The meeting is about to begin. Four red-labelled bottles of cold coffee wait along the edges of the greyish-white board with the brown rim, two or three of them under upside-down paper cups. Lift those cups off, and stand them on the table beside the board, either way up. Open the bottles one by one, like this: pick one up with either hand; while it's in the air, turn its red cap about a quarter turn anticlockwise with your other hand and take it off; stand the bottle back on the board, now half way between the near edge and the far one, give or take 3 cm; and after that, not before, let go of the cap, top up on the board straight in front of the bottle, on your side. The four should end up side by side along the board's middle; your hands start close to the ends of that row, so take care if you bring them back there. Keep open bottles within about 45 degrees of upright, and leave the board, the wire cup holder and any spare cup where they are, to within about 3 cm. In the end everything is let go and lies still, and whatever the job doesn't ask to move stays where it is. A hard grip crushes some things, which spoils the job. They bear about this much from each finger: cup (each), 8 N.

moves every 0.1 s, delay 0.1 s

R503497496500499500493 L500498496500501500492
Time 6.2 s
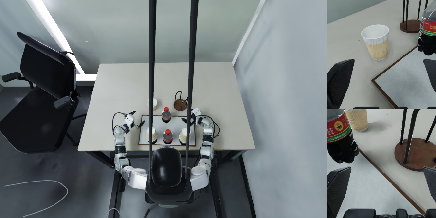C560 R533755379431536563569505572082e558731311 L464742377561527574572520433082e440739299

R506494492501497500493 L499496491499503500492
R510489485501495501495 L499491485498504499495
R513486481502494501500 L498487482498505498500
R516480476502494501500 L499485477498507498500
R516476473503493501500 L499483474497508498500
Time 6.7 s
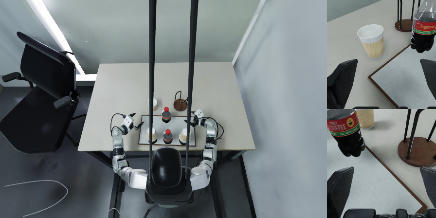C560 R537753373427536559564504577075e562732308 L463740372564529571569518430075e438738296

R516474470503493502500 L499482472497508499500
R515474468502492502500 L499482472497507499500
R515474467502493502500 L499483472497507499500
R515474467502494501500 L499484473497506499500
R513474466502495501500 L501484473497506499500
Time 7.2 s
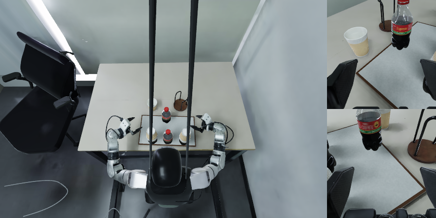C560 R545744360421534551555502583075e571732298 L463733360572532562560515422075e433735290

R511474466502495501500 L503484473496506499500
R504474465502494501500 L507485472496507499500
R499475465502493501500e517488475 L510486473496507499500
R496477468502494501500e516486477 L511488476497506499500
R492481475501495501500 L512491481497505500500
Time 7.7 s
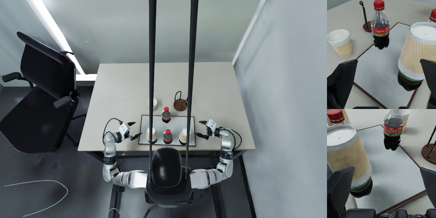C560 R547735344417534543546501589075e577729289 L466728348578535552552511415075e429733285

R488484482502496502500 L512494485497504500500
R491488486501498500500 L510496489497503500500
R494491488501499500500 L508498491497502500500
R497493491 L505499493
R498495493500500500500 L504499494498501500500
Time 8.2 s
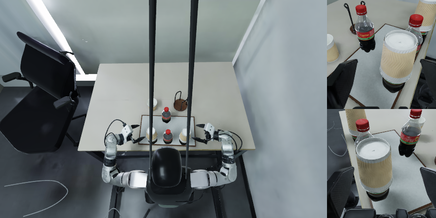C560 R542729337413533537539499592075e580727284 L471725342581537545546508411075e428731284

R499496495e504493494 L503499495
R499496495499500500500e505493494 L503499496498501499500
R499496495 L503499496
R498497495 L502500496498500500500
R501498497 L501499498
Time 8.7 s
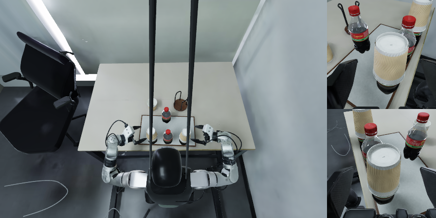C560 R539728334412533535537499593075e581725282 L473725340582538543543507410075e428731284

R504498499
R505499501 L497500501
R506500501 L497500501
R505500501 L497500501
R505500502 L498500501
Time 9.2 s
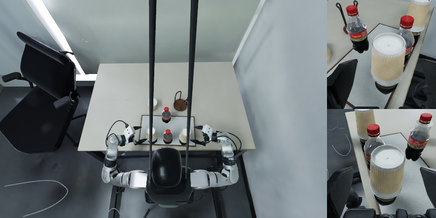C560 R539727333412533535536499593075e581725282 L474724339582539542543507410075e428731284

R504499502
R503500501
hold
hold
hold
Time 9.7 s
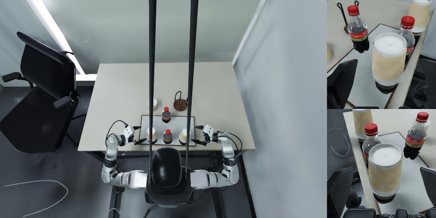C560 R540727333413533536538499592075e581725282 L474724340582538543544506410075e428731284

hold
R489507504 L511507505
R477514508501499500500 L522513510
R470519509500498500491 L529517511500501500491
R472520508500499499491 L528517511500501501491
R478516506500499499494 L522514509500501501494
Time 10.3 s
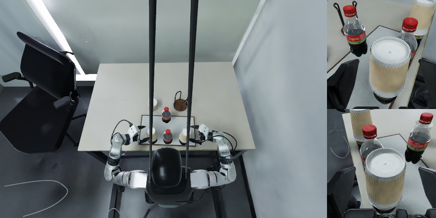C560 R533731336413532536538499592069e579728284 L480728342583537543544505410069e430734287

R482513504 L518511507
R489508502500499499488 L510507504500501501488
R494504500500499499489 L506502502501500501489
R497501500500499499493 L503499501502500501493
R498500500 L502499500
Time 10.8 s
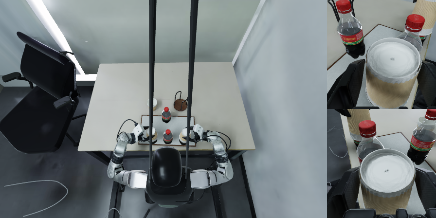C560 R528735338413533536538499592057e577730286 L485732345582538542544504410057e433736289

R498500500 L502499500
L502499500
R499490500 L502488500
R499479500 L502478500
R499464499 L500465499
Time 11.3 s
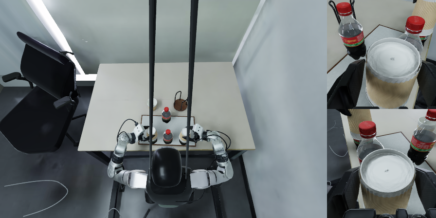C560 R528733338413534536537499593057e577729288 L486730345582538543544507410056e433735291

R500457499 L500459499
R500450498 L499451498
R500446498 L499448498497500499500
R501464499 L498467498496499499500
R502486499497501502500 L498490499495500499500
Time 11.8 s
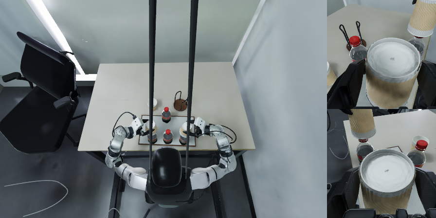C560 R527713338413534536537496593057e579719295 L486708345582537544543511411056e432724301

R502500500498501502500 L499504500495500499500
L499502501
R501498501
hold
hold
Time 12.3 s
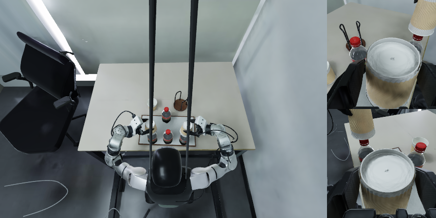C560 R528711338413534536537498593057e579717296 L485707345581538543544507411056e432721303

hold
hold
hold
R508495509500504500500 L491495510500495500500
R517491518500509500500 L483491519500491499500
R525494527500513500500 L475492529501487499500
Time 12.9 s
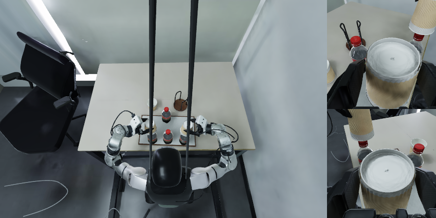C560 R529710339413532538540498592057e579717296 L484707346581538544546506411056e432721302

R528500530499514500500 L472497533501486500500
R527509530499514499500 L472505534501486501500
R526514530500513499500 L473511533501486501500
R523522528500512499500 L476518531502487501500
R521527527500511499500 L478524529501488501500
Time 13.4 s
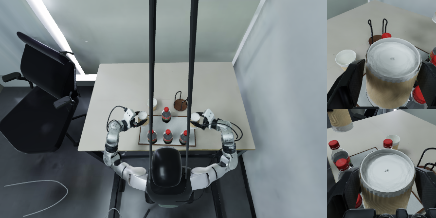C560 R539711351422532554557500582057e579716297 L474709360572538558562504421056e431720302

R520530524500511498500 L479526528501489501500
R519530523501510498500 L480525526502490501500
R519530523500511498500 L480526526502489501500
R520529523500511498500 L479526526502488502500
R521529523500512498500 L478525525502487502500
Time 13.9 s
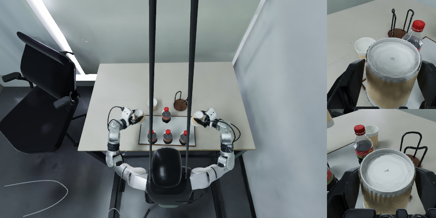C560 R546724362431532565569501572057e577722297 L466722372562539568573503432056e433725302

R521530522501512498500 L477525525502487502500
R522529522501513498500 L477524524502486502500
R523528521500514497500 L476525524501486502500
R522530520500513497500 L477526522501486502500
R519531518500512498500 L478528521501487502500
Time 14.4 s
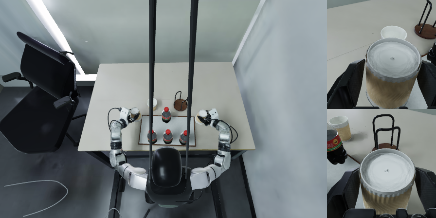C560 R555738372446533578582501557057e574727298 L456735383547540579585503448056e437730303

R515533515501510498500 L483529517503490502500
R512534513501508498500 L486532514502491502500
R508531509502505497500 L491528510503494502500
R505529506501502497500 L494526507502496502500
R501520504502500497500 L497518504502499502500
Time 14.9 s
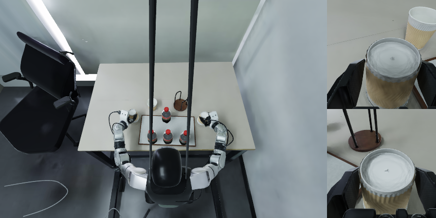C560 R561753377458534584590501544057e570731300 L449750389535540585592503461056e441734305

R499515502 L499512503
R497508501 L501504503
R496503501501498498500 L503502503
R496502500500498498519 L504502502500501501519
R495502500499498499519 L504501501499501501519
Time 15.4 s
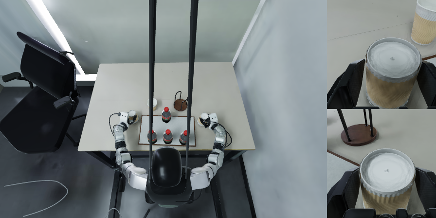C560 R562758378460533585591499542060e568733301 L448755390533538586592505462060e443735305

R496500500500498499512 L504498501501501501512
R496499500 L503495502
R495498501 L503494502
R496497501 L503494502
R498498501 L502495502
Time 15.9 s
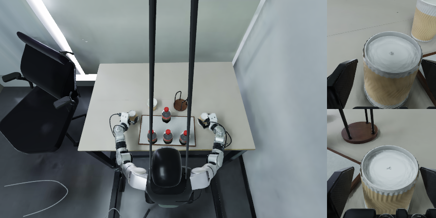C560 R562759378460534585590499543075e568733301 L448756390533539586592505462075e443735305

R500492497 L500491498
R503486494 L497486494
R506479491 L496479490
R507474490 L495475488
R504474484501498502500 L500473488500502498500
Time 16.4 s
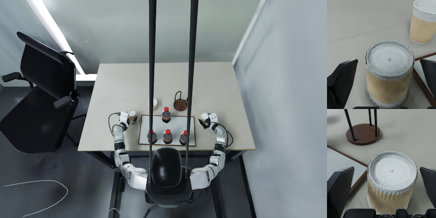C560 R562755375458535584589498545075e570733298 L448751388533540586592508461075e441735303

R499476479503495503500 L505472488500504498500
R491480472505490504507 L513475489500508498469
R485481467507486505507 L519477489499511499469
R483483464507484505500 L522480489499512499480
R482483464508484505500 L523480490499512499500
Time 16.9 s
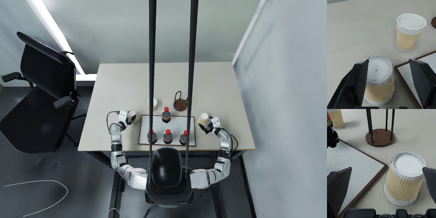C560 R559749363447530579583500556081e574733289 L452741383541540582588507453046e437733301

R482485465508484505500 L523481490500512498500
R482487464508485505500 L522482491499512499500
R482490464507486506500 L521483490499512499500
R480493463506486506500 L521485490499512499500
R482493467505488506500 L519487490499511499500
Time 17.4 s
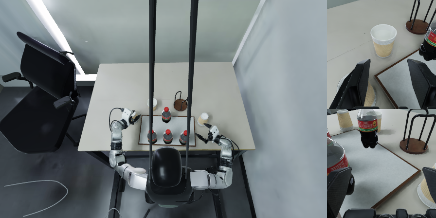C560 R551746347427520565567499575081e575735278 L462733379555541573578507437044e436730302

R488494477504492504500 L513490493499507499500
R490495482503494504500 L510492495499505499500
R491497484502495503500 L509493496499505499500
R492498484501495503500 L508493496500505499500
R494498486501496503500 L506494496500504499500
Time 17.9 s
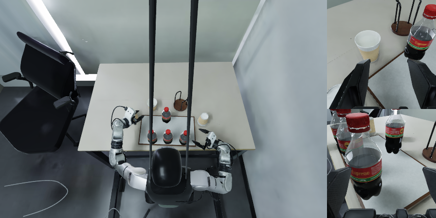C560 R545744337418514555555499583081e574736272 L468730376563542566570507429044e435728304

R495499489501497503500 L505495497500503499500
R497499491501498503500 L504494497500503499500
R498499492 L503495498
R498500492500499502500 L503495498499502499500
R497500492500499502500 L503495498
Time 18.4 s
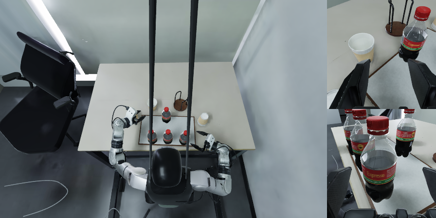C560 R542744333414511550550499586081e574737270 L470728374565542563567507426044e435727304

R498500493500499502500 L503495498499502498500
R500501495 L501497498
R501501497 L500497499
R502501498 L498497500
R502501498 L498498500
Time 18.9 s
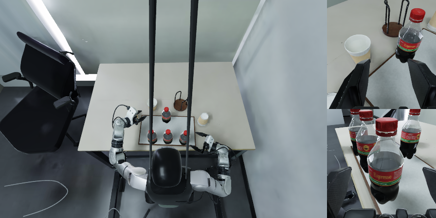C560 R540744331413509548548498587081e573737269 L472728374567542561565506424044e436726305

R503501499 L498498500
R503501499 L498497501
R503501500 L498498501
R502500500 L498498500
hold
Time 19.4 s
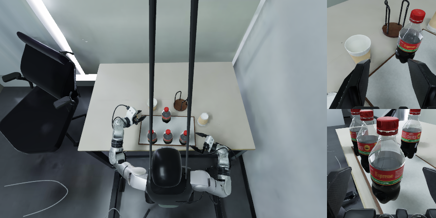C560 R540744331413509549549499587081e573737269 L472727374567542561565505424044e436726305

hold
hold
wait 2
R494505503
R487509507
R479516511
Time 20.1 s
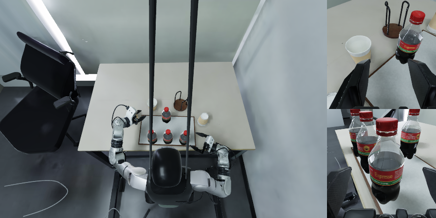C560 R540744331413508549549500587081e573738269 L471727374567541561565505424044e435726305

R474520513
R474522513
R475521511
R481517508
R484513506
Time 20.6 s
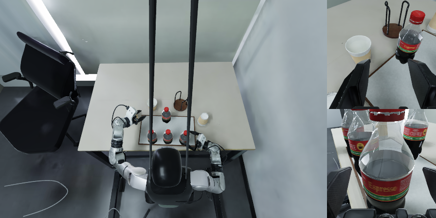C560 R530751337413508549550500587081e568743274 L471727374567541561565505424044e435726305

R489509504
R492506503
R495504501501499499460
R496502500501499499460
R497501500501499499460
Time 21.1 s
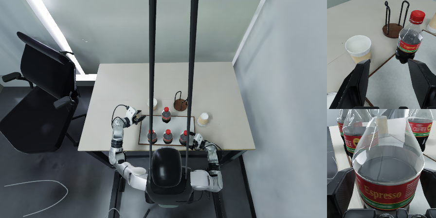C560 R527754338414509549550500587065e567744275 L471727374567541561565505424044e435726305

R497501500500499499460
R497501499500499499460
R497501499500499500460
R498498500 L506498499501503501500
R499495500 L511496498502505502500
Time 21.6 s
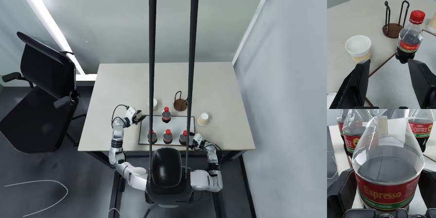C560 R527754338413509549549499587062e567744276 L471727374568541561565505424044e436726305

R499492501500499499490 L518494497503508502500
R499488502 L523491496504510503500
R499484507502498499490 L531489494505514503500
R498481511504498498490 L536487493505517504500
R497484517505497495490 L540488491506520504500
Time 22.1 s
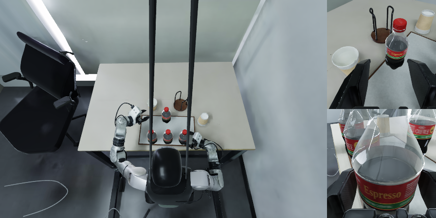C560 R526752339413512547547498588062e568743278 L481723371575540552553510416044e437724307

R495488521506495493490 L540490490506521504500
R493494527507494490490 L539493488507522503500
R493498529507493488490 L538493488507522503500
R496500520505495491490 L525496492505514502500
R497498517505496491490 L522497493505513502500
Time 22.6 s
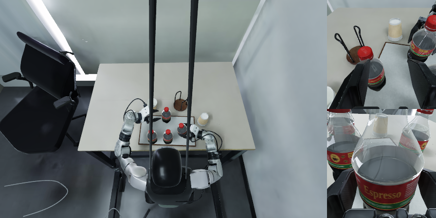C560 R524748350411519541539485591062e568740290 L497718364587539529523519405044e443722313

R496496516505496492490 L521496492505512501500
R495492518507495492490 L523495492506514500500
R497494512505497495490 L515497495504509500500
R498494509504498496490 L512498496504507500500
R497491509504498496490 L512497496503507500500
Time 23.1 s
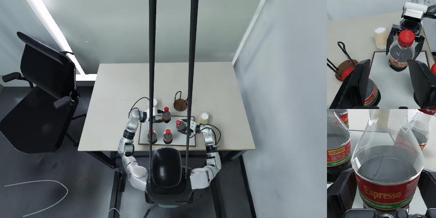C560 R523749355411528536531477592062e566737298 L504717360592537516507524403044e447721316

R496489510504498496490 L513496495504507500500
R497490509504498497490 L511497496503506500500
R499492508503498498490 L510498496503505500500
R499492508504498498490 L510498497503506500500
R498490508504498498490 L510497497503506500500
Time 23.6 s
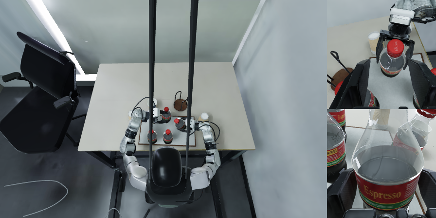C560 R522748358412533534526473593062e565735302 L508717357593535509499527404044e449721317

R497490507504499498490 L509497498503505500500
R498491505503499499490 L506498498502503501500
R499492504 L504499499e499495501
R499492504 L503499500
R499491503503500501490 L503497500
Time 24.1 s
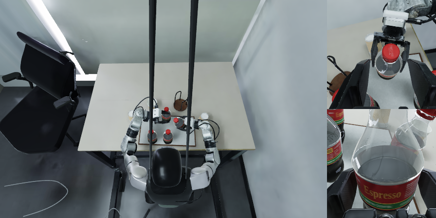C560 R522748360412535533524471593062e565733304 L510717357593536506495529404044e450721318

R499491503503500501490 L504497500
R499492502503500501490 L503497500
R500494502 L502498500
R500496502
R500497501
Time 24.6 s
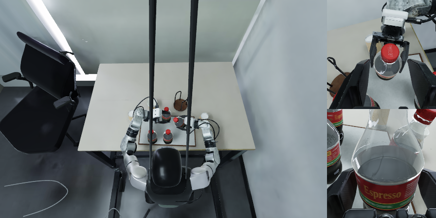C560 R521746360412534534524469592062e565733304 L510717357593536505494530405044e450720318

hold
hold
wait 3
L509509501
L519518502
L523519502
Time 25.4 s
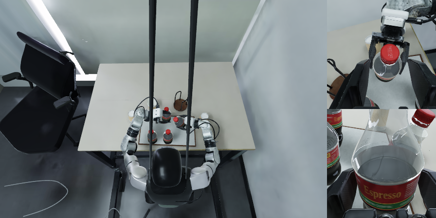C560 R521745361412533534524469592062e565733304 L513717356593535505493530405044e451720319

L520517503
L513510502
L509507501
L504504501
L503503500
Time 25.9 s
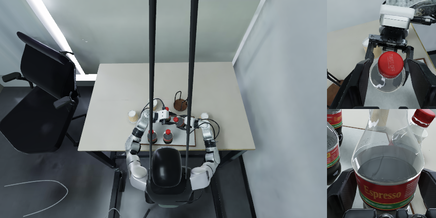C560 R521745361412533534524469592062e565733304 L520721357593535505494530405044e455723319

L501503500500499501460
L500502500501499501460
L500502500501500501470
L500502500500500500472
L500502500500500500472
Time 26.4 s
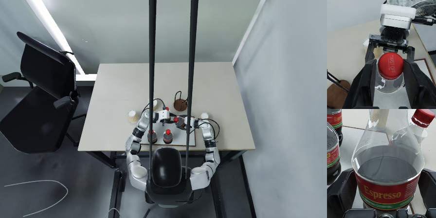C560 R521745361412533534524469592062e565733304 L521722357593535506494530405029e455723319

L500502500500500500472
R500500501501505501490 L498501500498496499490
R500500501503510503490 L497499500497492498490
R501498503506517504490 L497498501495486497490
R502496505508521505490 L498496503494482496490
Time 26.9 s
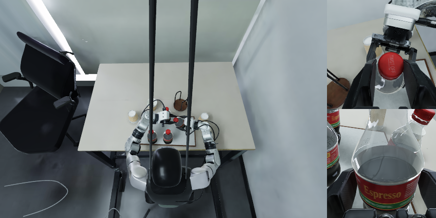C560 R521746360414531540530468590062e565735301 L521722357593535510499528404029e454725318

R502495505509522505490 L498496503493481495490
R503495505509523505490 L497496503493481495490
R503495505509523505490 L497496503494481495490
R503496504509523504490 L498496502493481495490
R504497504509523504490 L498497502493480495490
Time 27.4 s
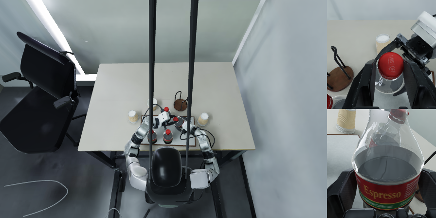C560 R519746362430518569560463571062e563742292 L521721359589531532528518406029e453730315

R504498503509523504490 L497498502493481496490
R503499502509523504490 L497499502493481496490
R503499502508523503490 L496500502493481496490
R501501501506515501490 L494493499495487498490
R499502500504507500490 L490487496497493500490
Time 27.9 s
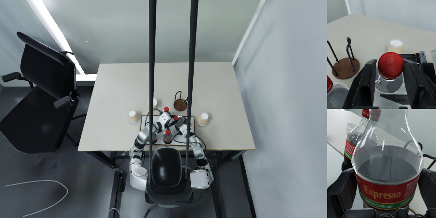C560 R520746365457506590582461542062e557748285 L521719361580528553554507416029e459735314

R501504499501499501490 L493488496
R503506498499496503490 L500493495
R513507497494491508490 L508500495499502501490
R520507496491487513490 L513503494e502498501
R527505494489486515490 L518506494501502502490
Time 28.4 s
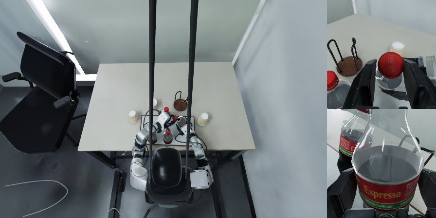C560 R524748365455506589583467544062e558748284 L520715360577529556557505418029e462734315

R527503492488486516490 L522508493501503502490
R518500493492491511490 L517506495
R515502493493492509490 L515507495
R513503493494492508490 L514507495500501502490
R515505493493493507490 L514507495
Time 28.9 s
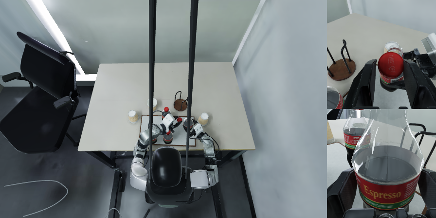C560 R534749361441509580579489560062e563745284 L527717357579529554555507417029e464734316

R509505495496495505490 L511507496
R504507496498497503490 L508506497500501502490
R501508498 L507505497e498499501
R501508498500498502490 L507505497
R500509498 L508504496
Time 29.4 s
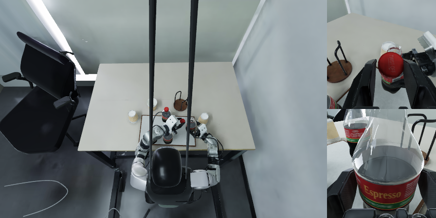C560 R538751360437510577577498564062e565744284 L530718356578530554554509417029e466735315

R500509498 L508503496
R500507498500498500490 L507503496
R499504498 L505503497
R498502498 L503503498
R498502498 L502502499
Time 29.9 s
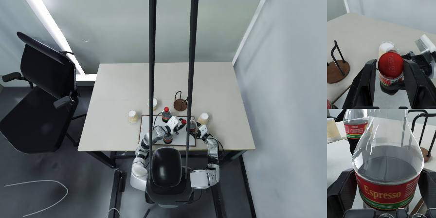C560 R538754359436509576576499564062e564745284 L532719355579530554554509416029e467735315

R498502498 L502502499
R498502498 L501502499
R498502498 L501502499
R498502498 L501502499
R498502499
R499502499
R499502499
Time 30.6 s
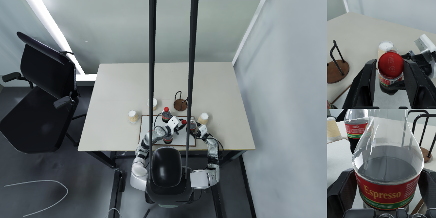C560 R538754359435509576576499565062e564745284 L533719355579531554554509416029e467735315

hold
hold
R499501499499500500514
R500501499499500500512
R500501500500500500510
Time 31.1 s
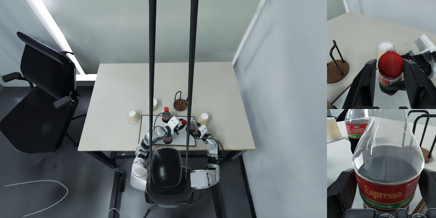C560 R538754359435509575576499565067e564745284 L533719354579531554554509416029e467735315

hold
hold
hold
R503496497 L505504498499501502490
R507493493 L511507495499501503490
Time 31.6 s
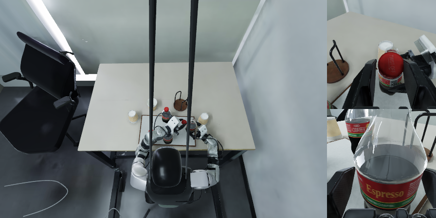C560 R538754359435510575576499565073e564745283 L533719354579531554554509416029e467735315

R512488488 L516513492498502505490
R514485487 L517515490498501507490
R518483484 L517524488497501508490
R520482482 L517530485497501509490
R525485483499499500500 L512536485496500510490
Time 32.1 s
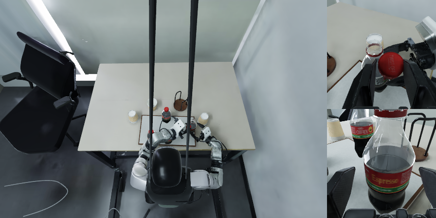C560 R543750353435510575576498565073e568743279 L540727349578539549550508414029e472736314

R527488484 L509538484496500510490
R527491489499498500500 L505540487495499510490e499510492
R524493492499498500500 L505541489495499509490e498509492
R516489500 L507541492494498508490
R509487504500498500500 L510541493494497508490
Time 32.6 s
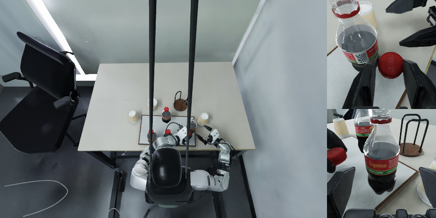C560 R552746347432512572573499568073e572739276 L543744344571553546550508414029e473741310

R504485508 L509540498495496508490
R502486508499499500500 L508541501495496508490
R502488507499499501500 L505537502496497506490
R502490506 L505532501498498504490
R503493504499499500500 L503524500
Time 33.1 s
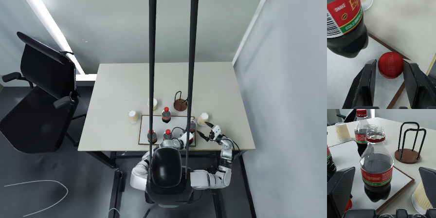C560 R553740350430512570571498571073e574736280 L547762343562565544554506416029e476743307

R504494502 L502517500
R504496501 L502509500
R503497500 L501505501
R503498500 L501502500501500500517
R503498501 L501501500501500500517
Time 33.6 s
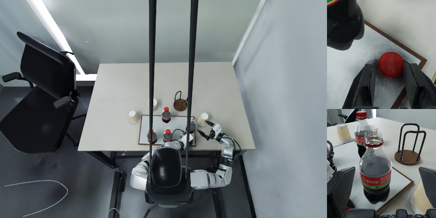C560 R553739351429513569570499572073e575735281 L547769343561566544554506416029e476745305

R503498501 L501500500501500500514
R503498500
R503498500
R502498500
hold
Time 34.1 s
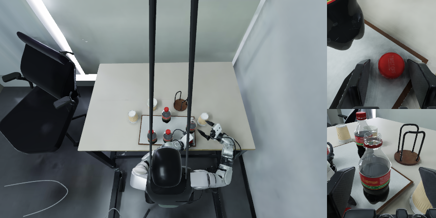C560 R554739351429513569570499572073e575735281 L547769343561566545554506416044e476745305

R497493495500499500471 L497491497
R492487489501498500471 L493484494
R486480485501496500482 L491474492500501498500
R483476485501496500500 L491470492501502498500
R485479488500497500500 L494464492504505495500
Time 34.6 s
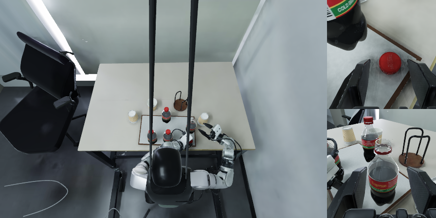C560 R551734347427513567568499574044e576734279 L545763341561565545554507416044e475745306

R488484491 L497459493506508494500
R492490495500499500500 L499462495507508493500
R494492497499499499500 L501462494507509493535
R495493497 L501461494508509492536
R495493498 L502459494508509492523
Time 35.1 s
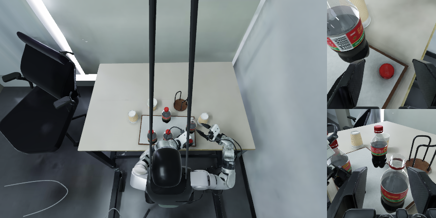C560 R547728344425514565565499576044e578732277 L544748339571555544546511412065e472743308

R494493498500499499500 L496459495508508491505
R495494498 L491459497508508490500
R496495498 L490468499506506492500e482489510
R496495499499500500500 L484471501505505492500e477490508
R495495499 L477472502504504492500
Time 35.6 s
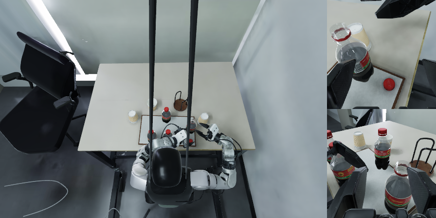C560 R544726343424515564564498577044e579730278 L541732337581541541538516409079e467739312

R495495499498500499500 L475473503504503492500
R496496499 L472476504503501492500
R496496500 L469480505503500493500
R496496500499500499500 L463483509502498493500
R496496500 L462485509502498494500
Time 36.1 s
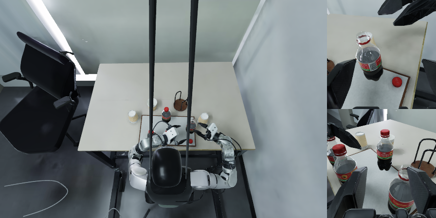C560 R542724343424517563564499577044e579729278 L529724339585532541538518409079e455737311

R497497500 L460487510501498494500
R497498501499500499500 L460488510502497494500
R497497501 L459490510502497494500
R497498501 L459491510502496495500
R496499500 L457493511502495495500
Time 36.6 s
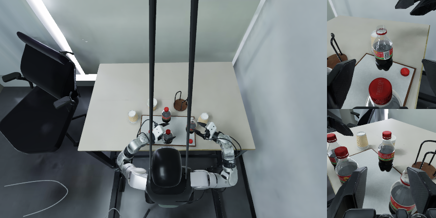C560 R541722343424519562563499577044e580727280 L512722342586527543541514410079e442736303

R496499501499500499500 L456496510502495495500
R496498501 L457499508502495495500
R496499501498500498500 L458500506503494496500
R495500501 L459504502503494496500
R495500501 L458507500503494496500
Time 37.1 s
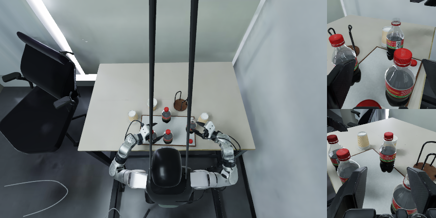C560 R539721343424520562563498578044e580726281 L495724344585522548547510412079e434737290

R495500501498499499500 L460511496503494497500
R495499501 L462514494503494497500
R496500502 L466515492503495497500
R498501502 L475509495503496498500
R498501501499501499500 L481508495502497499500
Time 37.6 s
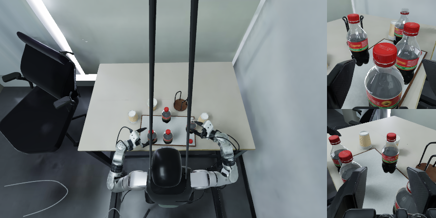C560 R536720343423522560562499579044e581725283 L481731341583517554553507416079e433740275

R498501501 L485509494
R498501501499500499500 L485511493500497500500
R499501502 L487509494
R499501502 L489507495501498500500
R500501502 L490506497
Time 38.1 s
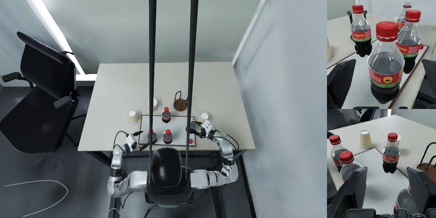C560 R535719343423523560561498579044e581725284 L476736338581516556556507417079e435741269

L491506497500498500500
R500501502499501499500 L491506497
L492505496500498500500
L492504497
L494503498
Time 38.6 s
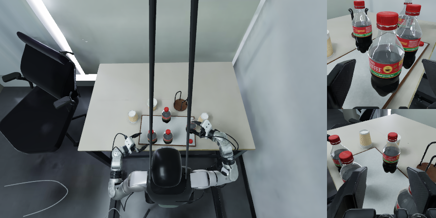C560 R535719343424524560562498579044e581724284 L473739337581515557557506418079e436742267

L495501499
L496500500
L496500500
L496500500
L496500500
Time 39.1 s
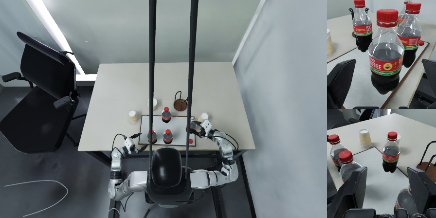C560 R535720343424525560562499579044e581724284 L473739336581515557557507418079e436742266

L497500500
hold
hold
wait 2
L506504504
L512509508
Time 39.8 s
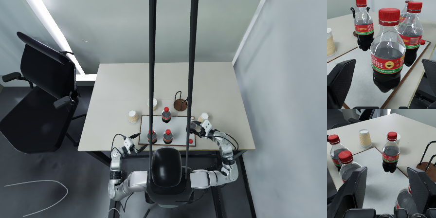C560 R535720343424525560562499579044e581724284 L472739336580515558557507418079e436742266

L520516514
L524520517
L525521517
L524521515
L519517511
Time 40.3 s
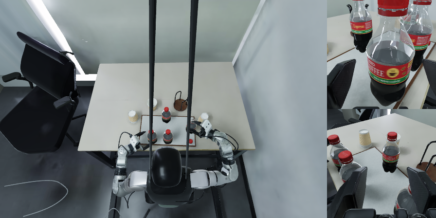C560 R535720343424525560562499579044e581724284 L480745342580514558557506418079e440746271

L516513509
L511508506
L508505504
L505502502500500500460
L505500501501501500460
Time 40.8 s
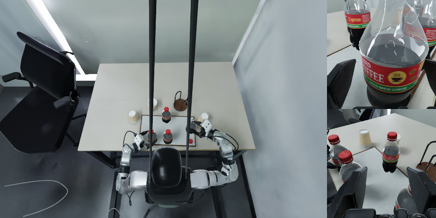C560 R535720343424525560562499579044e581724284 L484750345580516558558506418073e442748274

L504499501501501500460
L504499501501501500460
L504499501501501500460
L504499501501501500460
R489498500500499500500 L503493501
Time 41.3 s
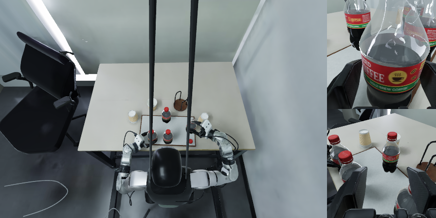C560 R535720343424525560562499579044e580724285 L485750345580515558558506418062e443748274

R478496501500498499500 L502486501501499500490
R465496500499497499500 L502481505503497501490
R460499499498497498500 L503475508505496501490
R457502499497497498500 L503480515507493504490
R457504499497497497500 L504483519509490505490
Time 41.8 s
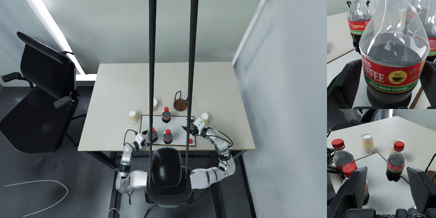C560 R524717345423525559560496580044e578724293 L486746347578516561560509421062e442748276

R457506499496498497500 L506488523511488508490
R460507498496498497500 L507491522511488508490
R465507498497498497500 L507492519510490508490
R471507498497498497500 L506492515508492507490
R476506499498499498500 L506492511507494506490
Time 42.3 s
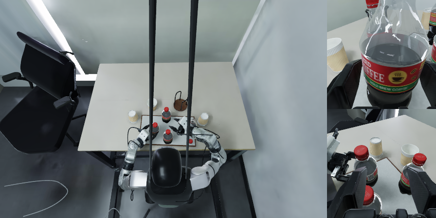C560 R507717346423528557558495581044e570724306 L488743357565516575571524434062e445749280

R480504499 L505492509506495505490
R484503499499499499500 L504492507506496504490
R487502499 L504491506505497503490
R489502499 L504491505505498503490
R489501499499499499500 L504491504505498502490
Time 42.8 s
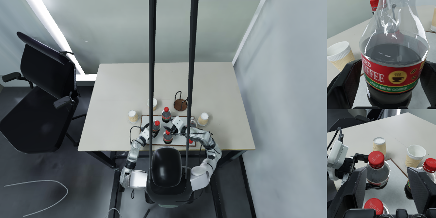C560 R500718346423531556558495582044e565724311 L489743360559516579573532440062e446750282

R489500499 L503492504505498502490
R489500499 L503491504505498502490
R491501499 L503491504504498502490
R494500498 L503492503503499501490
R496499498 L503493501503500500490
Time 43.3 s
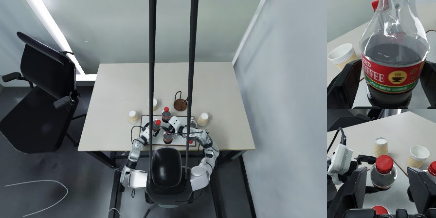C560 R497718346424532556558495582044e562724313 L490742362556516582574536443062e446750283

R497498498 L502493501503500500490
R497499498 L502492501503500500490
R497499498 L502492501503500500490
R497499498 L501494500
R498499499 L501497500
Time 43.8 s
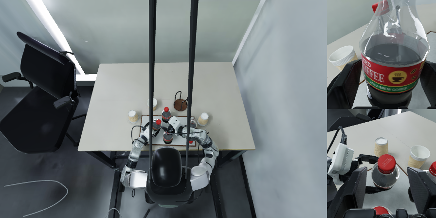C560 R496718346423532556558495582044e562724313 L491741362555515582574537444062e447750284

L500498500
hold
hold
hold
hold
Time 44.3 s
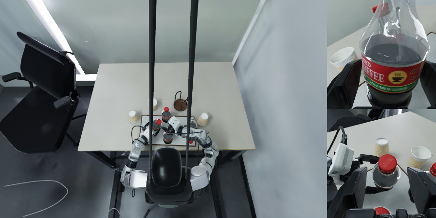C560 R496718346423532556557495582044e562724313 L491741362555514582574537444062e447750284

hold
R493510506
R486520512
R483520516
R485516516
R489508511
R492503508
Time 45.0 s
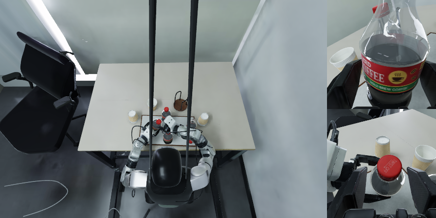C560 R490725350423532555557496582044e558727314 L491741362555514582574537444062e447750284

R495500504
R497499503
R499499501501500500460
R499498501501500500460
R499498499500499500470
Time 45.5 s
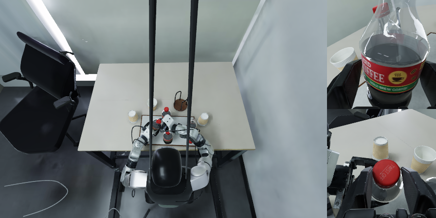C560 R489725352424532556558495581030e556727315 L491740362555514582574537444062e447750284

R499499499500499500471
R499499499500499500471
R500499500501499500471
R501498498501495499490 L501501499499505501490
R501497497502492499490 L502501499498509502490
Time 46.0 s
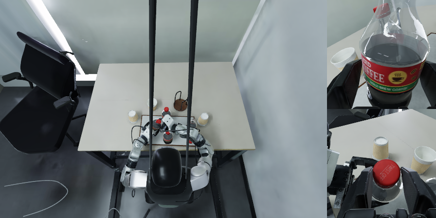C560 R488725352423533555557495582029e557726315 L491740362555513582574538444062e446749284

R501498497504487497490 L501501499496514503490
R500499497504483497490 L501503499494517502490
R499500498505480496490 L501503498493520503490
R499500498505479496490 L500503498492521503490
R498500497506478496490 L500503497492522503490
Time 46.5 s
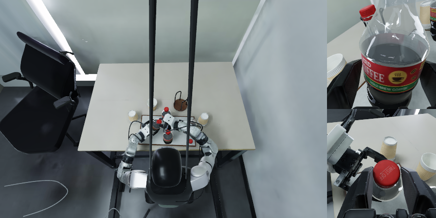C560 R490725351415534540538488592029e560722315 L491740361572521567556539427062e442745290

R499500497506478496490 L501503497492523503490
R499500497506478497490 L501503496492523503490
R499499496506478497490 L501502496492523503490
R499499496506478497490 L500502496493523503490
R499499497506478496490 L499502497493522503490
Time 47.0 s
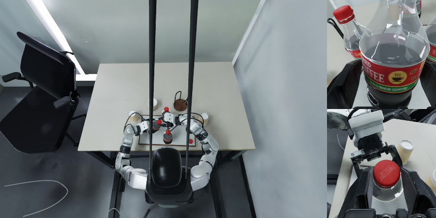C560 R492726351408538514506479598029e560717317 L492741358588532535524533409062e441738300

R501491497504485498490 L498505498494515501490
R504483497502493499490 L498507500496507500490
R503483497 L495507501497500498490
R502487498500502501490 L492503504498496497490
R496494497499505501490 L483503508496489492490
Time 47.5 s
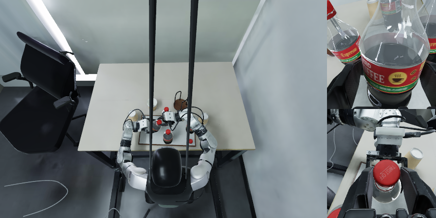C560 R493722349409541498487475596029e557713319 L491744357591536518507528404062e443735306

R492497496499508501490 L474504512493483488490
R488503494498510501490 L468501514493480485490
R485506493497511501490 L466497514493479484490
R490503495498508501490 L476495510496486489490e492499491
R490503495498508500490 L479496508496487489490e493499492
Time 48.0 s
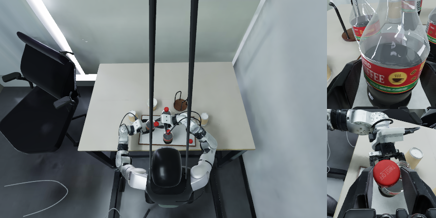C560 R488723346409541507497477597029e557714319 L481746361590526535532517407062e441737302

R490504497498509500490 L480498507496488490490
R489506496498509500490 L481498507496487489490
R494504498498506500490 L484496507498490492490
R496502500499505500490 L489500505499494494490
R496502500499505500490 L493503503499496496490
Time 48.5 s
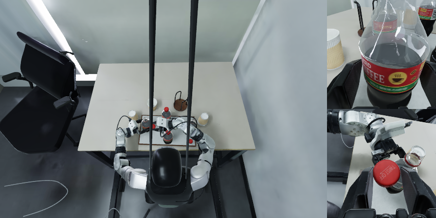C560 R483725344411542515506479598029e555716319 L475746364586518547547509412062e440738298

R495502499499504500490 L493506503499497497490
R496502500499504500490 L494505502500497497490
R497502501499504500490 L494507502499497497490
R496502500499504500490 L495506502500497498490
R497501500499504500490 L494507502499497498490
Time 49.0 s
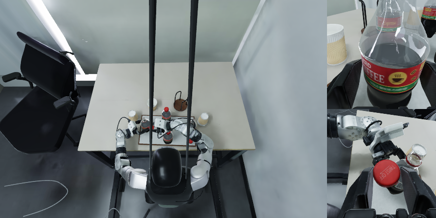C560 R481726343412543518510480598029e554717320 L474749365585516550550507414062e441739299

R499501500499503501490 L495504502
R501500502 L496501501
R501499502 L497501501
R500498503 L497501501
R500498503 L497501501
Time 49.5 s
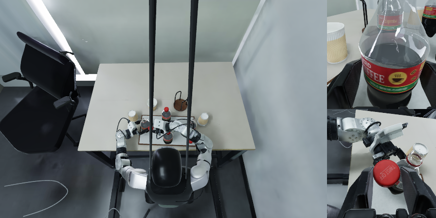C560 R480727342412543519512481597029e553718320 L473750365585515551550507414062e441740299

R501499502 L497501501
L497501501
L498501500
hold
hold
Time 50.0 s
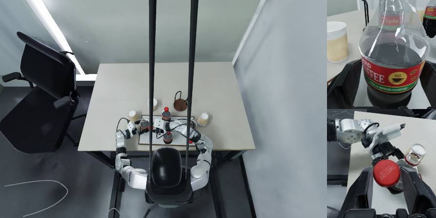C560 R480727343412543520513481597029e553718320 L472750365584515552551506414062e441740299

hold
L500501500500500500514
L500501500500500500511
L500501500500500500509
hold
hold
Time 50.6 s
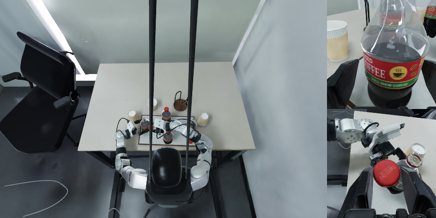C560 R480727343412543520513481597029e553719320 L472750365584515552552505415072e441739299

hold
R493505498498504499490 L494495496
R487510496497507498490 L488490492
R481520491495511497490 L482482488
R480526490494513496490 L481478487
R482533489494514495490 L479479487
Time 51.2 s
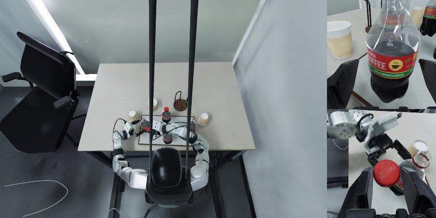C560 R474731341415545526522485596029e548722320 L467747362584516552552506415072e438738296

R485536492495515494490 L478482487500499499500
R488540494495515494490 L477486488499498500500
R490542496495514494490 L477489488499497501500
R494544501495515494490 L482491491500496501500
R496544504495516495490 L486492492500496501500
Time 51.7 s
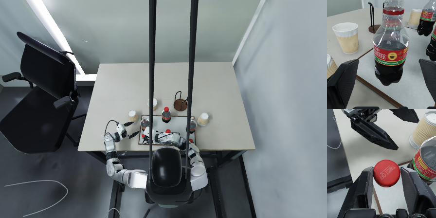C560 R467746338425554539542493590029e537734314 L458742357582518554554506416072e433735291

R497542506495516496490 L491492495500496501500
R497541507496515497490 L492493498500496501500
R498536505498511498490 L494494498499496500500
R497532502499507499490 L493495498499497500500
R496523499 L494495498500497501500
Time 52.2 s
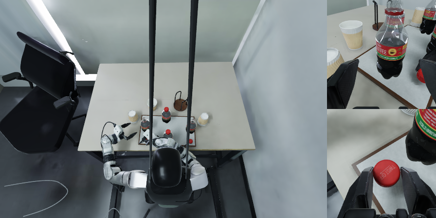C560 R467764341439561551563498578029e533741307 L454741355579521557558506418072e430734287

R494517497 L494496499
R493509495 L495497499
R494506495 L496497499
R495503494501498500517 L496498499
R495501494501497500517 L497498500
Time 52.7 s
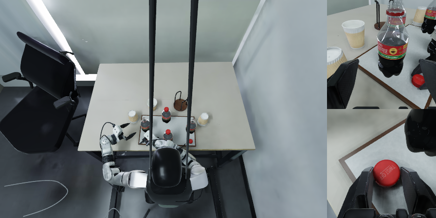C560 R467770342441561553565498576029e533743305 L453740355578522559559506419072e430733286

R495501494501497500514 L497498500
R495501494 L497498500
R495501494 L498498500
R496501494
R496500495
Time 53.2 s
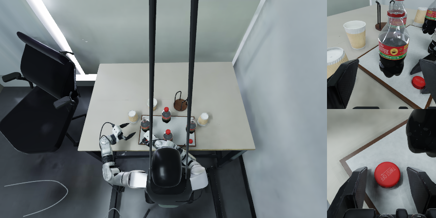C560 R467770342440560553565497576044e533743305 L453740355578521559559507420072e429733285

R499495494 L506501496499500500508
R503490493 L512501492500501499508
R506484493 L521500487501502499505
R508480495 L526497485503502499500
R512477488501498502500 L531496483503502498500
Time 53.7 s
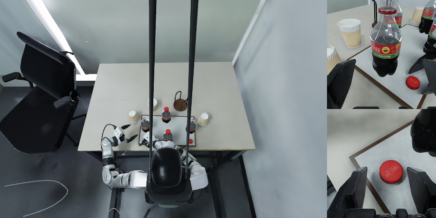C560 R467767339440561551563496578044e534743305 L457741351578522559559505420079e429734281

R515475481502495503500 L533494484503501498500
R517475473503492505500 L529493486503501498500
R516475469504489507500 L525493488503501499500
R518475469504488508500 L522495490
R520474471504488508500 L522496490
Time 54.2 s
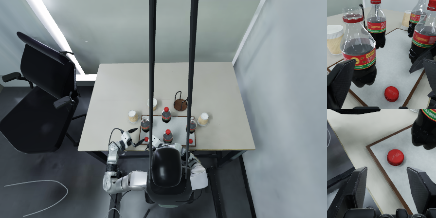C560 R475759330432556548555496583044e542745302 L468740345579519558558507419079e430736273

R524472477503489507500 L525497490501500498500
R528471484503490507500e538488501 L527498490
R527473489502492506500e539484503 L527499491e502502494
R528473493501493506500 L528501491
R525469496500494507500 L530502491500501499500
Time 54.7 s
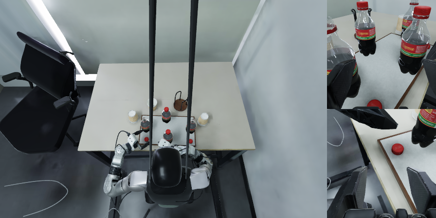C560 R487749322422549539543496590044e557741300 L478738341579517559559507419079e431737270

R527473501501497505500 L529502491
R517480501500498504500 L520503494
R515484502 L519503494
R514486503 L520502495
R516486504 L521502495
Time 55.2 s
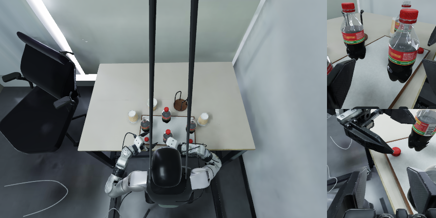C560 R496740321418545535537497593044e567736299 L487738338579515559559506419079e432738270

R513488503e515488494 L518502496
R512491503e514489494 L515502496
R509492504500502502500 L513501496501501499500
R508491504500502503500 L512501496
R508491504500502502500 L512501497
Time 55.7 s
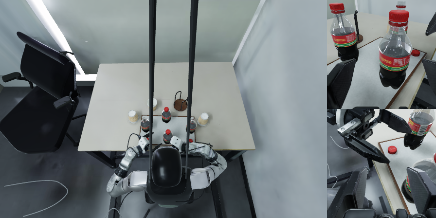C560 R501737321418545534537497593044e572731297 L493739337580515559559505419079e433740270

R509492504 L512500497
R507493504 L510500497
R505495505 L507501497
R503497504 L505500498
R503498504 L504500498
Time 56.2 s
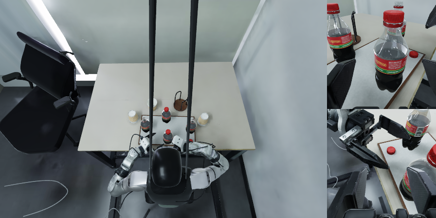C560 R503735321417544534537497593044e573730296 L496739337580515559558506419079e434741271

R503498504 L504500498
R503498504 L503500498
R502498504 L502500499
R501499503
hold
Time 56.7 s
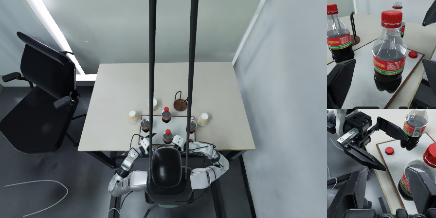C560 R504734321417544536538498592044e574730296 L496739336580514558558506419079e435742271

hold
hold
L507505504
L513510508
L520518514
L523524516
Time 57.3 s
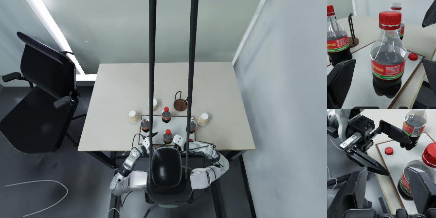C560 R504734322417544536539498592044e574730296 L500740338580513558558506419079e437744273

L523524516
L521523514
L516518510
L513514508
L508509505
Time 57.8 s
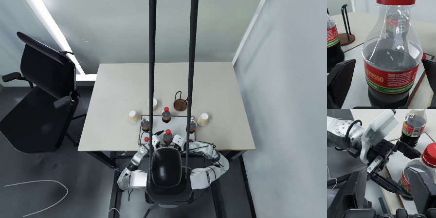C560 R504734322417544536539498592044e574730296 L508748344580514558558506419079e444749280

L506506504
L503503502500500501460
L502501501500500500460
L501500500500500500460
L501499500500501500460
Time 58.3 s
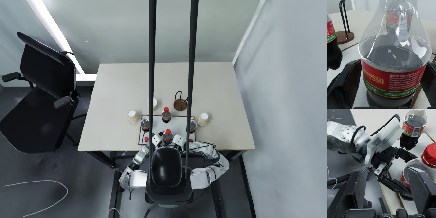C560 R504734322417544536539498592044e574729296 L510750345580515558558506419062e446750281

L501499500500501500460
L501500500500500500460
R507492504501502501500 L500491501501499500490
R514484508502505502500 L500481502502498501490
R518475516503508504500 L499477508505493503490
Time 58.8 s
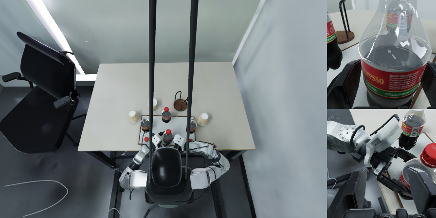C560 R505733322418544537540497592044e574729296 L510750345579517559559507419062e446750281

R517472521503508505500 L498474513509489503490
R511480517502506503500 L498482511508491502490
R509483517501506503500 L498488512509491505490
R508486517501506503500 L499490512509491505490
R509486519501507503500 L499490512510490506490
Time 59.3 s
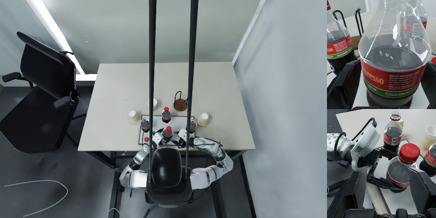C560 R510725329420539546548496587044e577724296 L509745350570516570568517428062e446749284

R506491512501504502500 L499491507507493503490
R505492511501504501500 L499491505506495503490
R505492510502504501500 L500489505506495503490
R506491510502504501500 L501489505506495503490
R505493508501503501500 L501489504506496503490
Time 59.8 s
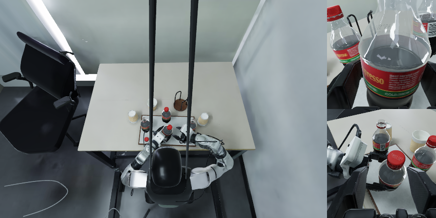C560 R512721334422536552554495584044e577722297 L509744354561516578573527437062e448750285

R504492508501503501500 L500490503506497503490
R504493508501503501500 L500490503506497502490
R504494507501503501500 L500490504505496502490
R504496507 L501490504505497502490
R503497505 L501491502504498501490
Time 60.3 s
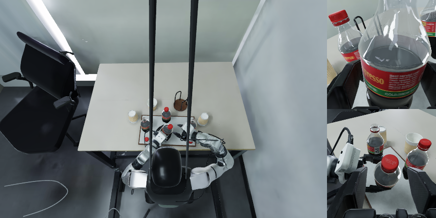C560 R513718337424535555557495582044e577721298 L508743355556516582575534443062e448750287

R502498503 L501492501504499500490
R501499502 L501492501503500499490
R501499501 L501492500503500499490
L501492500503500498490
L501493500
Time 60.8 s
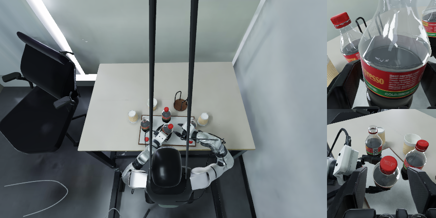C560 R514718338424534555557495582044e577721298 L509742355555515582575536444062e449750287

L500495501
L499498501
hold
hold
hold
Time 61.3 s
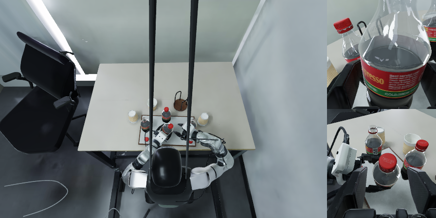C560 R514718338424534555557495582044e576721299 L509741355555512583575536445062e449750287

hold
R492510507
R484521514
R480523517499501500500
R481518515
R486510511
R489506507
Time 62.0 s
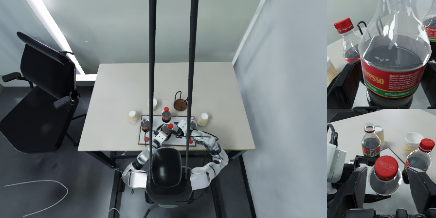C560 R508724344425534556558496581044e572725302 L509741356555512583575536445062e449750287

R494502504
R495500501
R497500500501499500460
R497500499501499500460
R498499500501500500470
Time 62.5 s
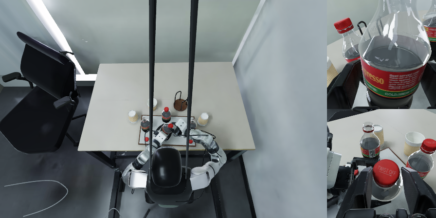C560 R506725345425535556558496581030e571726304 L509741356555513583575536445062e449750287

R498499500501500500472
R498499500501500500472
R499499499500500500472
R500498498501496500490 L501500499499505501490
R501498497502492499490 L502500498498508502490
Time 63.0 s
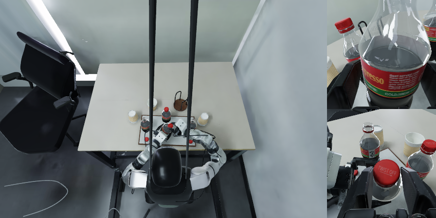C560 R506725345425535556558495581029e571725304 L508741356555512583575536445062e448750288

R501498498503487498490 L503500498496514502490
R501500498503484496490 L502503498494517503490
R500501498504481496490 L502503498494521504490
R499500498505478496490 L501502498494522503490
R499499498506477496490 L501503497493523503490
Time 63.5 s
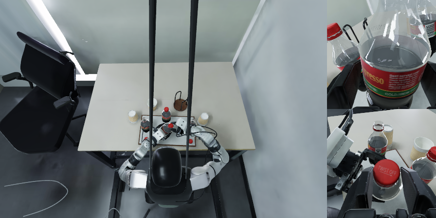C560 R507725345417536542541489591029e572722304 L509741355570519568559537429062e444746292

R499499497506476496490 L501501496492523503490
R500498497506477496490 L501501496492524503490
R500498497505477496490 L501501496492524503490
R500499497505477496490 L501501496493524503490
R500500497505477496490 L500502495493523504490
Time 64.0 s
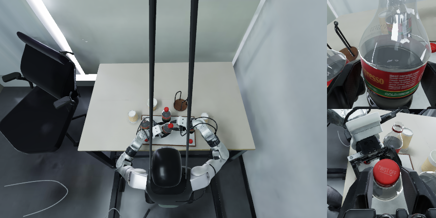C560 R509725345410540515508480598029e571718307 L510741353588529538528533410062e442739300

R502491496504484498490 L498504497494515502490
R504482495502492499490 L497506499496507500490
R508483493500500500490 L497507504495496495490
R512487490499504500490 L496506511495487491490
R513494488498507500490 L502504516493481488490
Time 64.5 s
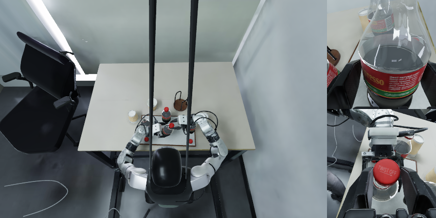C560 R511722344410543503492477597029e570715310 L510744351592533522514527405062e444738304

R514498488498509500490 L509499517493479486490
R512501488498509501490 L523495516494482487490
R511501490499509501490 L528496516494484489490
R506498493500505501490 L521497511496490493490
R505499495500505500490 L519502509497493496490
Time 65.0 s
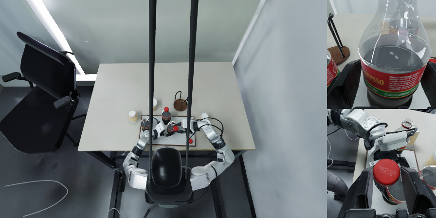C560 R516723339411544514505479598029e576715302 L518744357588519543541513410062e451744301

R505501496499505500490 L517504509497493497490
R506503496498505500490 L520504508497494496490
R504502496499504500490 L515504507498495497490
R503500497499503500490 L509502505499497498490
R503501498499503500490 L506503503
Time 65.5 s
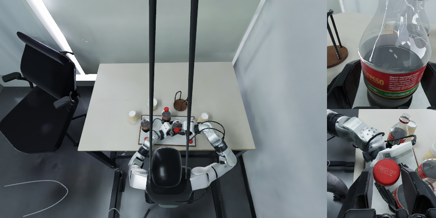C560 R517724338413544520512480597029e578715299 L525746361585517550550507414062e457747301

R503501498499503500490 L505504502
R504503498499503500490 L505505502500499499490
R503502498499503500490 L504505502
R503502498498503500490 L504505502
R503502498498503500490 L504507501499499499490
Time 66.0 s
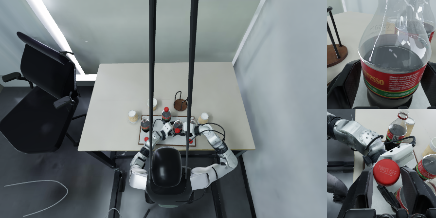C560 R518726337414545523516480597029e579715297 L527749362584516552552507415062e460747301

R503502499 L504505500
R502500499 L502502500
R502499499 L501502500
R502499499 L501502499
R502499499 L501502499
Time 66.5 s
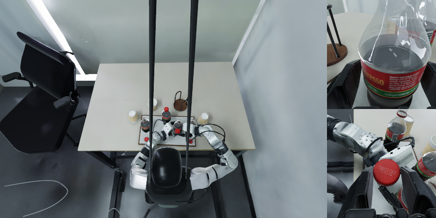C560 R518726337414545525518481597029e579715296 L528750362583516553553507415062e461748301

L501502499
L501502499
L501502499
hold
hold
L500501500500500500514
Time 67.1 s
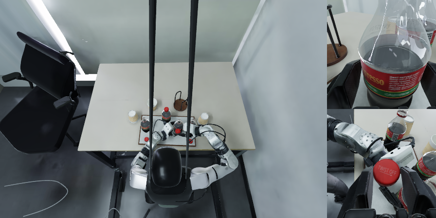C560 R518726337414545524518481597029e580715296 L528750362583515553553507415062e461748301

L500502500500500500511
L500501500500500500509
hold
hold
hold
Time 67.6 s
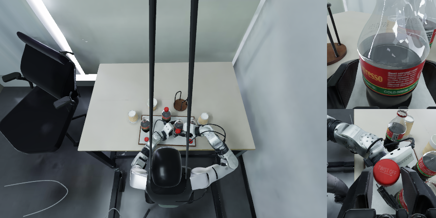C560 R518726337414545524518481597029e580715295 L528750362583516553553507415071e460748301

R504509501498504499490 L492494496
R508518501496509498490 L484489491
R513528501495514496490 L478483486
R515531500494516496490 L476480484
R513535500494516496490 L471481485500494498500
R509537499495516497490 L468484486500488498500
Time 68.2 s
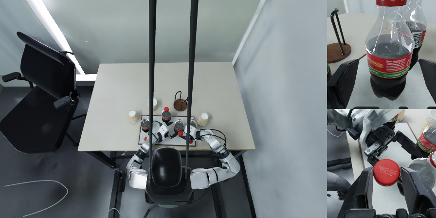C560 R523737336421551535534489593029e581718290 L520746357583516554553508416071e454748297

R502538500496515498490 L466487491501481498500
R499539500496514498490 L467487497501478498500
R496538501496514497490 L473487508501477499508
R496538501495514497490 L479487516501478499508
R496536501496513498490 L485491523500479500505
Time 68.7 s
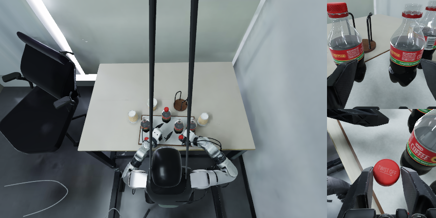C560 R523752337432556548555495583029e580725286 L508741357565514575575507434076e449750288

R497533501496511498490 L488495524500480501500
R498527501497508498490 L490497522500483502500
R497522500498505498490 L491503517498486502500
R498519499 L493505512498490502500
R497515498 L494506509498492502500
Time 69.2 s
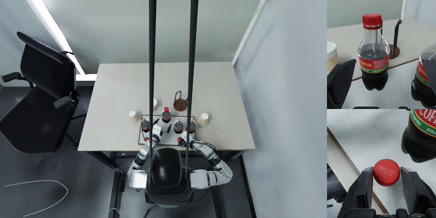C560 R522764338441560554566498575029e576732285 L504737366545513589589506454079e455751291

R497511498 L496505508499493502500
R496509498500500501490 L497504507499494502500
R495509498 L498504506499495501500
R495509498 L497504506499495501500
R495508498 L497503506499495501500
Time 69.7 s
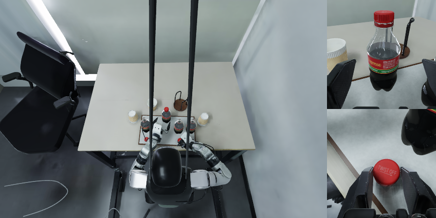C560 R522769338443561555568498573029e575734284 L502739370536515592593506463079e458752292

R495505497 L498502504500497502500
R495502497 L499502502
R495501497 L500502500
R495501497
R495501496
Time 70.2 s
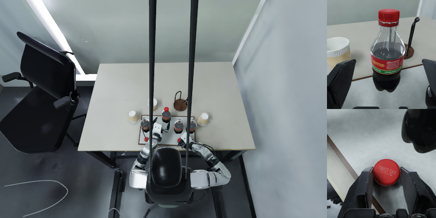C560 R522770339443561556568498573029e575735284 L501739371533515593594507466079e459752292

R495501496
R496501497
R498501497
R499501498
R499501498
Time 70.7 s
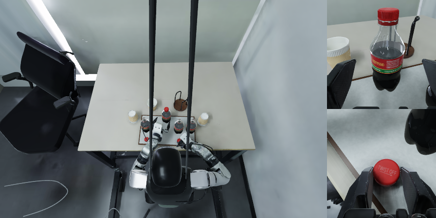C560 R521770338442560555568497574029e575735284 L501739371533515593594507466079e459752292

hold
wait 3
R500501500499501500517
R500500500500501500517
R501501500500501499514
R503501501
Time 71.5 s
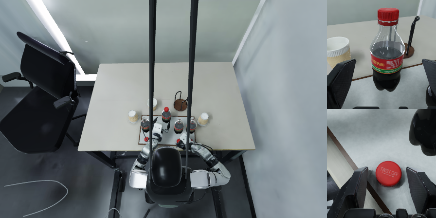C560 R520770337441560554567498574043e574735284 L501739371533515593594507466079e459752292

R503501501
R502500501
R502500501
R503497500 L503505507
R504494498 L505509514
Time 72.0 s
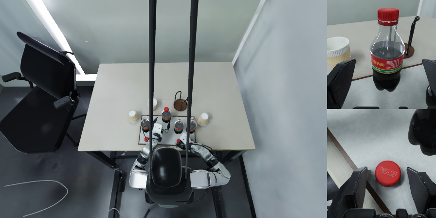C560 R520770337442560555567497574044e575735283 L501739371532515593594508466079e459752293

R506488496 L507516524
R505483495 L509520528
R503479497502499502500 L508522528
R501478498502499503500 L507521525
R500481499502499503500 L505517519
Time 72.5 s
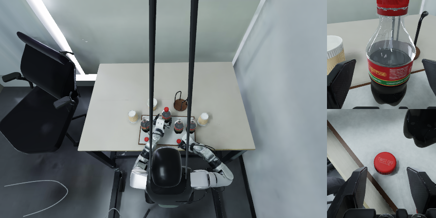C560 R524767335444563554568497573044e577732282 L504746381532515594594508467079e463750298

R500484499502499502500 L504513515
R499488500 L502508509
R499490501 L501504507
R498493502 L500501504500499499460
R498494502 L501499502500500499460
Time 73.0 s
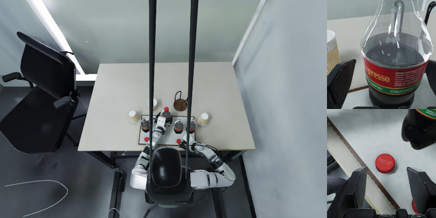C560 R525763334443562554568498574044e578730281 L506750386532516594594508467073e466748302

R497495502 L501499501500500499460
R497495502 L500499501500500499460
R498495502 L500499501500500500460
R498496501 L500499501501500500460
R495485501503498503500 L500493499
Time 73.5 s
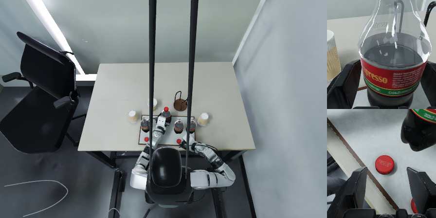C560 R525763334443561555568497574044e578730282 L506750386532516593594507467062e466748302

R491475501504495503500 L499487498
R488465503505493504500 L499482494502500501490
R488462503505493504500 L498479490504500501490
R490469501504494504500 L497482490504500501490
R491469503504495504500 L497486483505501503490
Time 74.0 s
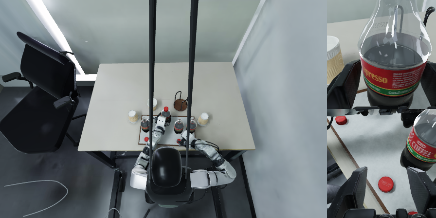C560 R521750336436554555562495578044e579727285 L505747384531516594594510467062e465748301

R490466505504494505500 L495488477507501505490
R490465507504494505500 L495488474508502505490
R491466507503495505500 L497486471509501506490
R491466508503496505500 L499486469510501507490
R492468507503496504500 L500487469509501507490
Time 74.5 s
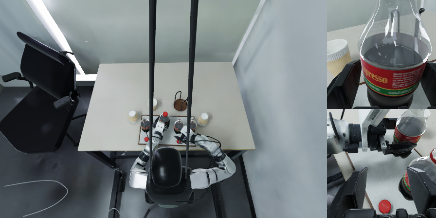C560 R516735339427544552555492583044e579724292 L503744374531512594592520467062e459751294

R496480505502498503500 L500489479507501504490
R498484504501499503500 L502489483506500503490
R498484504501499503500 L503491485505500503490
R497482505501499503500 L504492484505500504490
R498486504501499502500 L503493486504500503490
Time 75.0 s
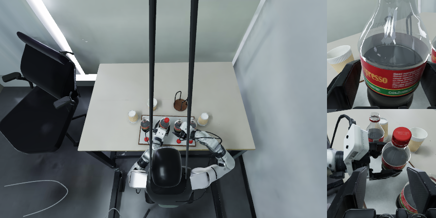C560 R513725340422538550551491586044e578721297 L504742365532507595590529468062e456752288

R499489504 L502494489503500502490
R499491504501500501500 L501495491503500502490
R499491504500500502500 L500495492503499502490
R499492503500500502500 L500496491502499501490
R499492503 L500496491502499501490
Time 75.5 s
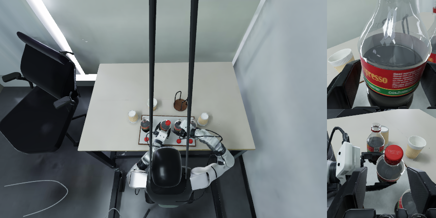C560 R512720341420535550549490586044e577719299 L504740361532505595588534468062e455752287

R499493503500500501500 L500496492
R500496503 L500497495
R501498503 L499497497
R501500502 L499498499
R501500502 L499498499
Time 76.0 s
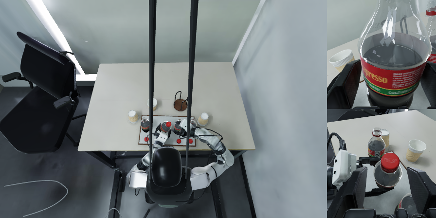C560 R511718341420534549549490587044e577718300 L505740359532505595588536469062e454753286

R501499503 L499498499
R501500503 L499498499
R501500502 L499499499
hold
hold
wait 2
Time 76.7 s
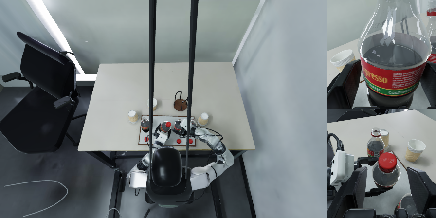C560 R511718341420534549549491587044e576718301 L505740359531504595588536470062e454753285

hold
R493509506
R485518511
R481518514
R482513514
R487506510
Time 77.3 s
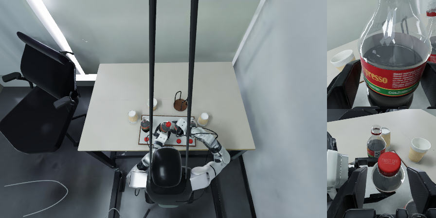C560 R506723344419534548549493587044e573721303 L505740359531504595588535470062e454753285

R491503507
R495500504
R496498503
R498498501502499501460
R499498501502499501460
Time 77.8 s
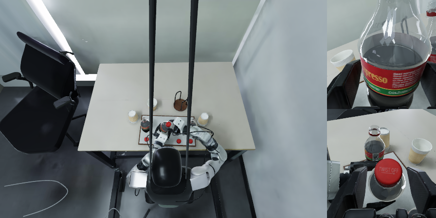C560 R503725347420534549550492587037e570722306 L505740359531504595588535470062e454753285

R499498500501499501469
R499498499501500500470
R499498499501500500471
hold
R501498498501495499490 L501500500499505501490
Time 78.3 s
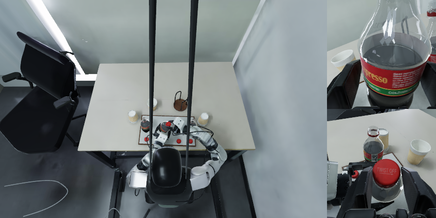C560 R503725347420534549549491586030e570722306 L504739359531504595589535470062e454752285

R502497498502491498490 L501500499498509502490
R501497497504485497490 L502500499497514503490
R500498499505482497490 L501500500496516503490
R500499499506480496490 L501500500495519503490
R500500498506478496490 L502501500494520503490
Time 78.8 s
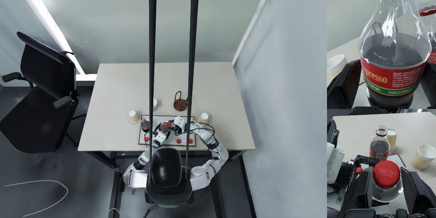C560 R504724347414535536534486593029e571719307 L505739358546508589581538455062e449750287

R501500498506477495490 L502501500494521503490
R501500499506477495490 L501501500494521504490
R500500498506477495490 L500501499493521504490
R500500498506477496490 L500501499493521504490
R500500497506476496490 L500501498493521503490
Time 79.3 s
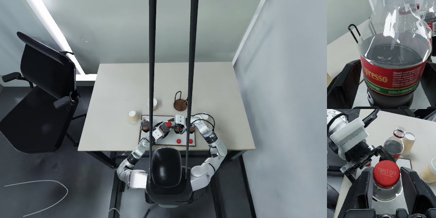C560 R506725347409540510500477597029e569716311 L506740357570518569560538430062e442744292

R500499497506476496490 L500501499493521503490
R502491496504484498490 L499502500495514502490
R504483496503492499490 L497503502497507500490
R504484496501498500490 L496506505498496497490
R503487496500501500490 L495505510498488495490
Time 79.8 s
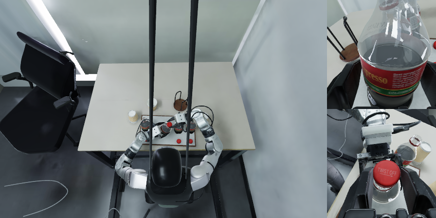C560 R508722346411545489475473593028e564713315 L507743354583526550540535415062e441741296

R501494496499503501490e508492495 L494505512498481493490
R500496497500504501490e509492495 L494504513498478493490
R499500496499503500490 L493503514498477492490
R498502496499503500490 L492502514499476493490
R500503497498504500490 L491501513499476493490
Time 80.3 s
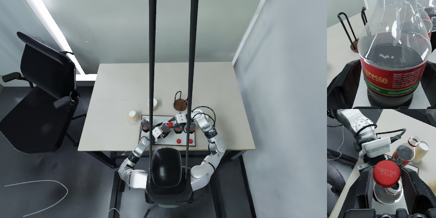C560 R509720345411546492478473594028e567710314 L507745359570520569564525428062e445746292

R501504497498505500490 L490501513498476493490
R500504496498506500490 L489499512498477493490
R500504496499506500490 L487499511498477494490
R500504496499506500490 L485499510498477494490
R500504497499506500490 L484499510498477494490
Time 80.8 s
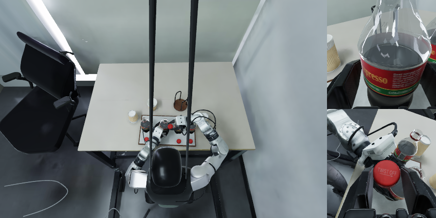C560 R509723343412547498485476596028e570711311 L503745365544516589588515454062e453751288

R500504497498506500490 L488504507498482495490
R500503498499505501490 L491507505499489498490
R500502499499504501490 L494511503500494499490
R500501499499503501490 L497509502500496499490
R500501499499503500490 L499508501500496498490
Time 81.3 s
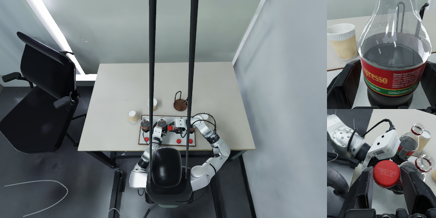C560 R508726341412548503490477597028e572712309 L499747368525516595596509473062e459754286

R501501499499504500490 L499508501500496499490
R501501500499504500490 L500508501500497499490
L501505501
L501502500
R501498501 L501500500
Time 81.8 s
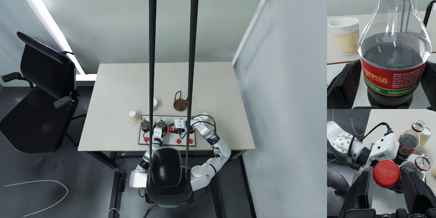C560 R508727340413549505493478597028e572712308 L498750369520516597597507478062e460754285

R501498501
hold
hold
hold
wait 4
L501500500500500500514
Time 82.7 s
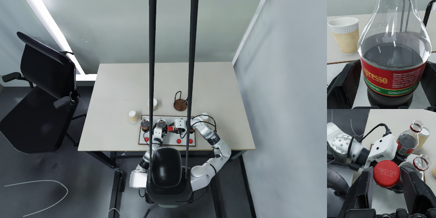C560 R508726341412548506495479598028e572712308 L498750369521516597597507478062e460754285

L501500500500500500511
L500500500500500500509
L500503499
L500503499
L500504499
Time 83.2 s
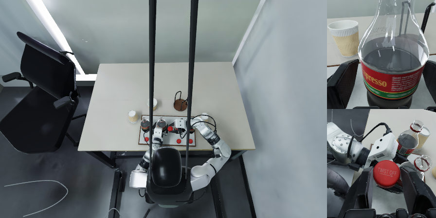C560 R508726340412548506495479598028e572712308 L498749369521514597597507478071e460754285

R499505499499502500490 L498500494
R499510499498504499490 L497496488
R499516497496507498490 L496492481
R500519497495509497490 L496489478
R501523495495510496490 L494489475
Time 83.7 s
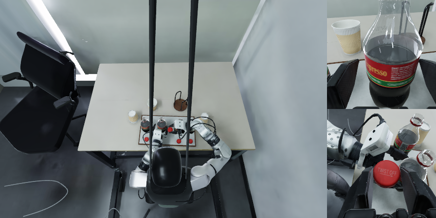C560 R508730340413549510501481598028e573713307 L497748365520515597597508478071e459754282

R501525494495511496490 L492490474500502500500
R497531490494510497490 L487496473499507500500
R493536488494509497490 L481501472499511499500
R487539489495509497490 L478504475500513499500
R484539491495509497490 L478501479501514497500
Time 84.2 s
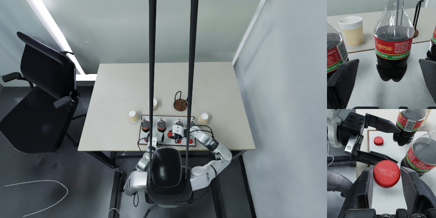C560 R506742337418554519516489598028e574718304 L491747353528518594595509470071e450752272

R481539497495509497490 L480497486502512498500
R480539503495510497490 L481495491502511498500
R480539508495510497490 L482495495501509498500
R483540510495511496490 L482496497501509499500
R488537508497508497490 L483497497501508499500
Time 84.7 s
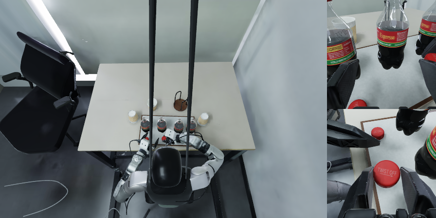C560 R497757337423557527530497595028e567728306 L485747346546516587588507452071e441746264

R492534505498505497490 L484499498501507499500
R495526503 L486500498500505499500
R495519500 L488500499500503500500
R496513498 L490501499500502500500
R496508497 L491501499
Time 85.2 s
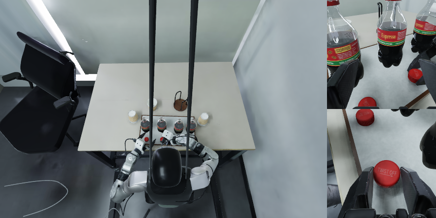C560 R494769340427561531538498592028e562733306 L481746345555514582582507443071e438743264

R496504496500498500517 L493501500
R496502496500498500517 L494501500
R496501496500498501515 L494501501
R496501496 L494501501
R496500496 L495501500
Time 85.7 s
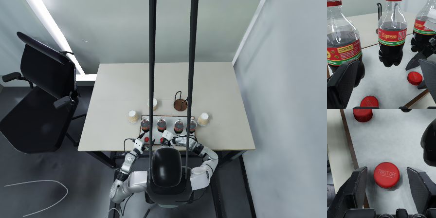C560 R494770340427561531538498592044e562734306 L480746345556514582582507443071e437742263

R497500497 L498501500
R498500497
R501495497
R504490497
R509484497
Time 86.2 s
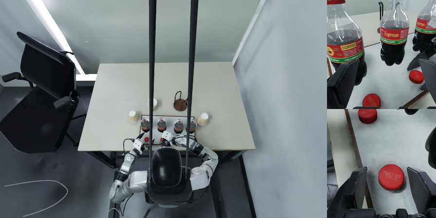C560 R494770339426560530536498593044e562734306 L479746345555514582582507443071e437742263

R510480498
R511478498
R510479499501499501500
R510481501
R508484501501498501500
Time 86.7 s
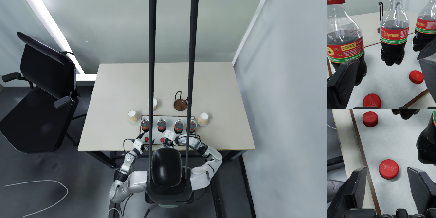C560 R498763337426561530536497593044e567730305 L479746345555514582582507443071e437742263

R506486501
R506488501
R505489501
R506490502500500501500
R506490502
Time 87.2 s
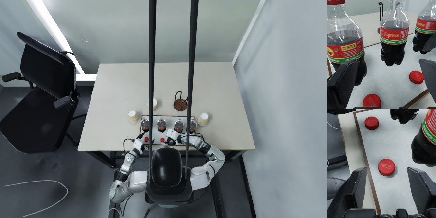C560 R501758337425560529534497594044e569727305 L479746345555514582582507443071e437742263

R505491503501500501500
R503493502
R501495502
R501496503
R501497503
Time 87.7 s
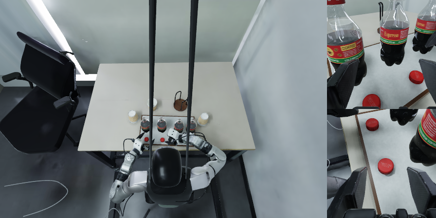C560 R502756337425560528533497594044e570726304 L479746345556514582582507443071e437742263

R501497503
R501498502
R501498502
hold
hold
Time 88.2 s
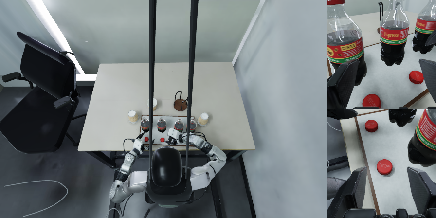C560 R502756337424559529533497594044e570726304 L479746345556514582582507443071e437742263

hold
hold
hold
hold
hold
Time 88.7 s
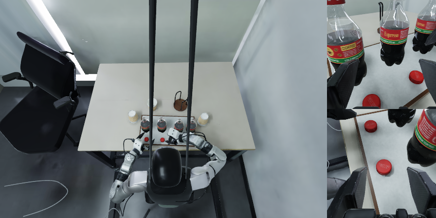C560 R502755338425559529534497594044e570726304 L479746345556514582582507443071e437742263

hold
hold
hold
hold
hold
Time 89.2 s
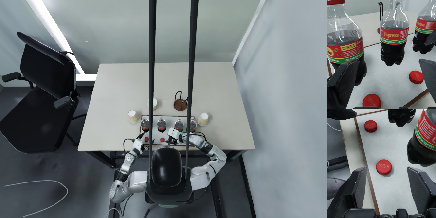C560 R502755338425559529534497594044e570726304 L479746345556514582582507443071e437742263

hold
hold
hold
hold
hold
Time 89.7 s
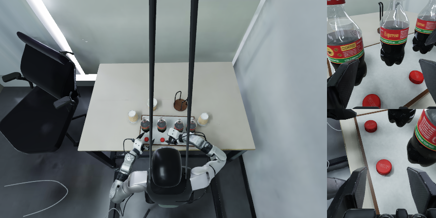C560 R502755338425559529534497594044e570726304 L479746345556514582582507443071e437742263

done
